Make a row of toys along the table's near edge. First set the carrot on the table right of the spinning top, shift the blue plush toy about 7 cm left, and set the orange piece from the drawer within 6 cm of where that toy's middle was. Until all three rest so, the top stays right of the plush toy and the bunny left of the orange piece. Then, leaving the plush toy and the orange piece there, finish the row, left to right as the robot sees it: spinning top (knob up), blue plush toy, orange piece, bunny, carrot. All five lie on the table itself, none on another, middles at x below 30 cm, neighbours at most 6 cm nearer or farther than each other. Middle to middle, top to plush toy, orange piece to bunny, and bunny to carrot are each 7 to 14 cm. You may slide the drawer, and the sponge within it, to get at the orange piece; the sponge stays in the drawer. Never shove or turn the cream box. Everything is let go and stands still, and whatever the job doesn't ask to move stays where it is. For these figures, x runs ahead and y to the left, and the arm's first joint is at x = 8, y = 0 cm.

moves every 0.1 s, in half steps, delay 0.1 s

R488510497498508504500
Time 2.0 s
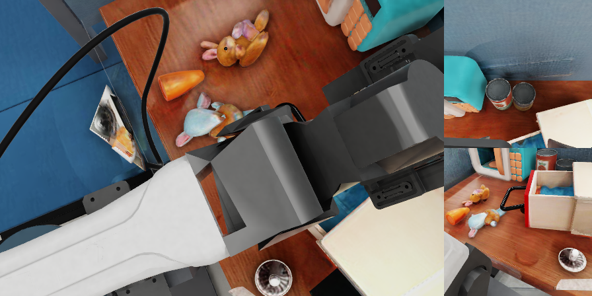C582 R541630275569565532541501409075

R476520490496516508500
R443542499496520515487
R411566503494522522487
R377594514491520531490
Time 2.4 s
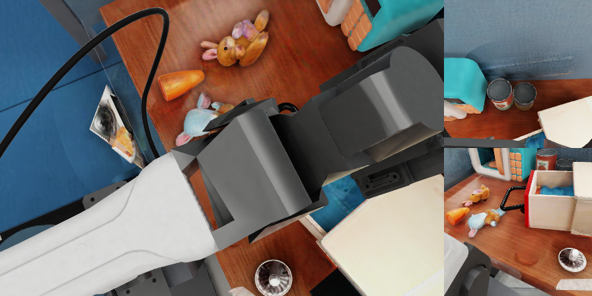C582 R536631277570565530538502407057

R364608519488518535500
R359610523488518535495
R357610524489518533500
R360606524489518533500
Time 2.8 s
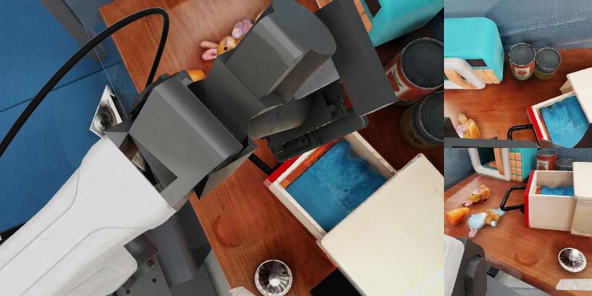C582 R517642285561575528538504407053

R362602528491518531500
R365600528489514530500
R365604531487512529500
R376602520479506525500
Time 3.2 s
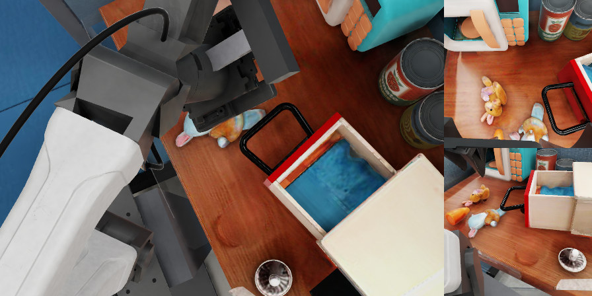C582 R494655294548583527539507408053

R392594511475502520500
R428572495478500511500
R453554487480500507500
R480534480487502502500
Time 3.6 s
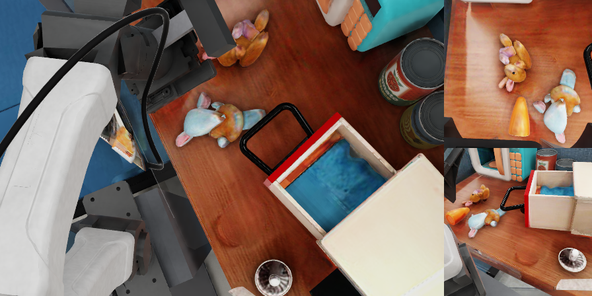C582 R476667299538590522544504410053

R493526480488504501500
R499522478490504500500
R499520478490502500500
R499520478489502498500
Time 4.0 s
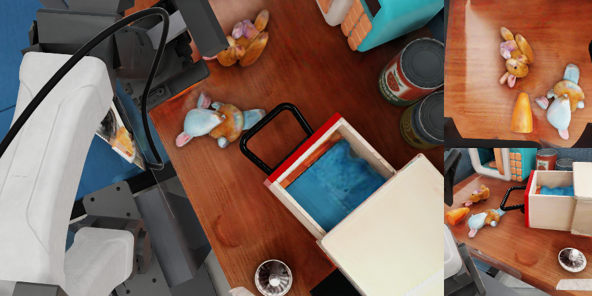C582 R475668299538590521543503410053

R499520478489502498500
R500518480490502500500
R501514484492502499500
R501506492
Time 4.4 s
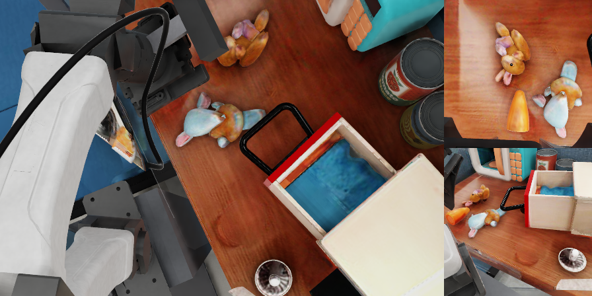C582 R475670297538591517542500409053

R502502496
hold
hold
hold
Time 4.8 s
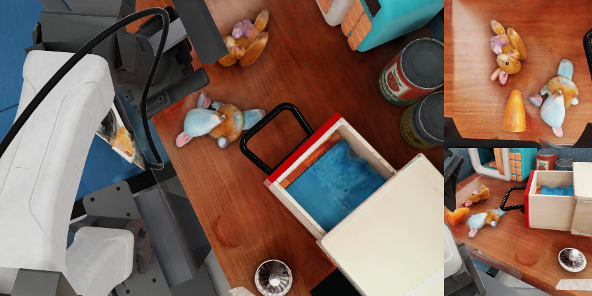C582 R475670296539591516542498409053

R503506528510496500500
R507512554522494499500
R515538551514494499500
R518558539507496500500
R520560520501498502500
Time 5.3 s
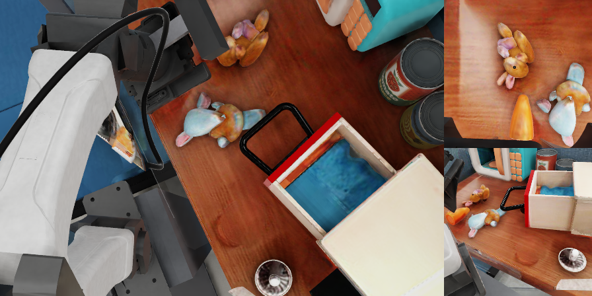C582 R476676300539590519543501410053

R518552512500498503500
R514532512502498503500
R509522516
R507516513504496502500
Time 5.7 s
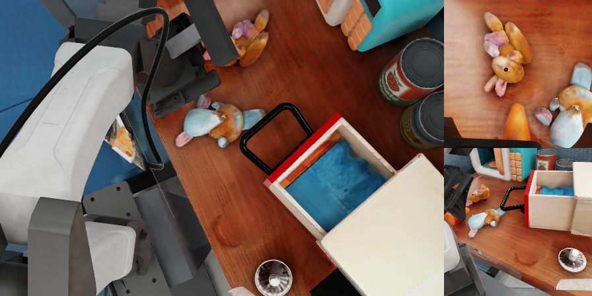C582 R478683299539591515541497409053

R503514508502496503500
R501508509501496504469
R501504509502498503469
R500502510502498503482
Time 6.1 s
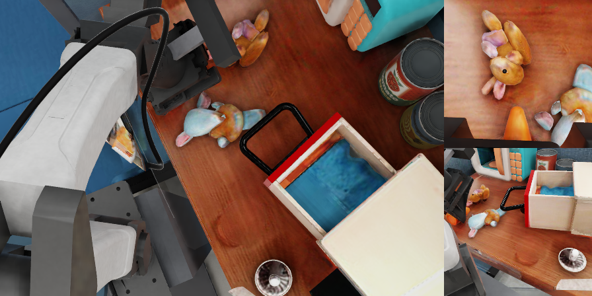C582 R479685299540591515542497409036

R499502508502498503491
R499500508502498503491
R499502508502498503491
R499502508
R499500508
R499500508
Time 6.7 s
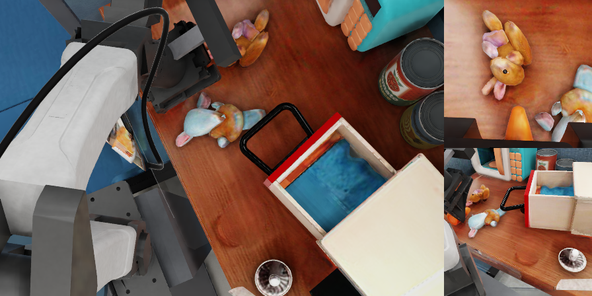C582 R479685299539591515542497409031

R499500508
R499502508
R499502508
R499500508
R497500507
R498486511504498502490
R499472516507498503490
R500440507504498502490
R500408497501498502490
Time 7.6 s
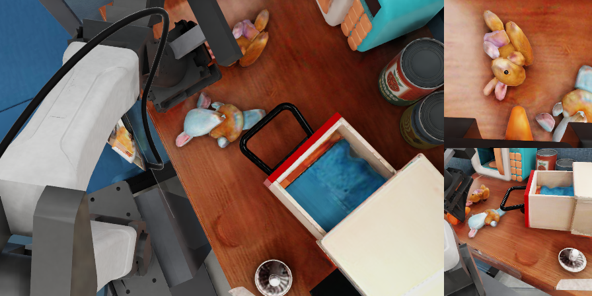C582 R479684300538591516542498409031

R502408464498494501490
R503422432496490501490
R504462372485478503490
R503492330477468506490
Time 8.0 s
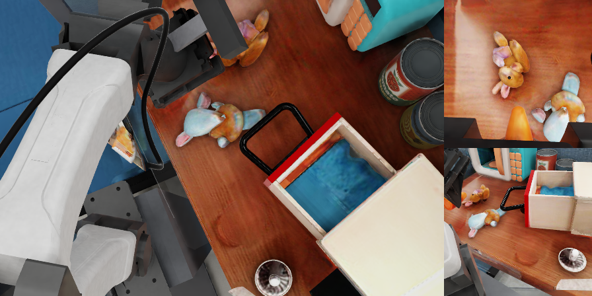C582 R481671298538590521544502410031

R511506320480466507490
R517502335486464508490
R525494374495468504490
R529490400498470501490
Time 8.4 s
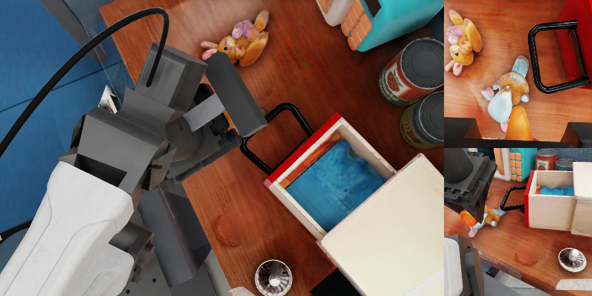C582 R485670273535592520550500413031

R528492419497470500490
R527492429499470498490
R529492430499470498490
R531490433499472496490
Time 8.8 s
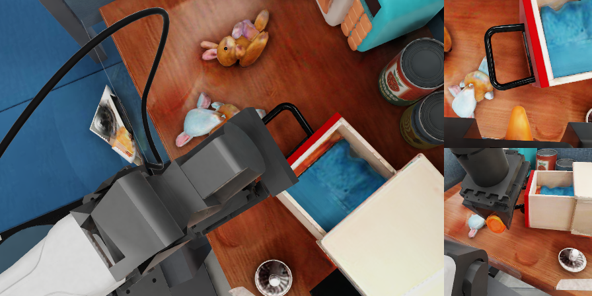C582 R493668258535591521551500414031

R539488430500472493490
R549482431499470488490
R564482414497472485490
R576482404493472480490
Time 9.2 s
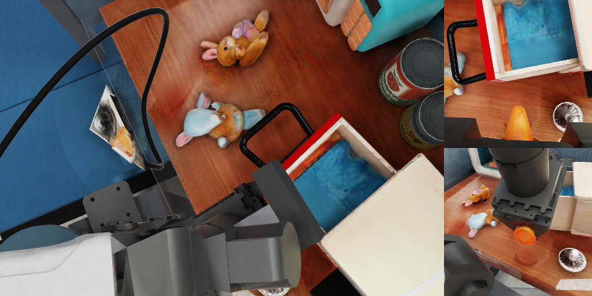C582 R501668243535591522552500415031

R581492380493482480490
R587502364492490481490
R582518367490496483490
R580528381489500481490
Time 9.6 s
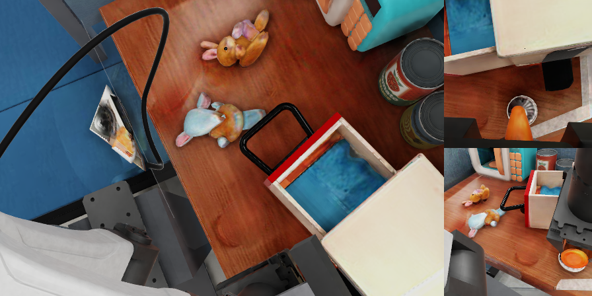C582 R509672225535591521549502413031

R549542431493498487490
R522550469499496496490
R508538494
R495534504503496500490
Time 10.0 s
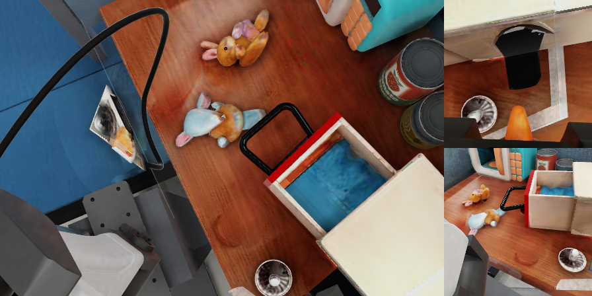C582 R514680214536591520548500412031

R495520506
R498512504502498499490
R498506504500500500523
R498502504500500500523
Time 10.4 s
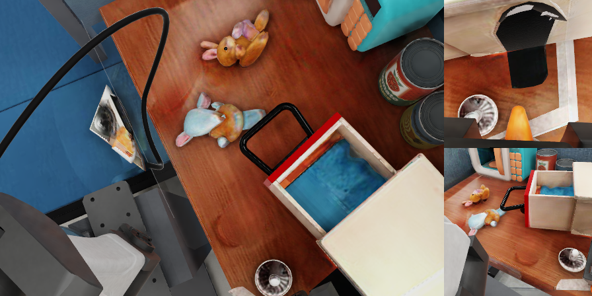C582 R513684215535591522549502413033

R498500504500500500518
R498500504
R496500505
R496500505
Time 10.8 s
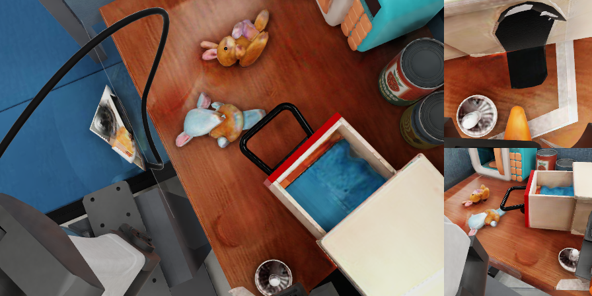C582 R514684215535591522549502413053

R495500504
hold
hold
hold
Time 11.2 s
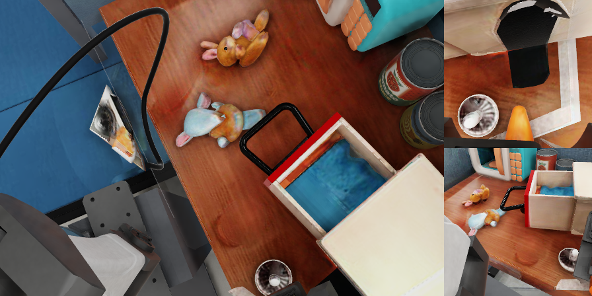C582 R513684215535591522549502413053

hold
hold
hold
hold
R505484494498500497500
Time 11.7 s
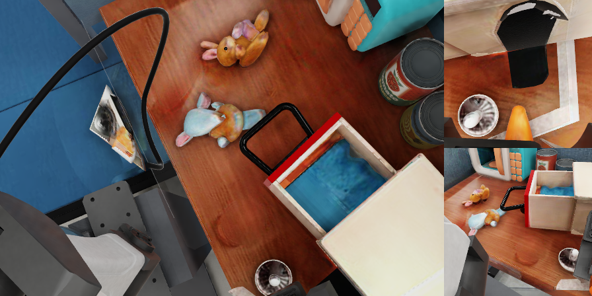C582 R513684215536591522549502413053

R511468487495498494500
R499440496496498495500
R487416502499498498500
R468422538505498504500
R446444576510496510500
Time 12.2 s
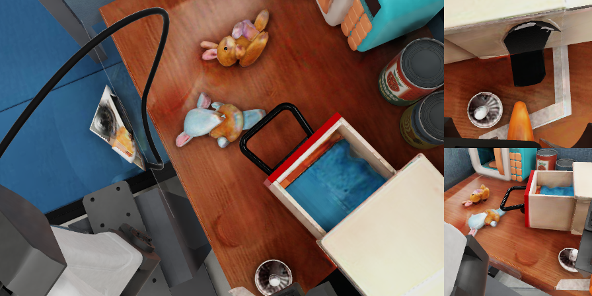C582 R512676215538590520549499413053

R429468620512496516500
R419482647511496519500
R423488639506498515500
R434490617501504512500
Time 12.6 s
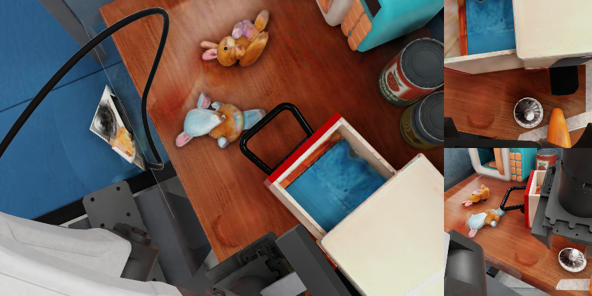C582 R505669234536590526558501418053

R452490594499508508500
R465490584499508506500
R471490580500508503500
R477490581499508498500
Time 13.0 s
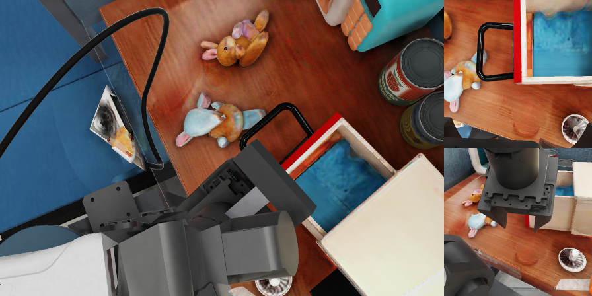C582 R496666252531590530567502425053

R481486587501506494500
R488480597504504492500
R483476603504496492500
R480472613503484493500
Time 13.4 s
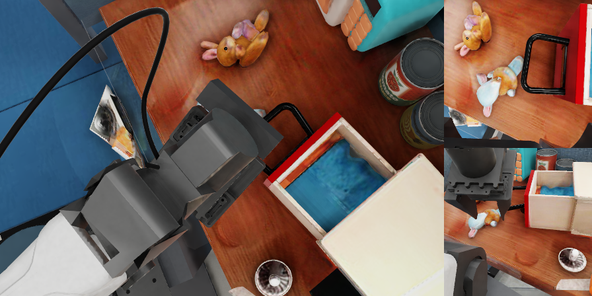C582 R489665267527590534575502434053

R486472594503486493500
R494474573504490492500
R506480543505500494500
R513480525507504493500
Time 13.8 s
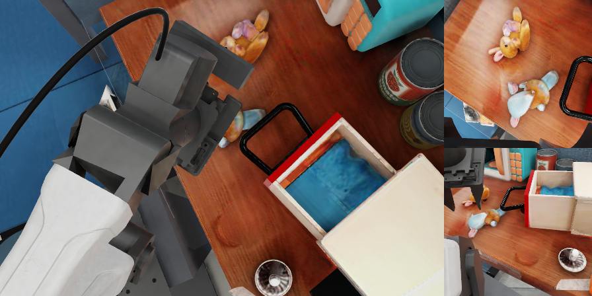C582 R483664280521591535583502445053

R516484518505506494500
R516484516504504492500
R516484516504504492500
R516484516504504492500
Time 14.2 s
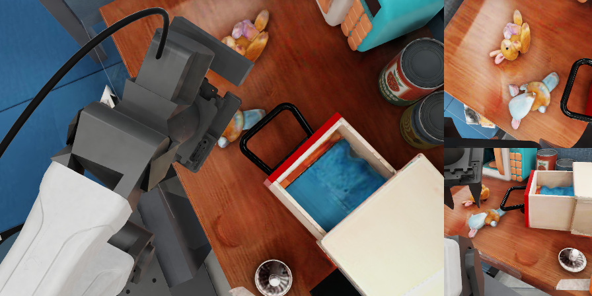C582 R483664280522591535583501444053

R513486515504504495500
R507492510
R502498503
hold
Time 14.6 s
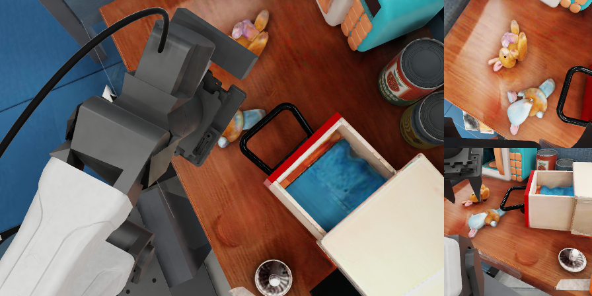C582 R485662282525590536582500443053

hold
hold
R508508514506498498487
R517514530511498495487
R520530535509498496482
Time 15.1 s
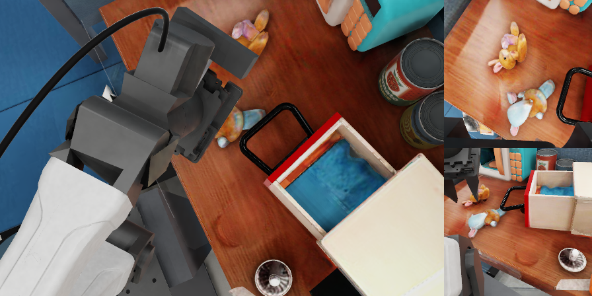C582 R486662283526589537582500443039

R518546529504498499489
R516556523502498499477
R516554523503498498494
R514558519502498499482
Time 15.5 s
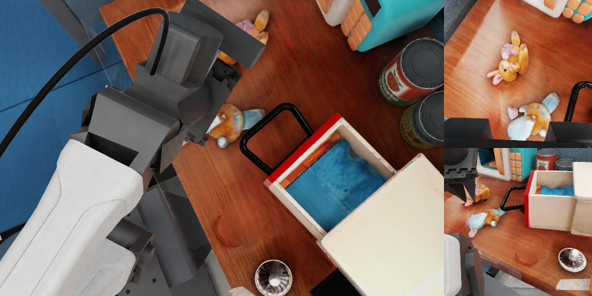C582 R488667288527588540582501442009

R512564513
R508564504498498501500
R505560496497498502500
R499552488495498504500
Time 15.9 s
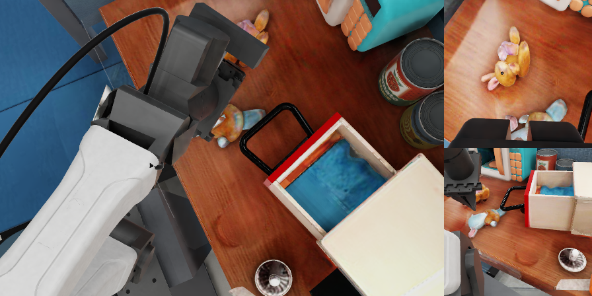C582 R490676290527588539581501442000

R493548483492498506500
R492538481494496505500
R493528483494496505500
R488522494495504504500
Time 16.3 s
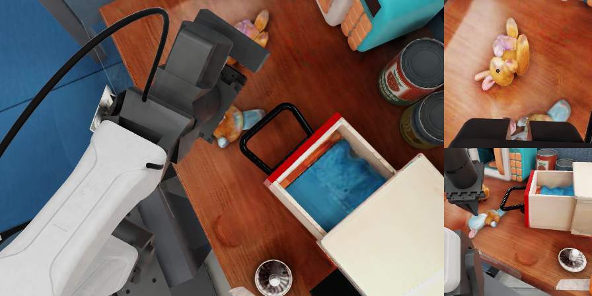C582 R490680290527588538581500442000

R482520503495512504500
R470520517495510504500
R460516526495508504500
R461508538498504501500
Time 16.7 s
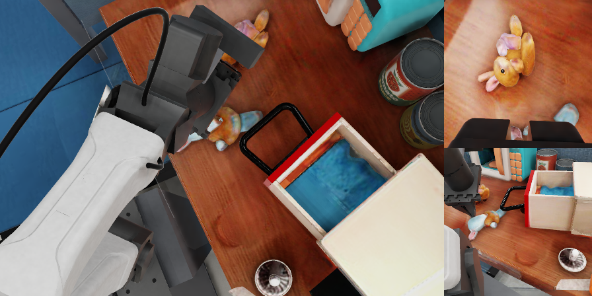C582 R487682292527589536580500440000

R463500548501504502500
R471498545503500500500
R474498539500496500500
R486500522
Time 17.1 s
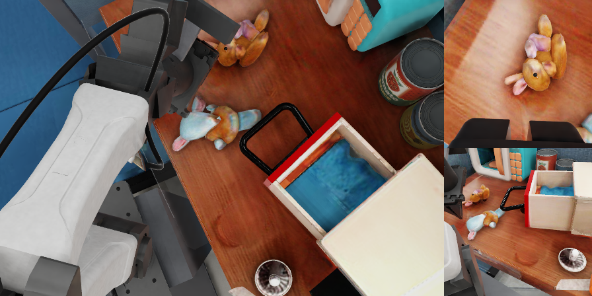C582 R480683299525590536582500442000

R494500509
hold
R502502496
hold
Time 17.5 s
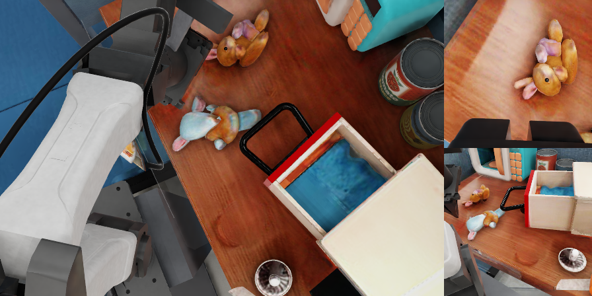C582 R479683301525590536582500443000

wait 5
R502486506504500499500
R503470515507500500500
R503442510506502498514
R501420504504504499505
R499426486501518502513
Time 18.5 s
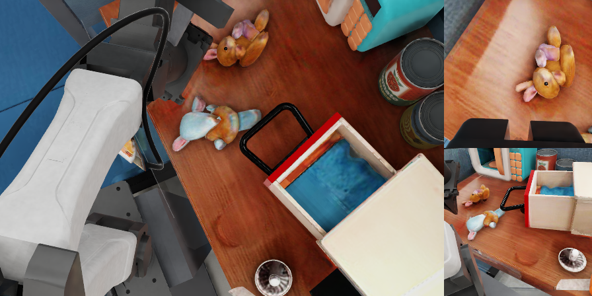C582 R480677303526589538582501442010

R502448464497530502500
R500482441489544505524
R497500428486552505511
R500504418489570505521
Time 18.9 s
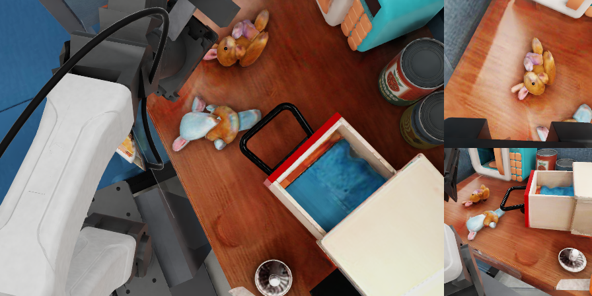C582 R480670299531589533571501429030

R500504411491582504512
R500504411492580503516
R499508412491572504507
R497510431492550503506
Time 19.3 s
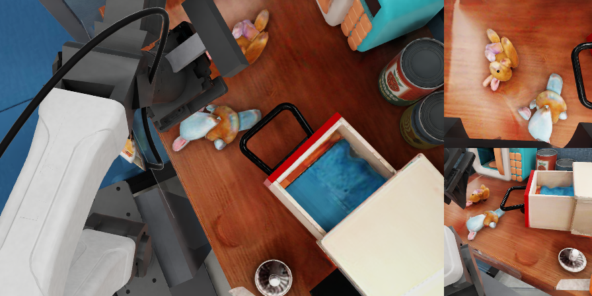C582 R481669290539590518541501409052

R498508450494532502500
R498508467496518501500
R498508477496510501500
R499508481497506500500
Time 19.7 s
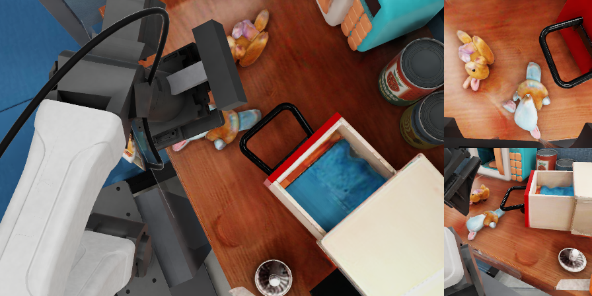C582 R480669286541590513529500404051

R499508481
R497508482
R498508487
R500504493
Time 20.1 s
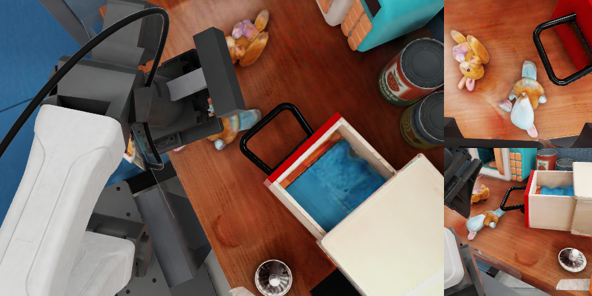C582 R480670284541590511527499404051

hold
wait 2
R510506525509492499500
R520512552518486494500
R529536543515490497500
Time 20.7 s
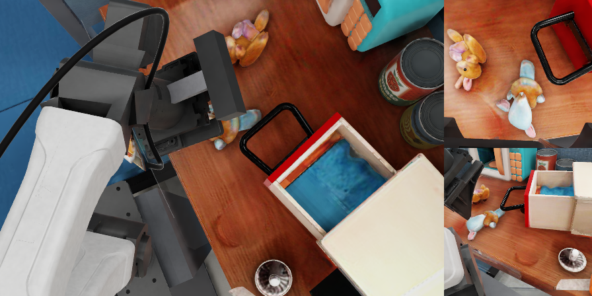C582 R481671284542590512528500404051

R531556529509492499500
R525562511500496503500
R516556506498496504500
R509536513501494504500
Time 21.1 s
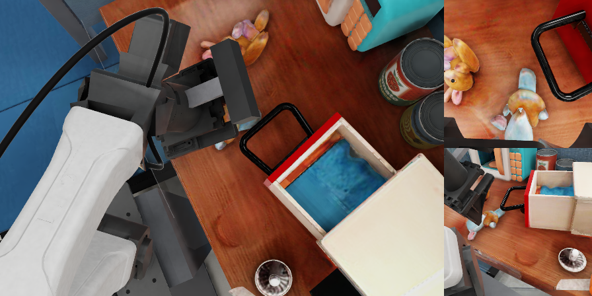C582 R486679284543590511527499404051

R506526515502494503500
R503518515502494503500
R500516510501496504500
R499512508501496504475
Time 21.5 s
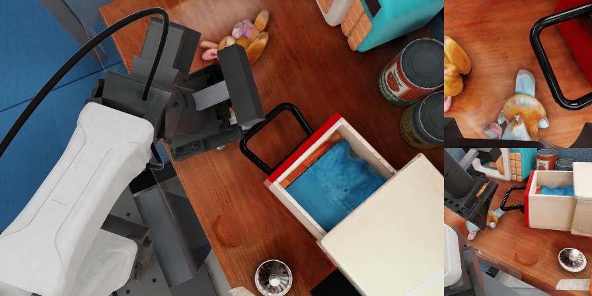C582 R487683284543590510527498404051

R496508508501496504475
R496506508501496504487
R496506508501496504500
R496506508501496504500
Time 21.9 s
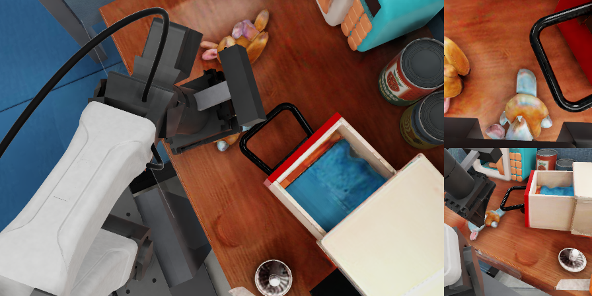C582 R487684284543590510527498404029

R496506508501496504500
R496504508501496504500
R495502506502496503500
R495502506
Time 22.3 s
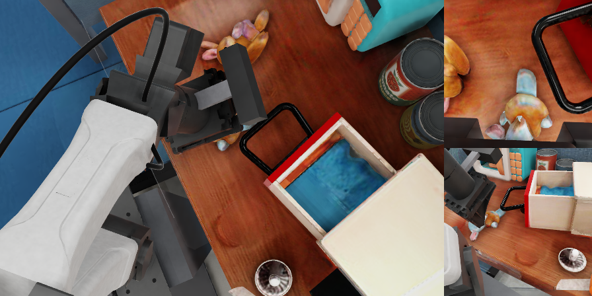C582 R487684285542590510528498404029

R496502505
hold
hold
hold
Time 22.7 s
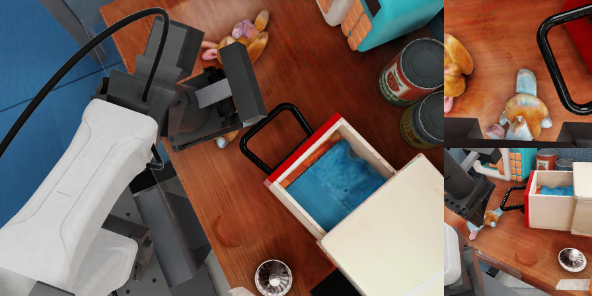C582 R487684285541590511529499404029

hold
R494494509
R490486520
R479486542500504500500
R468486562501506502500
R468490575503508500500
R470492578506508498500
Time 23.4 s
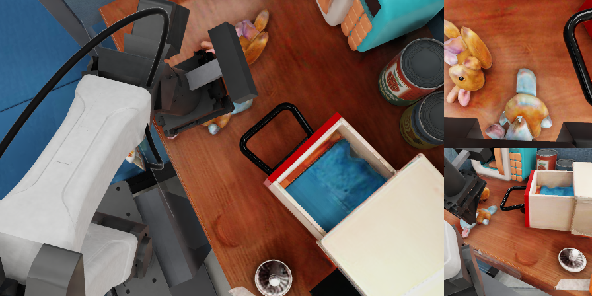C582 R482684293540591511531498405029

R479498557503508498500
R487502537503508498500
R497502520502508499520
R500500510502506499520
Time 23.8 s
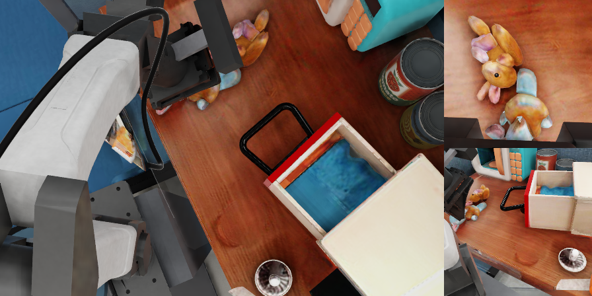C582 R479685299540591511531498405033

R500496510503504498512
R500496517506504498500
R498496518507504500500
R498496518507504500500
R498496518507504500500
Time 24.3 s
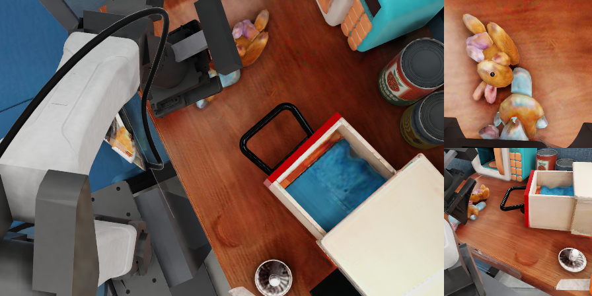C582 R480685298541591509530496405048

R498496518507504500500
R500496517507502500500
R500496517507502500500
R500496517507502500500
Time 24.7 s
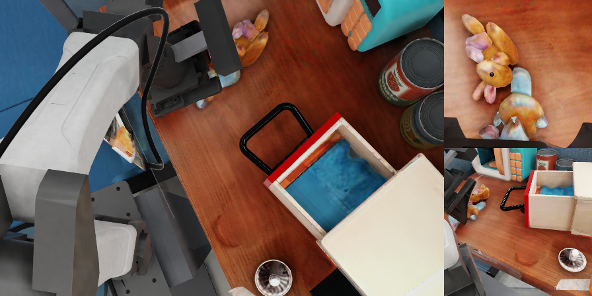C582 R479685298541591508529496404048

R498496518507502500500
R500496517506502498500
R500496517507502500500
R500496517507502500500
R500496517506502501500
R500496517506502501500
R499482526510502500500
R498468531514502499500
R493440515512498499500
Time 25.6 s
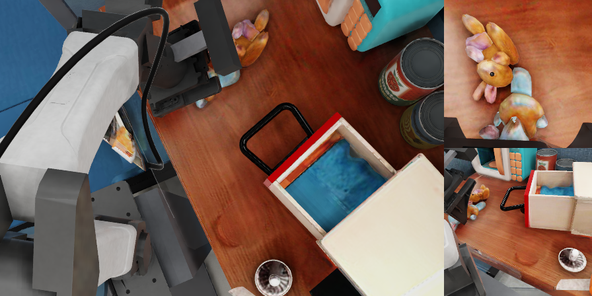C582 R479685299541591509529497404048

R494414492504494499500
R509412469500482503486
R524424451495472506486
R541446436493454510481
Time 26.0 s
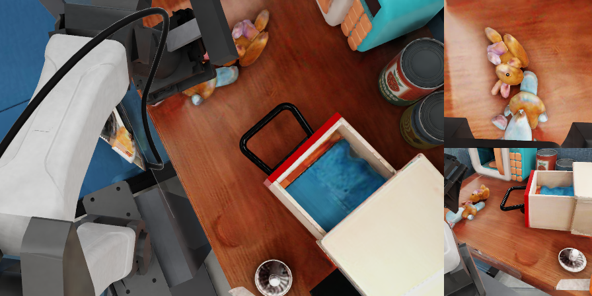C582 R479674300538591518534504406028

R553458433492438513492
R500500500500500500492
R500500500500500500509
R487506507
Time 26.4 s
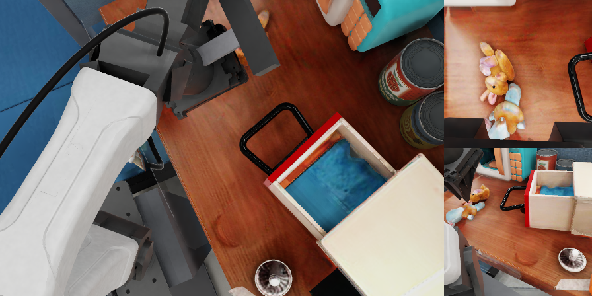C582 R484670296533592521543505410021

R519490492503508498500
R517488490502506496500
R510488493
R510488493
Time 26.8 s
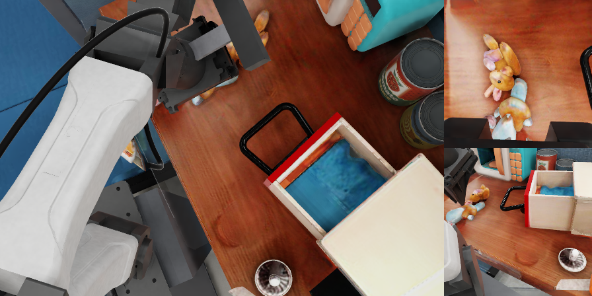C582 R483671297532593520541505409019

R507488493
R505490494
R505494494
R504500492
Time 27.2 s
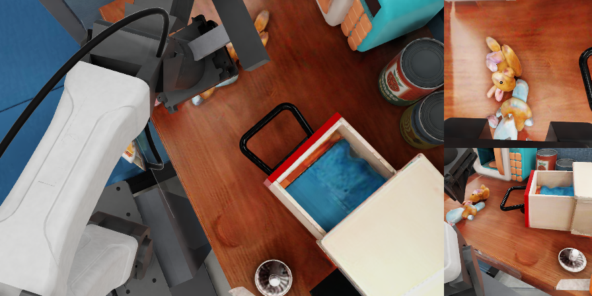C582 R484670297533592522541507409019

R504500492
R504500492
R504500495
hold
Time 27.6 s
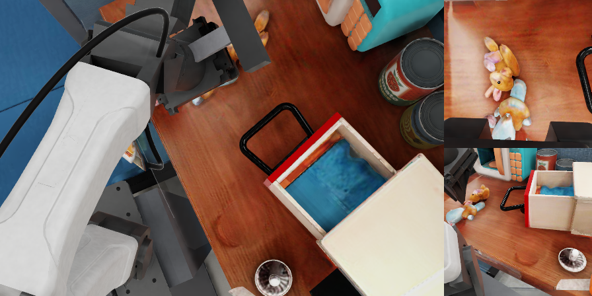C582 R484670296533592520541506409019

hold
hold
hold
R504496495500476503500
R505494487500454507500
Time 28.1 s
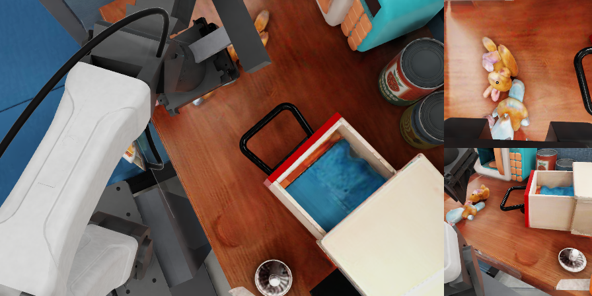C582 R484670296533592520541505409019

R530484463504442512493
R548478446507436517493
R569468431510440517495
R575462426513438518500
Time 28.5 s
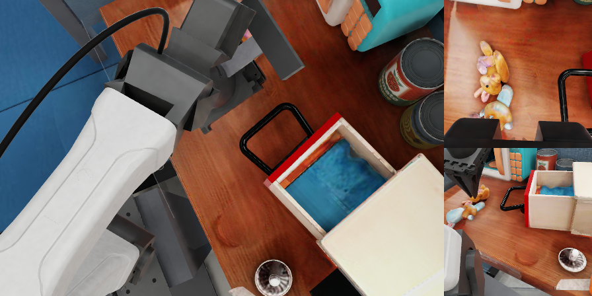C582 R494666289526593526555508417011

R589448431518442514500
R606438441523446511500
R612452447521458509500
R613466451519468509500
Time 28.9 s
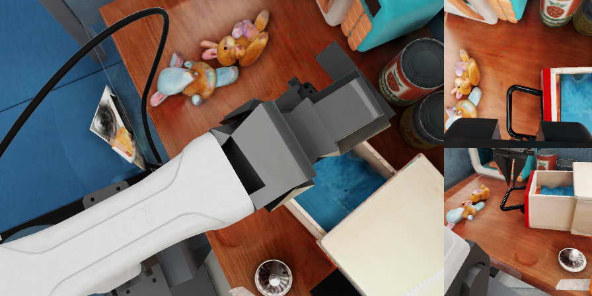C582 R516657273516592536566517427010

R583484468515478507500
R559492482512488506500
R523496501509490506500
R504498512509492506500
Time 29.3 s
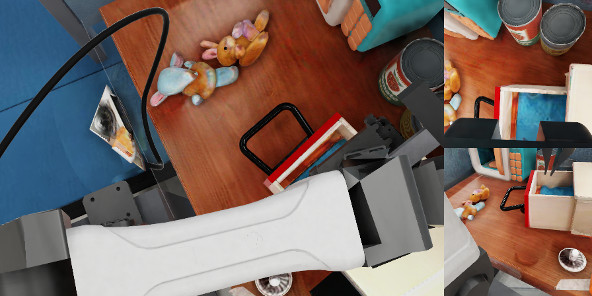C582 R529655266513591539569520430010

R496498515508494504500
R496500515508494504500
R498500514507496503500
R498500514507496503500
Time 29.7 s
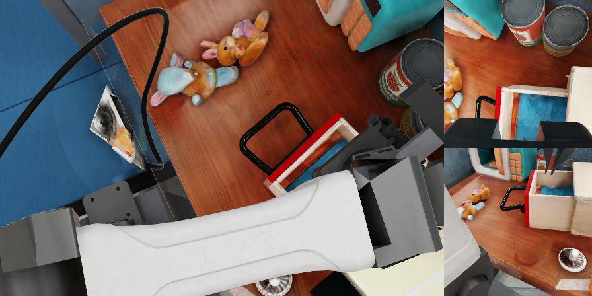C582 R529655266512591540570521432010

R501500512504498502500
R501500509
R502500503
R501500502
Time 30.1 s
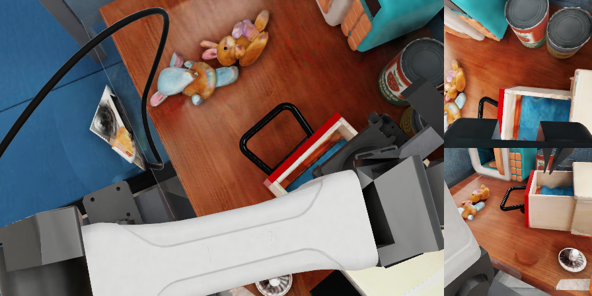C582 R529655267511590542570523433010

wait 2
R516510506501500492500
R533520511503500483500
R521550512503498488500
R499578513499496496500
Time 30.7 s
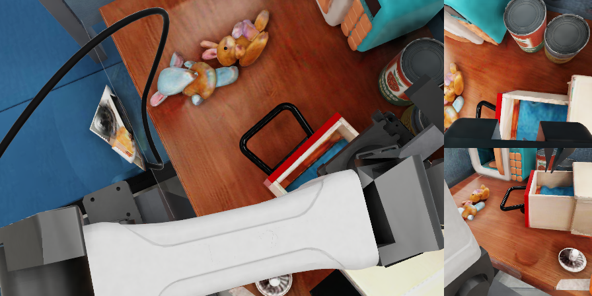C582 R532656268515589544572521433010

R480588510498496504500
R479580508498496504500
R484564502498498504500
R483552497496500505500
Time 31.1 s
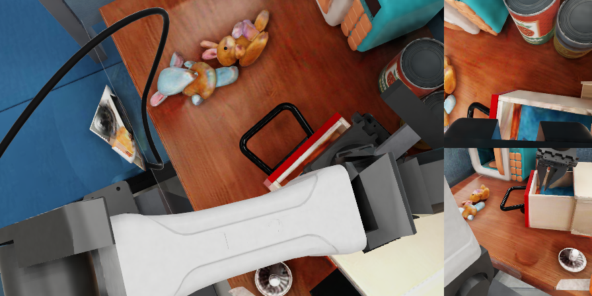C582 R528668269510590543572523435010

R489534498
R492524499
R494518495498500501519
R493518490497500502519
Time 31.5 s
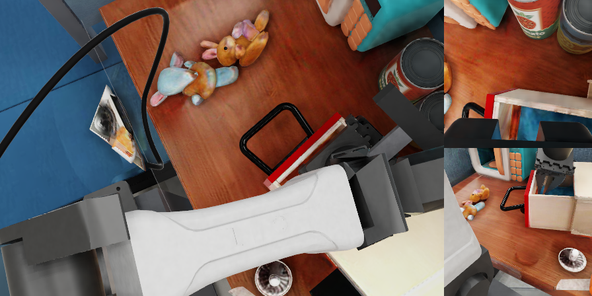C582 R527670269509590543573523435019

R491516491498500504526
R490518493498500504516
R490518493498500504512
R488518494
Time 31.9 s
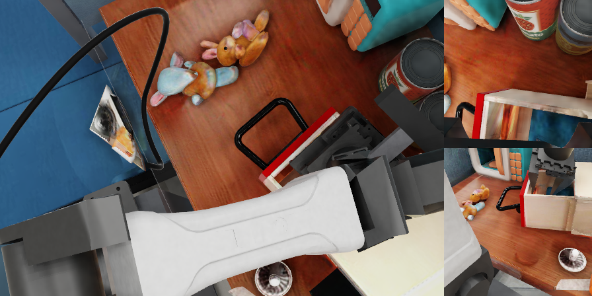C582 R528670269510590543572524435045

R490518493
R488518494
R487502492496500505500
R484486492495500506500
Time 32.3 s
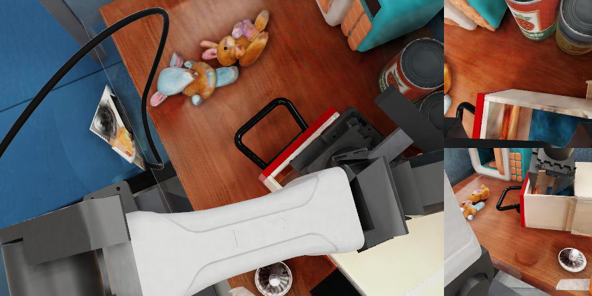C582 R528670269510589544572524435045

R480448490496500508500
R479412488494500509500
R490402493497500502500
R498412497499500498500
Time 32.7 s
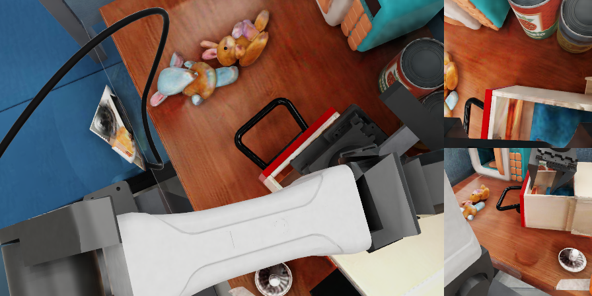C582 R527664269507590543572525435045

R491444504499508498500
R487464512499514498500
R473478527499508496512
R464484538501500492512
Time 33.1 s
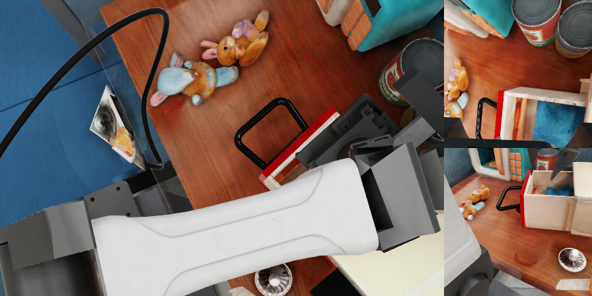C582 R527657270507590543571525434048

R463498527498498494507
R468510511497500500500
R486508498
R498502494496506495500
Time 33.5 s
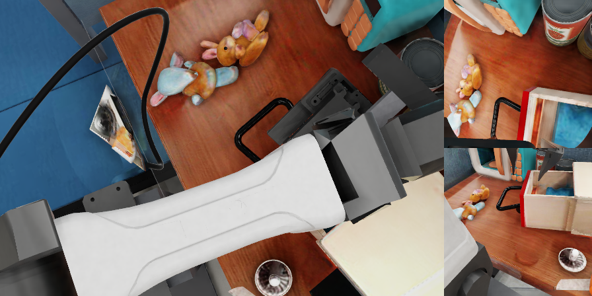C582 R520658275505590543573526437058

R504494495498506494500
R506492495499506491500
R505490494500504493500
R504490495498504494500
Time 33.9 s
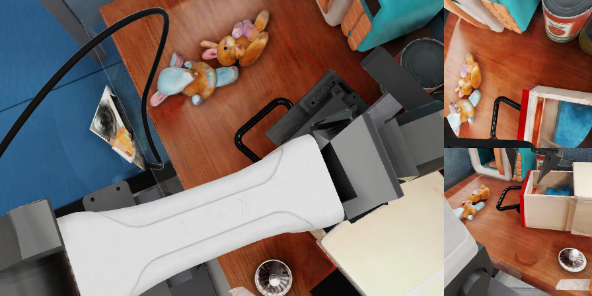C582 R520659275505590543573526436058

R504490495498504494500
R503494498
hold
hold
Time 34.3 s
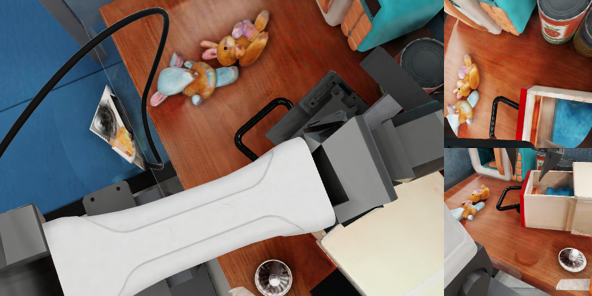C582 R520658275508590542572524435058

hold
hold
R519510509504500492500
R539518516507500483500
R534546513507500485495
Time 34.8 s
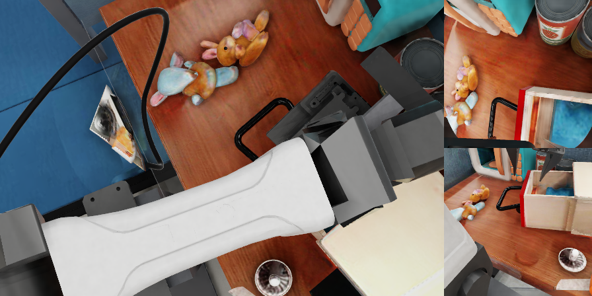C582 R521658275510590542572523435058

R520568508504500492495
R505576504502500499494
R497574507500500503500
R500564510
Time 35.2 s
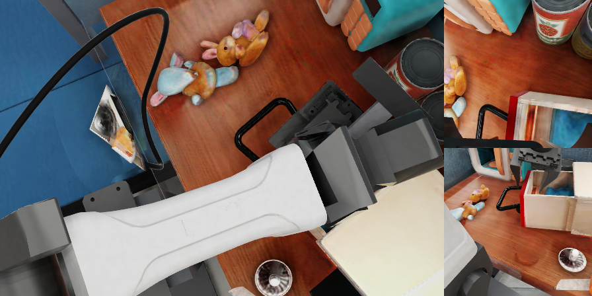C582 R522668275512589543573521435049

R500556510
R491548509500498503500
R485542506499498508500
R474526526509494513500
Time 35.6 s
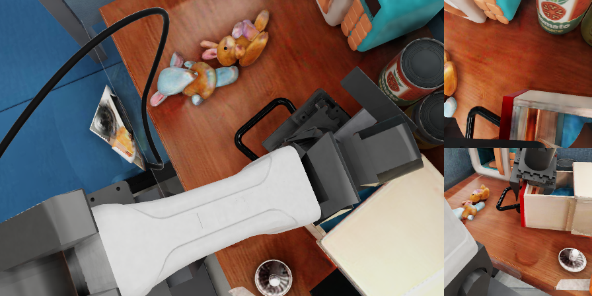C582 R520676275511590543572522434050

R465514547521492515500
R470506544519492513500
R470504541519492513500
R469502539518492514500
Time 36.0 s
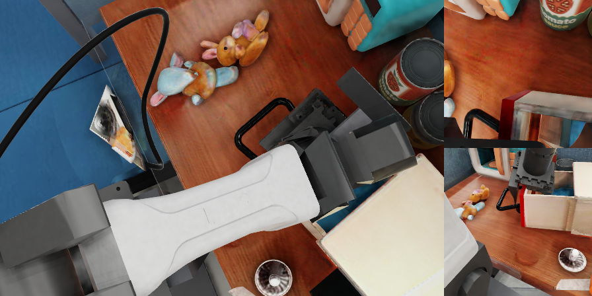C582 R520678276511590543572523434050

R468502538518492514500
R468500538518490514500
R467500536518490514500
R467500536518490514500
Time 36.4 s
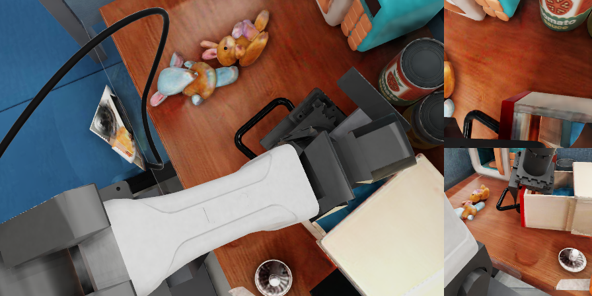C582 R520678276511589543572523434050

R467500536516490516500
R466482535517490517500
R463464534517490517500
R464444528513492518500
R462424522510492517500
R464410516507494517492
R464406508506494515492
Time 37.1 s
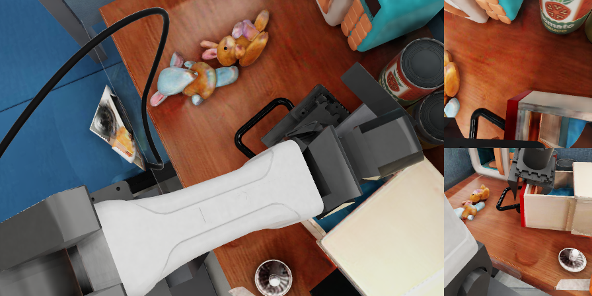C582 R520672276510590542572522434046

R476416508507496513493
R479428512509496509500
R483452510507496507500
R478468514510496510500
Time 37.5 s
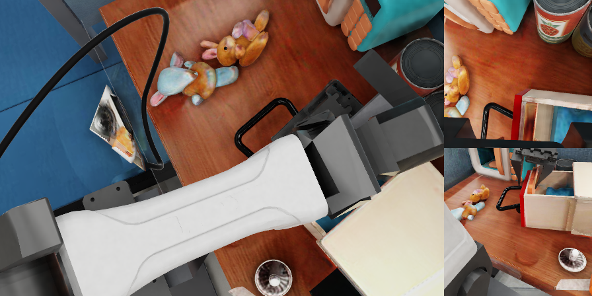C582 R521664276511591540572521434038

R479476512509496509500
R479480512509496509500
R481480514509496509500
R481480514509496509500
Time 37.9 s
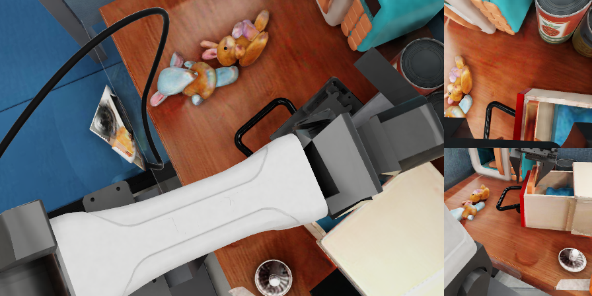C582 R521662276511591540572521434040

R482482513509496509500
R482486513509496506500
R484490512509496506500
R484494512509496506500
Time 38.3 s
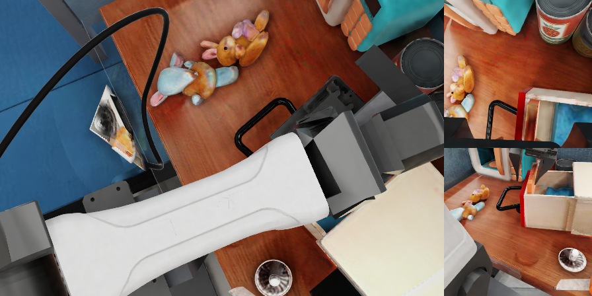C582 R521661276511591540572521434040

R485494513507496507500
R485496513507496507500
R485496513507496507500
R484492519513496508485
R484488526520494510485
R485486528520494510469
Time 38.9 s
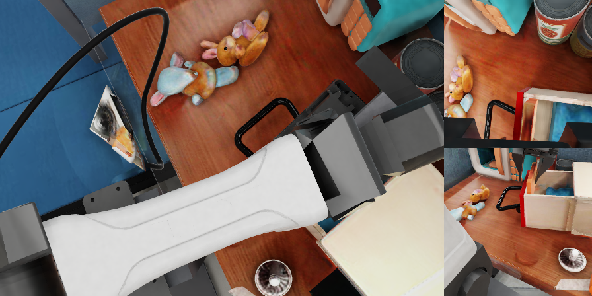C582 R521661275512591540572520434027

R485488530519492513478
R484492529518492514487
R484498526516492516490
R490502517506496508491
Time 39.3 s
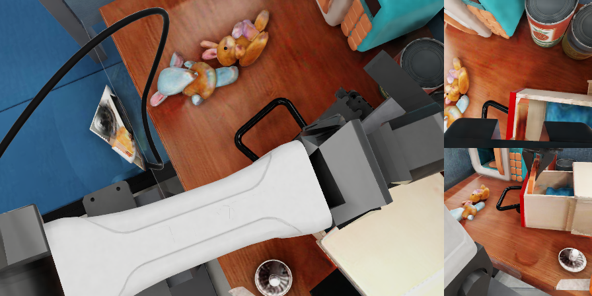C582 R523659273513591540572519433010

R495506506496500501491
R500508497486506491492
R509508489474512481492
R509508489478510484492
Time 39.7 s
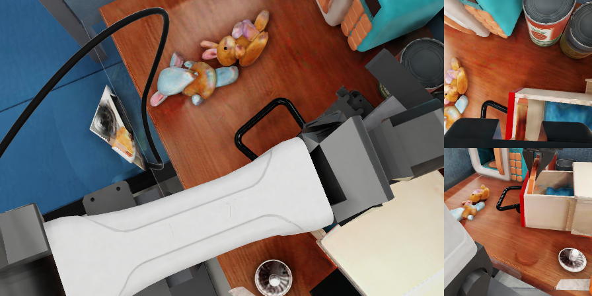C582 R524659273515592537571516431009

R509510489485508489492
R509514489491506494492
R507514490492504496492
R507514490492504496493
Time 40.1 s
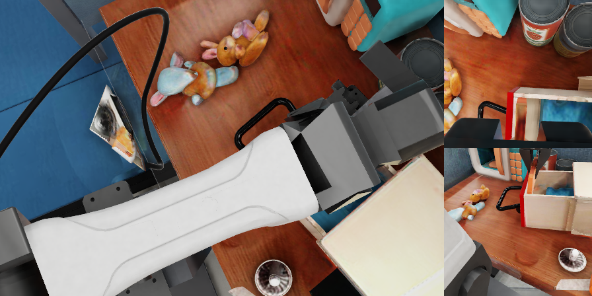C582 R524658273520593532570510429008

R507514490492502496493
R507514490494502495493
R506510491495502496493
R507506493
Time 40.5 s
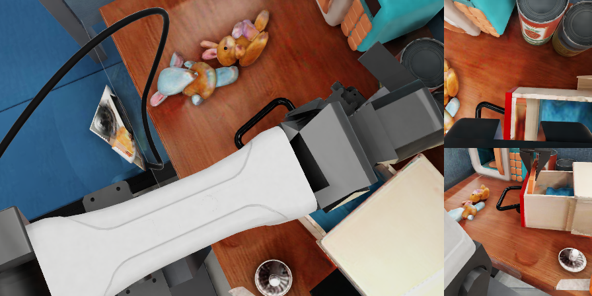C582 R524660273520593530569508429008

R508500494
R508500494
R508500494
R508500494
R508500494
R506500495
R506500495
R505500496
R505500496
R506500498
R504500499
R504500499
R504500499
R504500499
R504500499
R504500499
R506490495496502495493
R508480494494502495493
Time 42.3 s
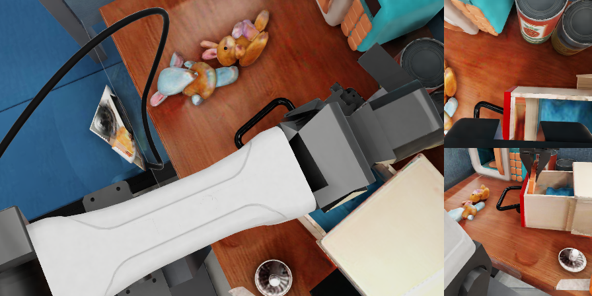C582 R524660273521593530569507428008

R508462494493504493493
R506442498495502494493
R497422502
R484412502500498503493
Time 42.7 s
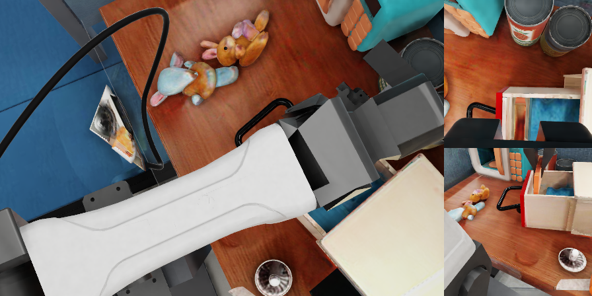C582 R526656271526593524568500427008

R466426507504480505493
R445448510502464506493
R404486507500434510493
R375506511499412513493
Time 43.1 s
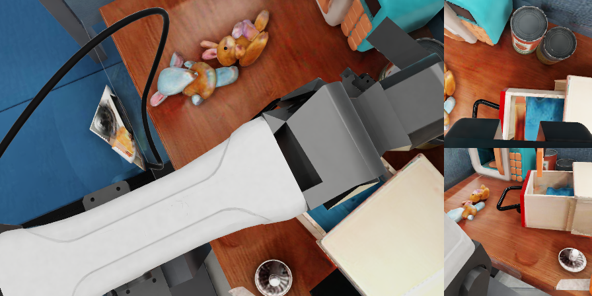C582 R526646271529592526574496433008

R355520511502402516493
R349526510502402516493
R362524510503416515493
R375522511503426515493
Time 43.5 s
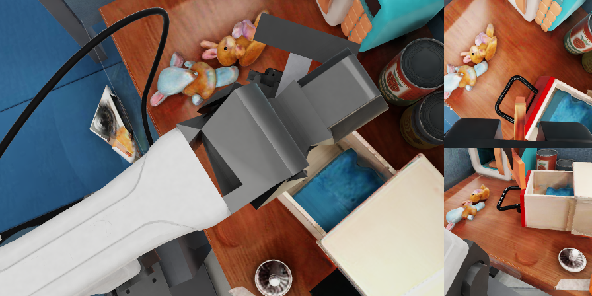C582 R508649272514593533595496471008

R404516510504448512493
R427512508504464512493
R452506505504480512493
R465502503502488513493
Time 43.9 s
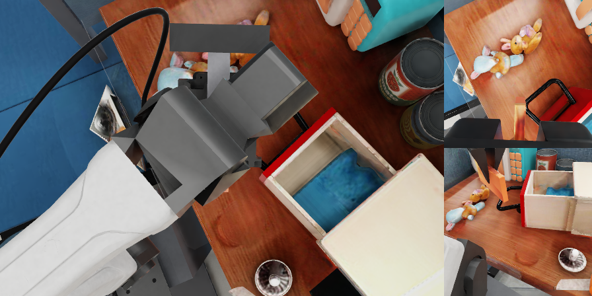C582 R496651273505594535600496497008

R472500503502492513493
R472500503502494513493
R472500503502494513493
R472500503502494513493
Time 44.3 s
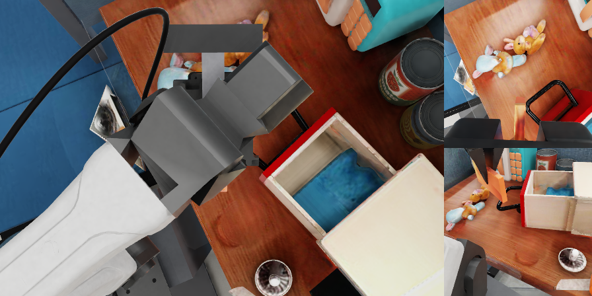C582 R496651273504594535600496499008

R477500502502496513493
R484500502501498509493
R491500501
hold
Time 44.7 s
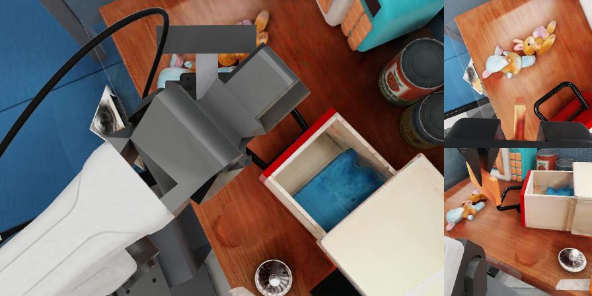C582 R492652273498593536600502501008

hold
hold
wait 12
R522508516509502491493
R538518532516504484493
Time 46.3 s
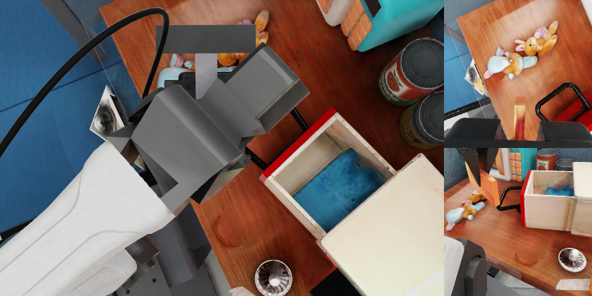C582 R493652274498593537600501501008

R533556528512506486493
R519590516507506493493
R506604501502506499493
R502598499
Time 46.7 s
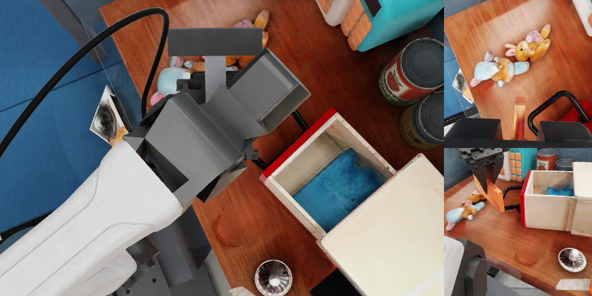C582 R495661276502592540600498499008

R500580497502504499493
R495572494498502501493
R495554494
R494544492497502502493
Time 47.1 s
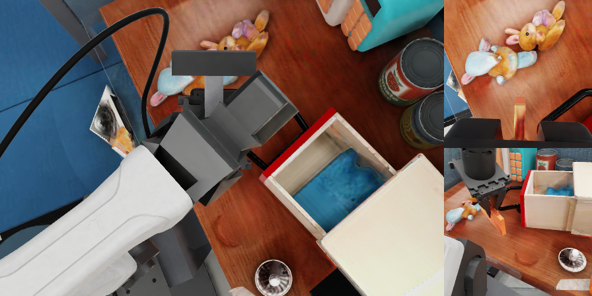C582 R494674275500592538600500499008

R494530492
R493524490497502502493
R493518490497502502522
R493516490495502504522
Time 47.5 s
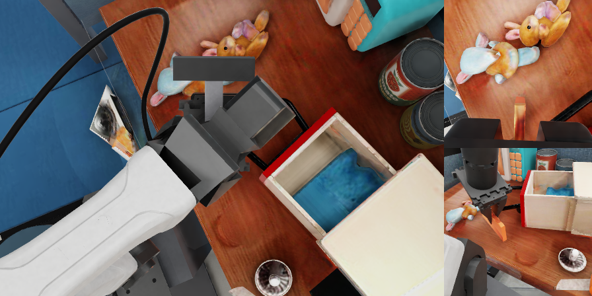C582 R493678275500592538600500499009

R493514490495502504520
R492512489
R490510490
R490510490
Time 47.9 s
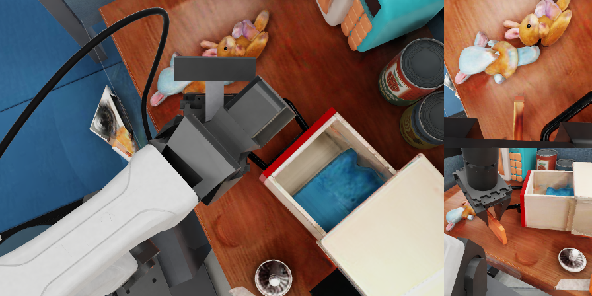C582 R494678275500593537600501498029

R491510491
R495506494
R498502497
hold
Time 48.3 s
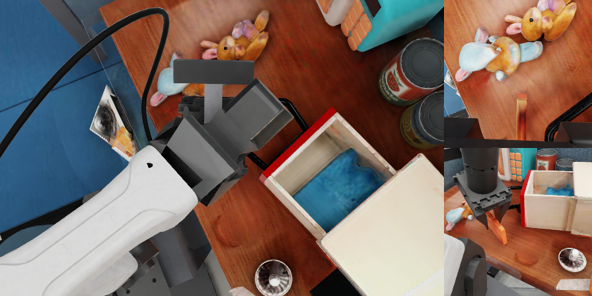C582 R493679274499593536600502498029

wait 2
R506486505503500498500
R514470509505500494500
R508440501505500496500
R503410493502500499500
R503408483503512498500
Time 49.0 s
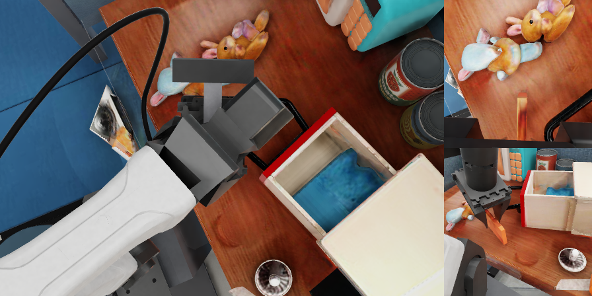C582 R493676274500593536600501498029

R499424468501524502500
R501462443504548499508
R507484431508566497508
R517494424513578491507
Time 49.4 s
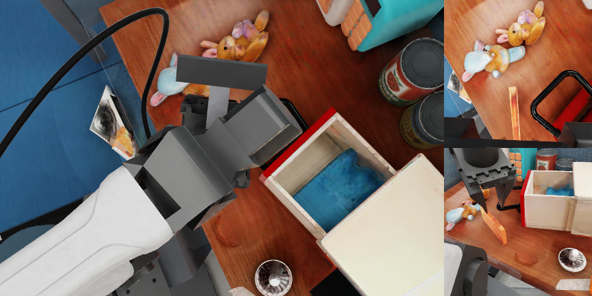C582 R496665268512591540597497477038

R518504423516582491500
R525506425516584488500
R530504429518584484500
R537500429520584480500
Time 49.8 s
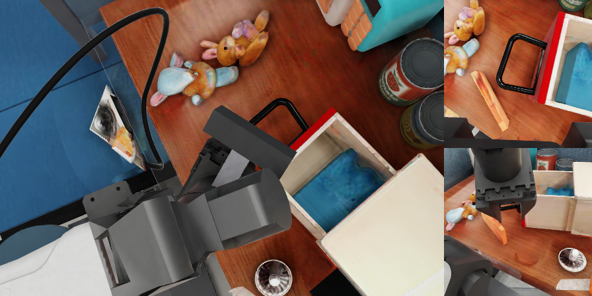C582 R498666256533587537580495441039

R542498425521586478500
R544496424521588478500
R544494424522586476500
R536498427519580479500
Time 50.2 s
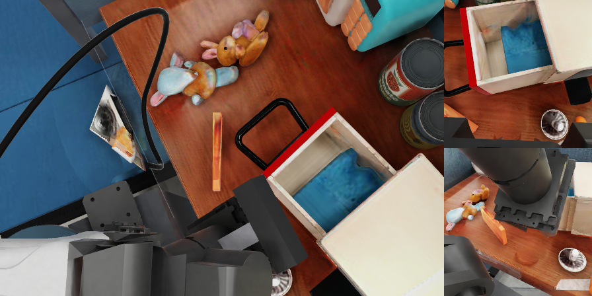C582 R503667243557580521541494409039

R529502427516574481500
R518502450511552487500
R510504463507536493500
R508498480503518493500
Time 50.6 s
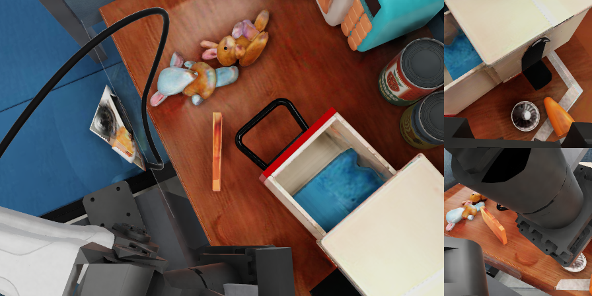C582 R506669231566575502502500400039

R507498490501510494500
R505496494501504494500
R506496495
R505496496
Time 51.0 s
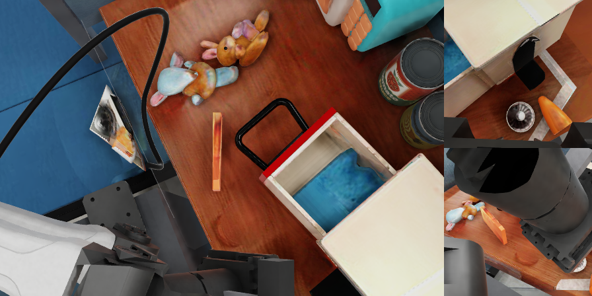C582 R506669230567574499498501400039

R506496501
R506496501
R504498502
hold
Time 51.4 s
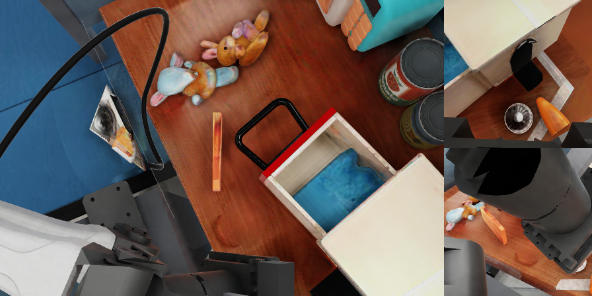C582 R506668230568573499498500400039

hold
hold
hold
hold
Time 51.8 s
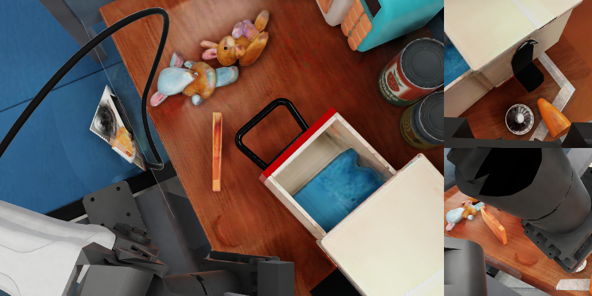C582 R507668230568573500498501400039

R531490488495504489500
R561480476490510475500
R564510483493506483500
R554540493498504494500
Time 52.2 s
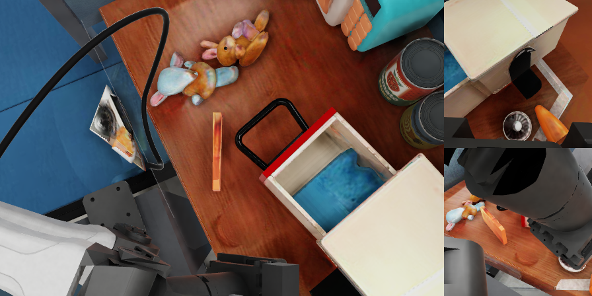C582 R512668229573568498498499400039

R534552500501502504500
R524546500499502506500
R520524498498502501500
R519516496497502500500
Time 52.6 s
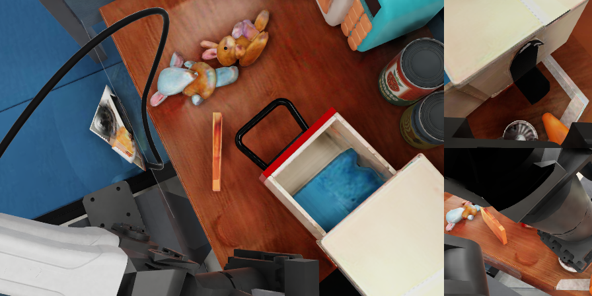C582 R515678231568573502500502400039

R512510496497504500500
R506512498498502504500
R500508497498504504493
R501506494497504502493
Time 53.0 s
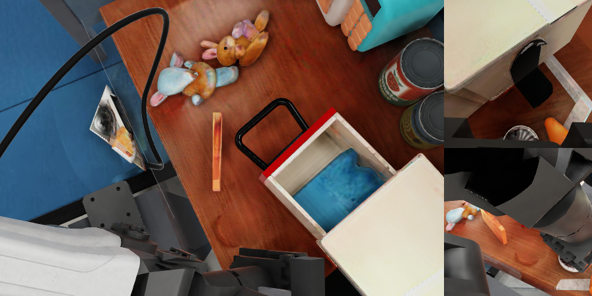C582 R516680231568574502500503400037

R501502494
R499502496
hold
hold
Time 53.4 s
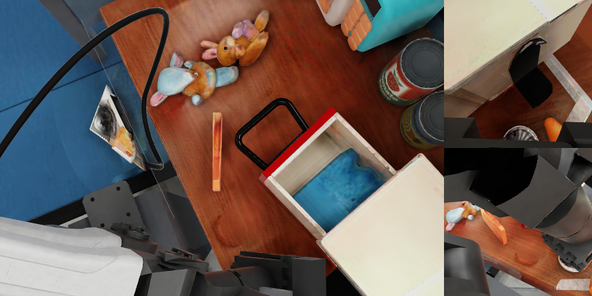C582 R516680231568574501500502400031

hold
hold
R502500499500502500476
R500500500500500500476
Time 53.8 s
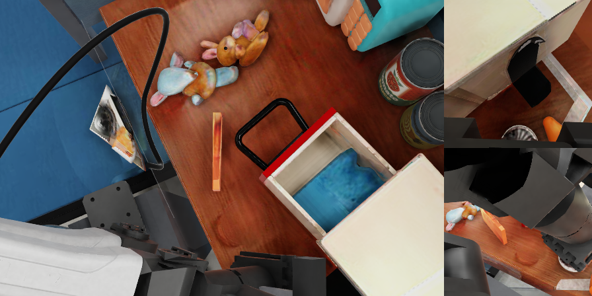C582 R516680230567574500498501400025

R500500500500500500488
R500500500501500502495
R500500500500500500495
R501500502500500500495
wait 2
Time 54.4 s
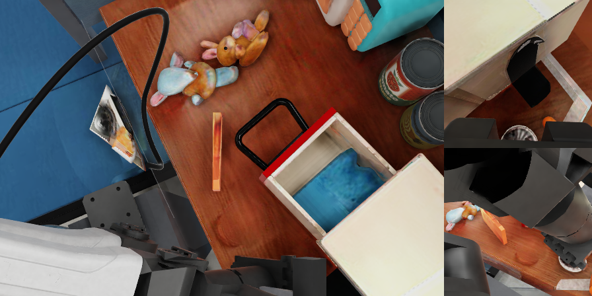C582 R516680230567574499498501400013

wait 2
R503482498
R508466497499498496490
R500436503500496500490
R491408509501494502490
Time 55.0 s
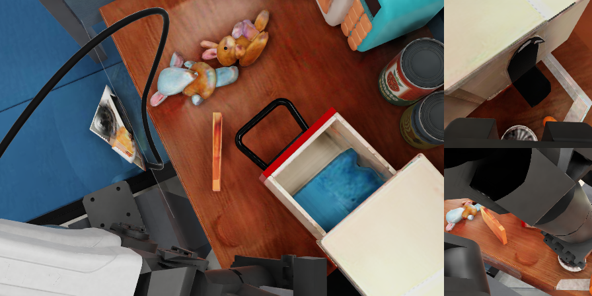C582 R516679230567574500498501400013

R468412535502486506490
R440436560502476513490
R415472588502466516490
R408488595500466517490
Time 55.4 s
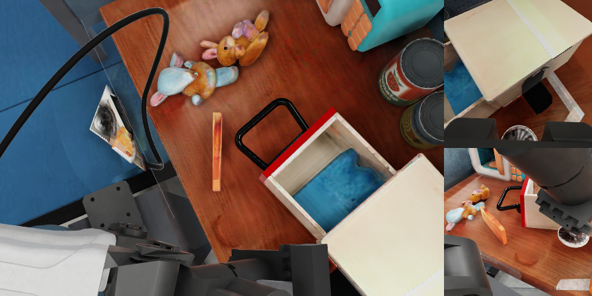C582 R515665236570572505508500400013

R421488589501470512490
R440484578500476507490
R455482571501478502490
R465478572502478496490
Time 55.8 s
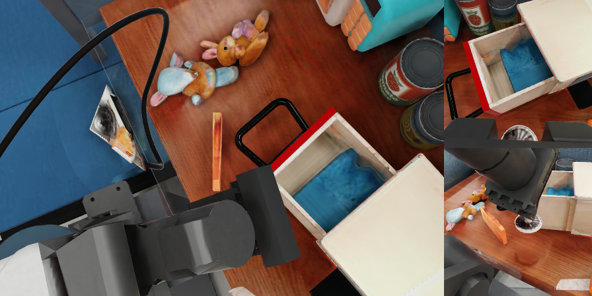C582 R504664254564573523533501406013

R470472585507472493490
R473470596510470490490
R465468623513456491490
R457464649516444488490
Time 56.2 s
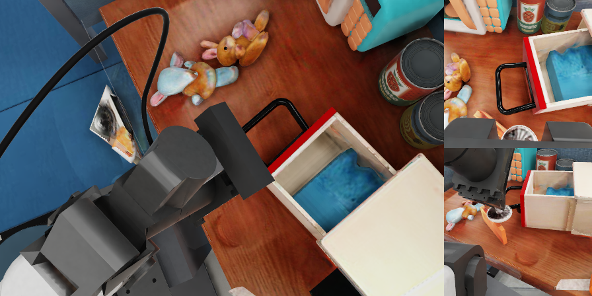C582 R496663269556573539556501417013

R447464669517432490490
R440462681520424490490
R441468682519422492490
R440472684519418492490
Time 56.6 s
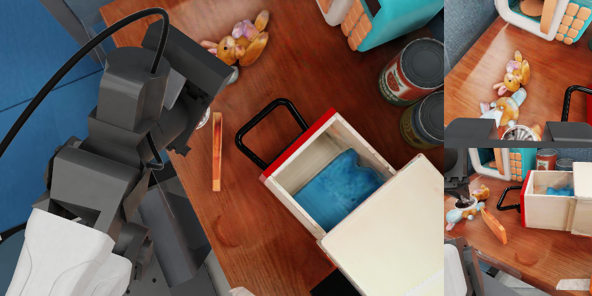C582 R485664292537573557583501444013

R450482677517422493490
R456490672515426494490
R477494660518444494490
R487498647521458495490
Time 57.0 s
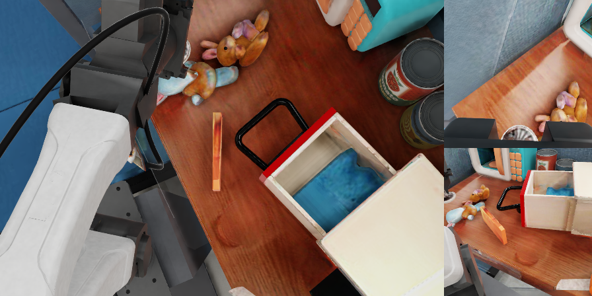C582 R477670317513575565598501479013

R493520596515472497490
R492540550506482498490
R492538520502486499490
R492534506500490500490
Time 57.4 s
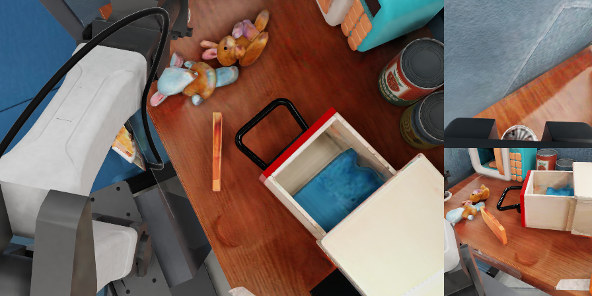C582 R477676327509574567599500487013

R492526499498492501490
R493520497498492501490
R493512500500492500527
R494508502500492500527
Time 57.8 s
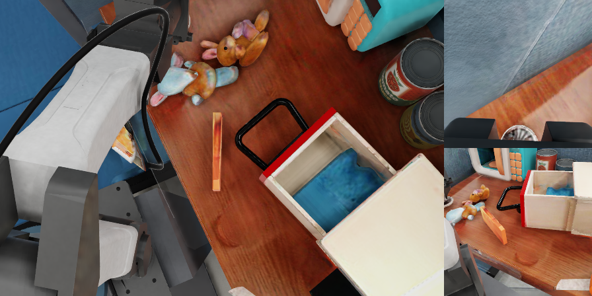C582 R477680326508574566599500488013

R494504502500494500524
R494504502498494501500
R493504500498494501500
R494506499498494501500
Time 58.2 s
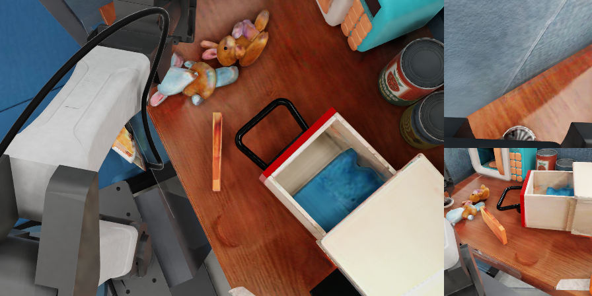C582 R477680326508574567599500488038

R494504499498494501500
R496502501
hold
hold
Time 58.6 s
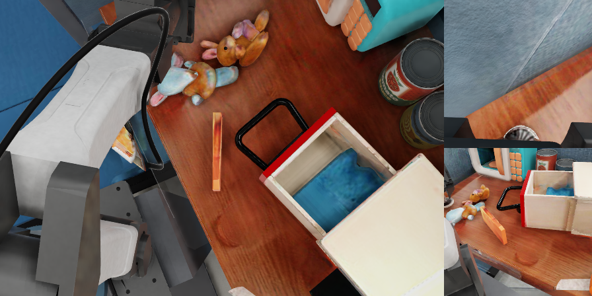C582 R476681326506575566600501491038

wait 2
R502480503504500499500
R503462508509500499500
R509438491506506498500
R514416475503512500500
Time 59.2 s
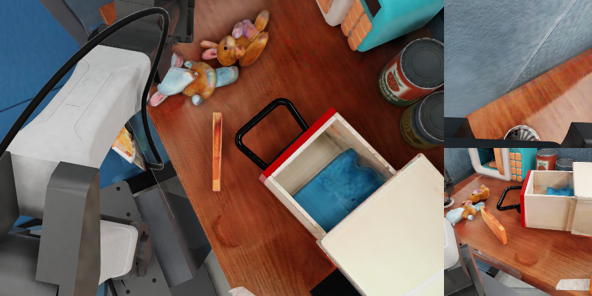C582 R476680326505575566600501492038

R535428463500528500517
R553454454494544502517
R583494438488568504522
R602514426485584506512
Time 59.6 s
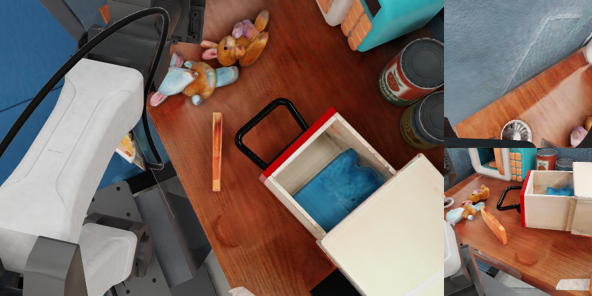C582 R479670323511573567598502482060

R609510432488584504512
R605506437491578501500
R578502454494558502500
R555500468496540501500
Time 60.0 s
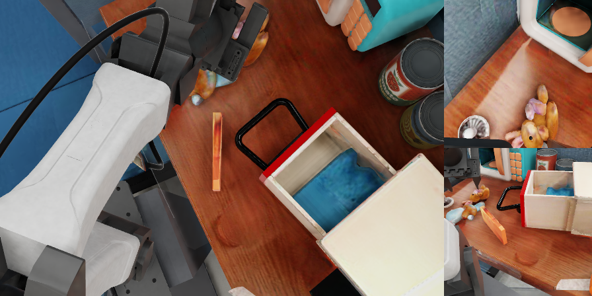C582 R494673314532578554585501448074

R530498483497524500500
R520494493499516498500
R514490499502512499500
R514488499502510499500
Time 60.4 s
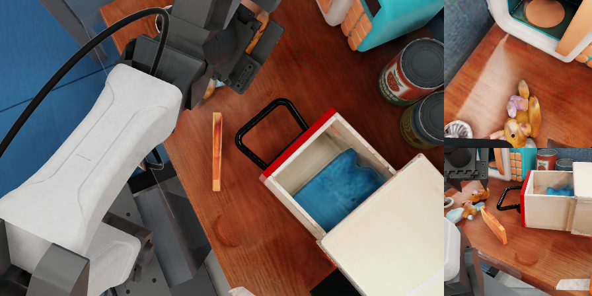C582 R498674311536579549580501440074

R514488499500510497500
R514488499502510496500
R512490499502508496500
R508496497502506499500
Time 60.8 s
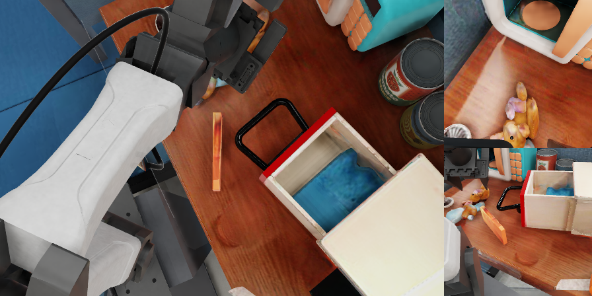C582 R499673311538579549578500438074

R503496498
hold
hold
hold
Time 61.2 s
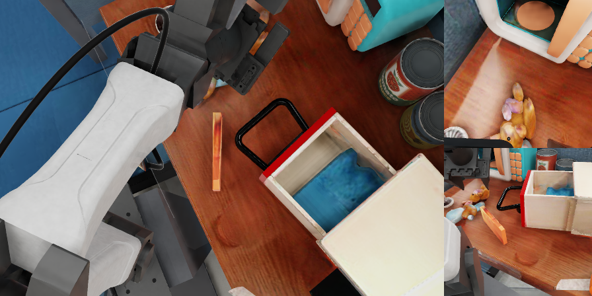C582 R500673311539579548577500436074

R498496501
R500496503
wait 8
R509500523508496497500
R521498546514494492500
R529522551511494495500
R534550547503496498500
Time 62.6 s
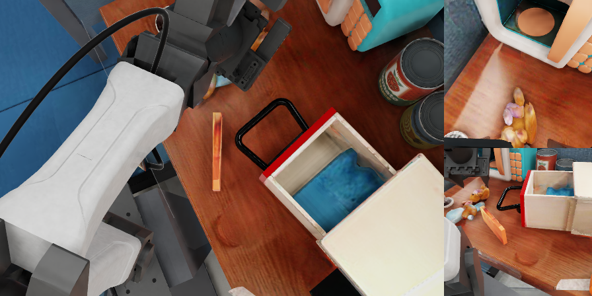C582 R502672314541576551577501436074

R529562533498498501500
R522558524497498502500
R515540521498496501500
R514528519
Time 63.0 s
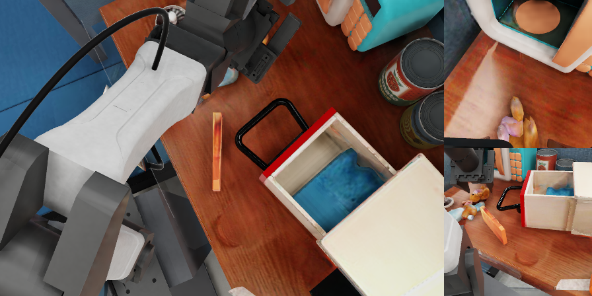C582 R505681317540578548577500436074

R511520515
R508520511500498500500
R505518506498498501464
R504518505498498501464
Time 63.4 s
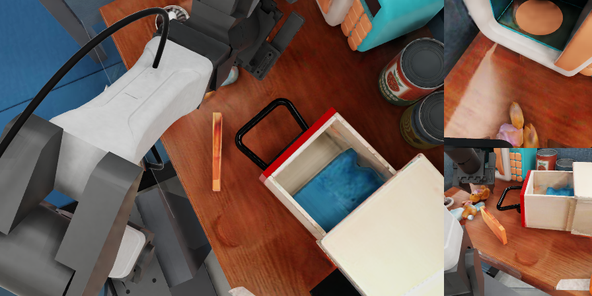C582 R506683318540578548577500436067

R501514504498498501478
R501512504498498501494
R501514504498498501494
R501514502498496501494
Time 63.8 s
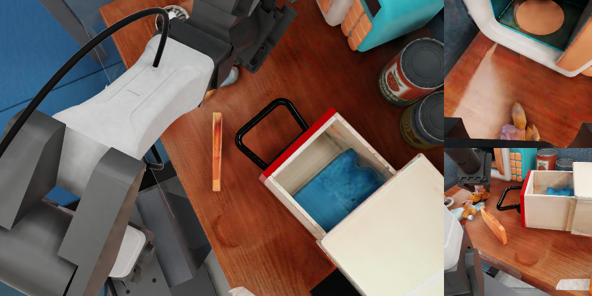C582 R506683319540578548577500436044

R500514500498496501504
R499510498
R498508497
R496508495
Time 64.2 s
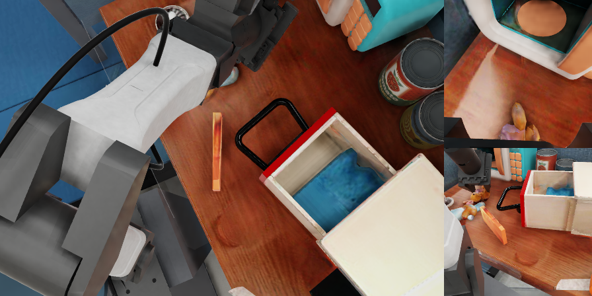C582 R507684319540578549578500437044

R498508494
R498508494
R497508492
R497508492
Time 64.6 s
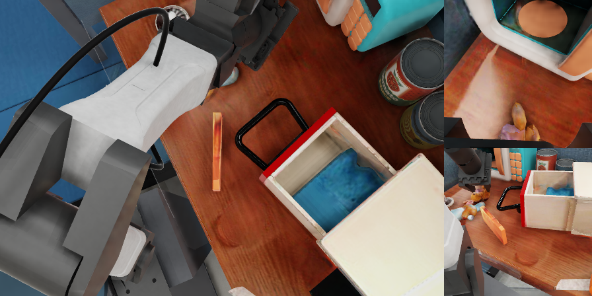C582 R507684320540577549578500437044

R497508492
R497508492
R495506494
R495506494
R497506492
R495506494
R495506494
R497506492
R497506492
R497506492
R495506494
R495506494
R495506494
R498490497498502501500
R500472500501502502500
R497438490497506502500
R495402476495510504500
R498380440497536502500
R508366415500560497500
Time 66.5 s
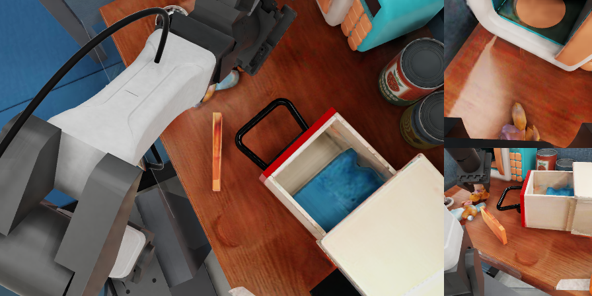C582 R505680315537582543577499436044

R509372373501588492500
R506386340499604491500
R495402321497610490500
R490412315498612487500
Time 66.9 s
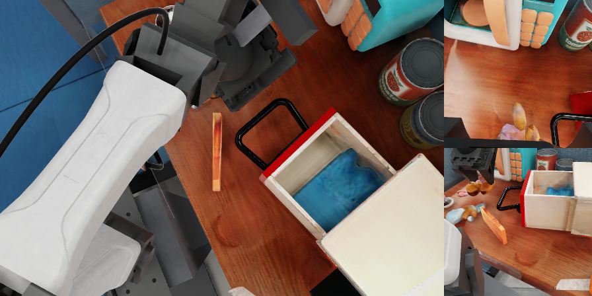C582 R503665296549584523549496413044

R490420332506604484500
R494424347510598480500
R517440377521590475500
R535458398528582470500
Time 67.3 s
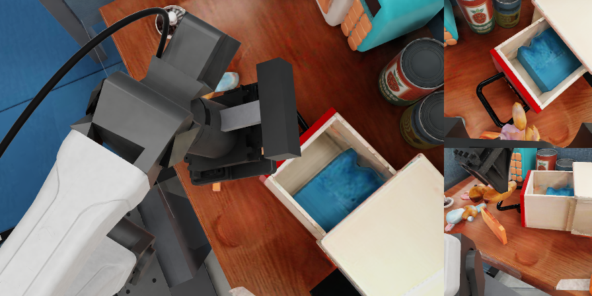C582 R500657269556582493501491400044

R561500410528578467500
R570540413525574467500
R568574419519568472500
R564584432515560472500
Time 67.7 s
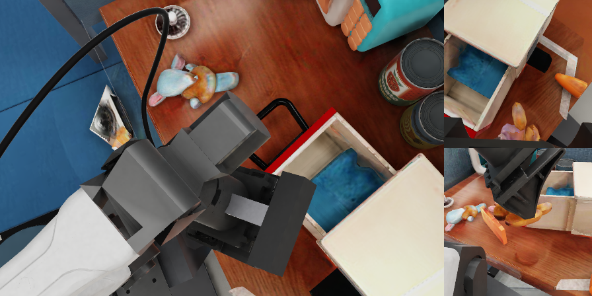C582 R503663249553580472458496409044

R550574459510538476500
R536564482506522481500
R537534503506508478500
R543512511507502475500
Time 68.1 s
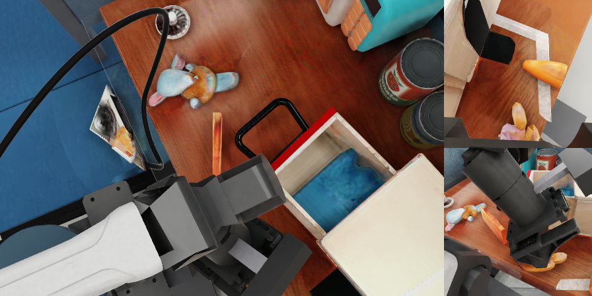C582 R501683238541581458439490421044

R546494516509502474500
R538496515508500480500
R532494517509500481531
R532492517510500483531
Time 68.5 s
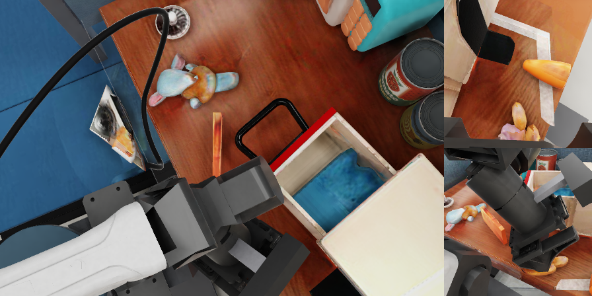C582 R502684238544579458439492422048

R530490518510500483522
R543490528515500479500
R542490531516500478500
R542490531516500478500
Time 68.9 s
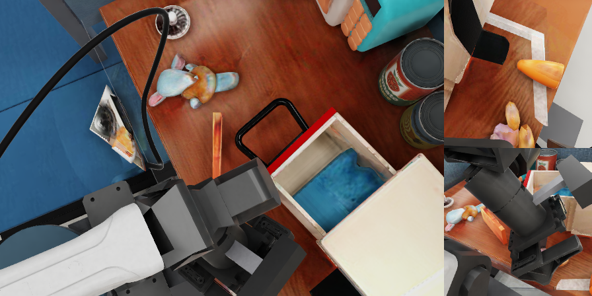C582 R501684236543578455439489422074

R542490531518500480500
R541490530518500480500
R542490531518500480500
R542490531516500478500
R542490531516500478500
R542490531518500480500
R541490530518500480500
R542490531518500480500
R542490531516500478500
R548472539519500474500
R554452548522500469500
R534416544519504474500
R511380539514506482500
R501346536511506485500
R490336527508506487500
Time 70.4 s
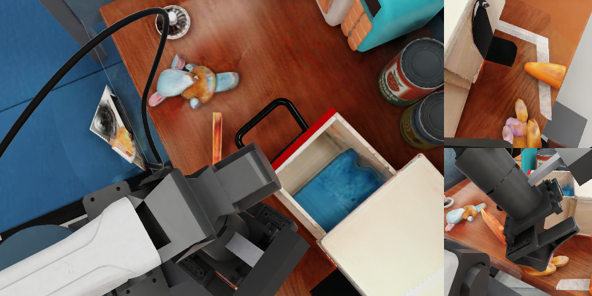C582 R502675241545579459439493421074

R488368514505506489500
R491400504503504490500
R496442498501506492500
R504462499502504489500
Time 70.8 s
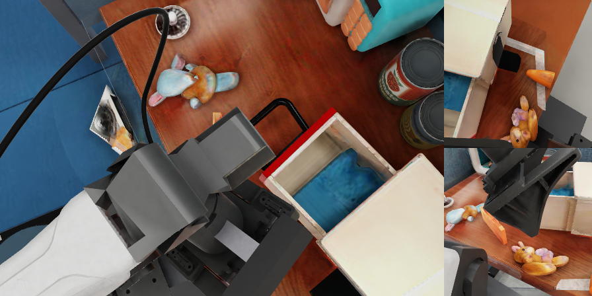C582 R499657243544580459439493421074

R513468505504502485500
R521468509509502481500
R527468513509502479500
R528468515511502477500
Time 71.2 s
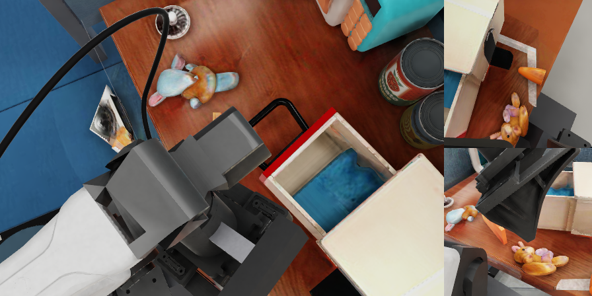C582 R497657242542580457439490422074

R527472513510502480500
R520480510507502485500
R513490508504500492500
R508498504
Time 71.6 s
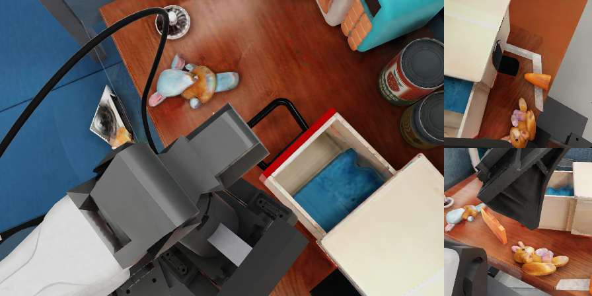C582 R500653244549577459437498422074

hold
hold
hold
R496502498
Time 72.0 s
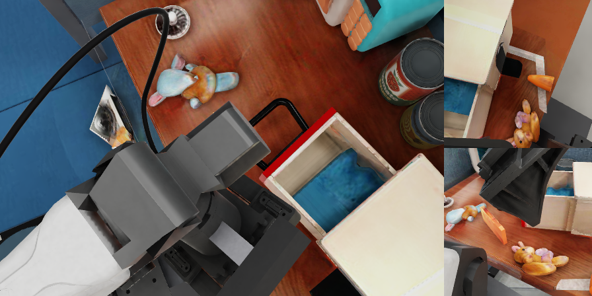C582 R501653244550577460437500422074

R496502498
R496502498
R496502498
R497502500
R497502500
hold
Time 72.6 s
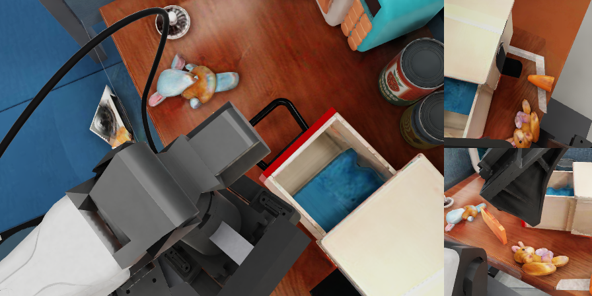C582 R501653244550577460438499422074

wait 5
R515512514506494495500
R533524525512486489500
R537560518513486491500
R534590503511490492500
R521608488508496497500
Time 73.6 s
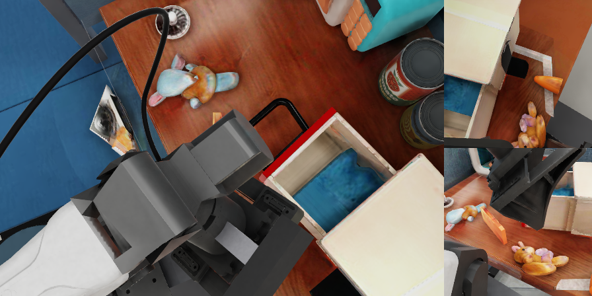C582 R504661244552577464440503420074

R514610482506498498500
R509592486504498499500
R506576488503498500500
R508550494503498498500
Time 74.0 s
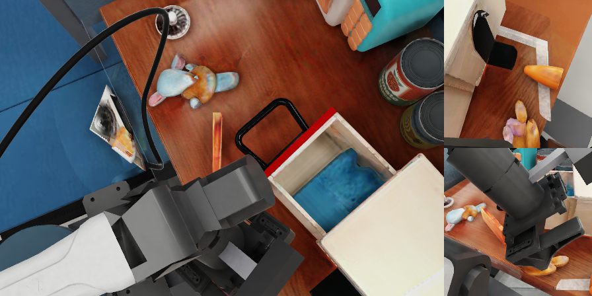C582 R502676239548579462439499421074

R509536496503500498500
R507524500
R504520502503500498500
R502514503502500499464
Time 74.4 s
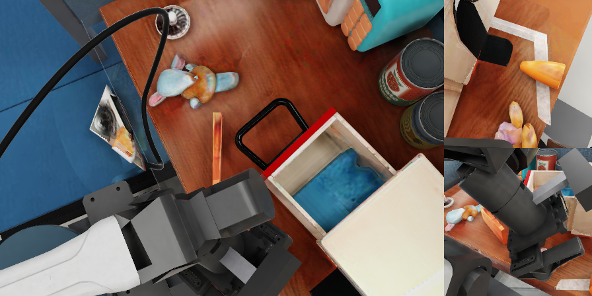C582 R502682237547579461439498421074

R501510502503500500464
R502508503503500498476
R502506503503500498495
R501508504503500500495
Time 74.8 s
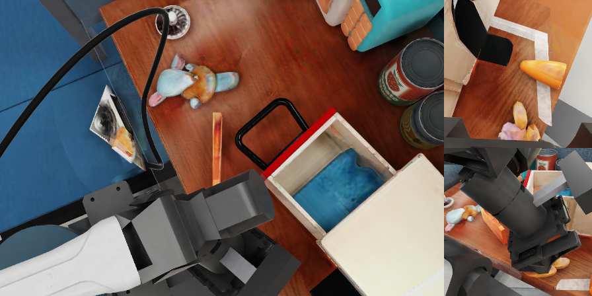C582 R502683237547579462439499421043

R500508503503500500495
R500506503503500500505
R501504502
R498504501
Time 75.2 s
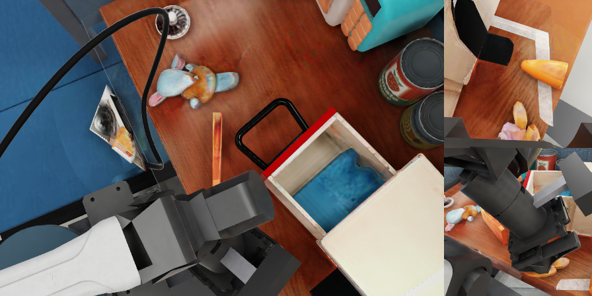C582 R502683237548579462439499421043

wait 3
R504492505
R507482507500496500500
R512482513500488500500
R516484518500478503500
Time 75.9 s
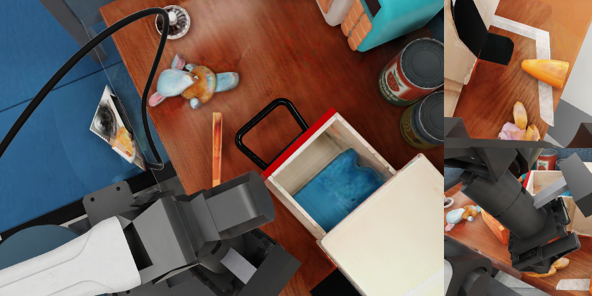C582 R502683237548580463439500421043

R517490517500480503500
R519496516500484500500
R522498516502490496500
R523500515503494493500
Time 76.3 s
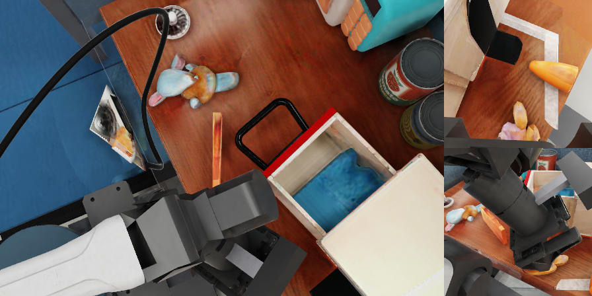C582 R503683238549580465445497417043

R518500514504496495530
R513500511502498496530
R506500508502498499520
R504498505
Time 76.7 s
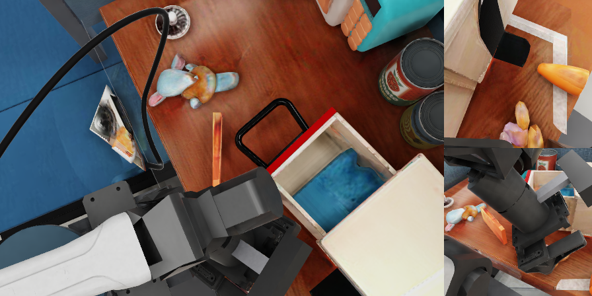C582 R505684240550580467446499416073

R504496502
R504496502
R504496502
R503496500
R504496499
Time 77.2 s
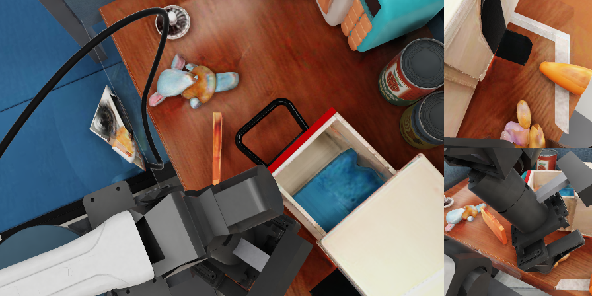C582 R505684240550580468447499415072

R503496498
R503496498
R503496498
R503496498
R503496498
R503496498
R504496499
R504496499
R503496500
R503496500
R503496500
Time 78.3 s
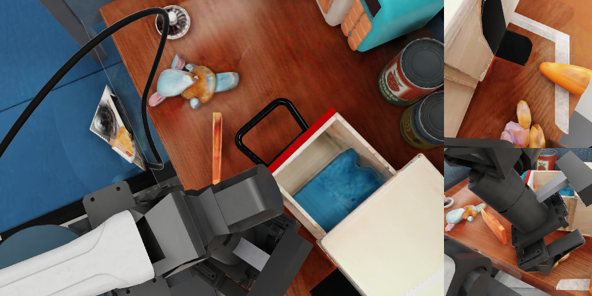C582 R505684240550580467447499415072

hold
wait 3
R509486506503500493500
R518472512506500488500
R504446509503502493500
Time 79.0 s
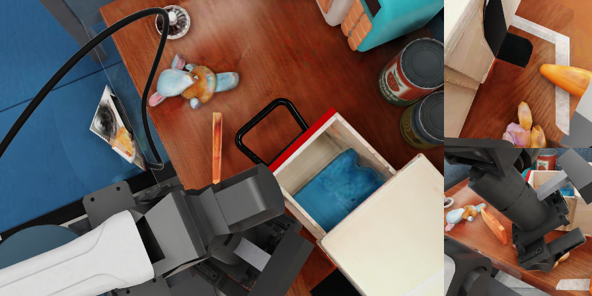C582 R507682241552579468446501416072

R484432504500502500500
R458414500494504509500
R439408490492508516500
R437410491493506517500
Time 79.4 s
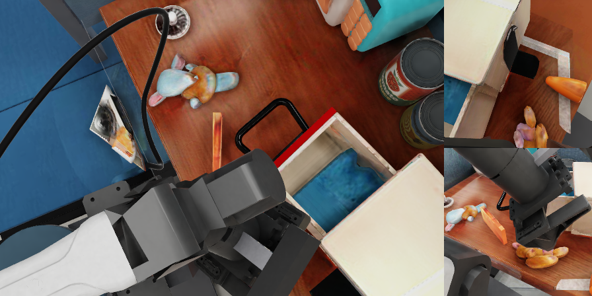C582 R508669244556577470447506415072

R443416489492504516500
R450444489492502516500
R457466489491498514500
R465492486491500514500
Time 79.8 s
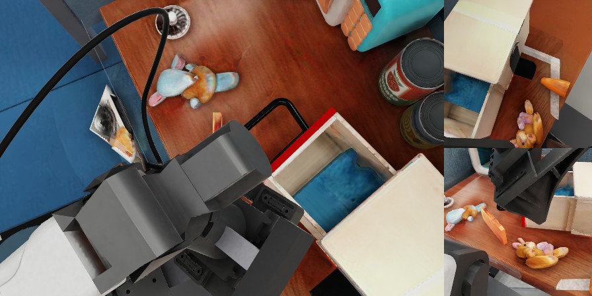C582 R504653246556577471447507416072

R473506487492500513500
R482508488493500510500
R489506491495500506500
R491504494
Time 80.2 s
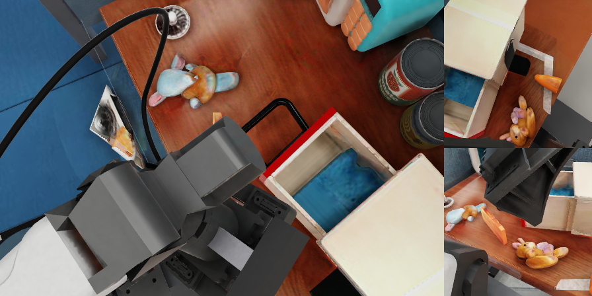C582 R501653245553579469447502415072

R492504496
R493504497
R496502498
hold
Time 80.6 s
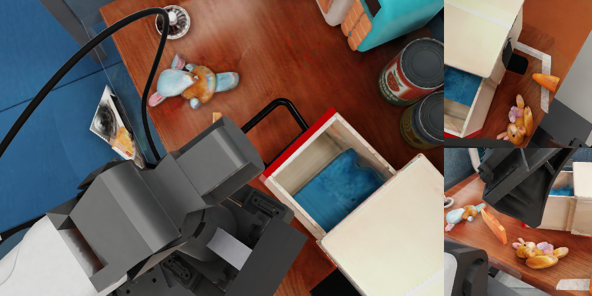C582 R500653244552579468447500415072

hold
hold
hold
hold
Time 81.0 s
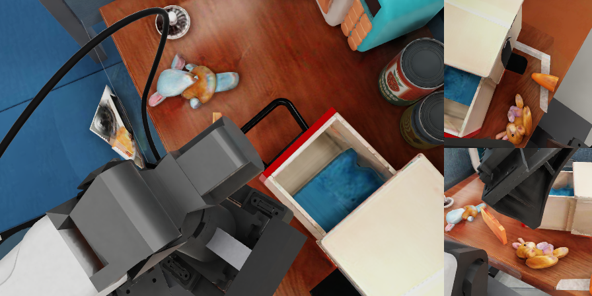C582 R500653244552579467447500415072

hold
hold
hold
hold
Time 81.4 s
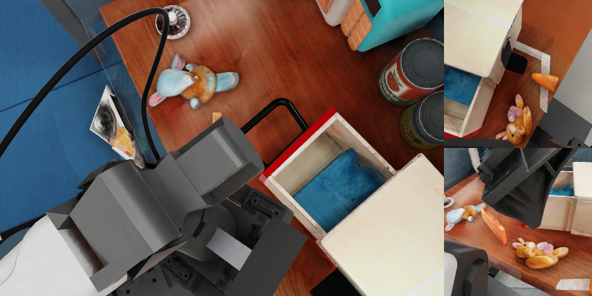C582 R500653244552579467447500415072

hold
hold
hold
hold
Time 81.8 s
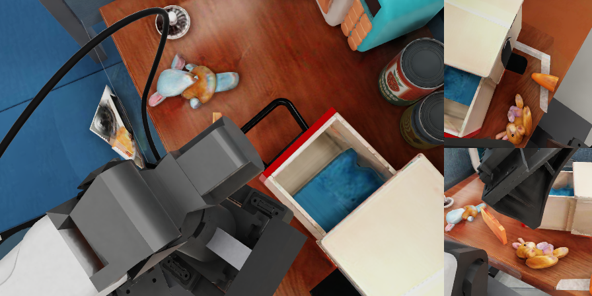C582 R500653244552579467447500415072

done
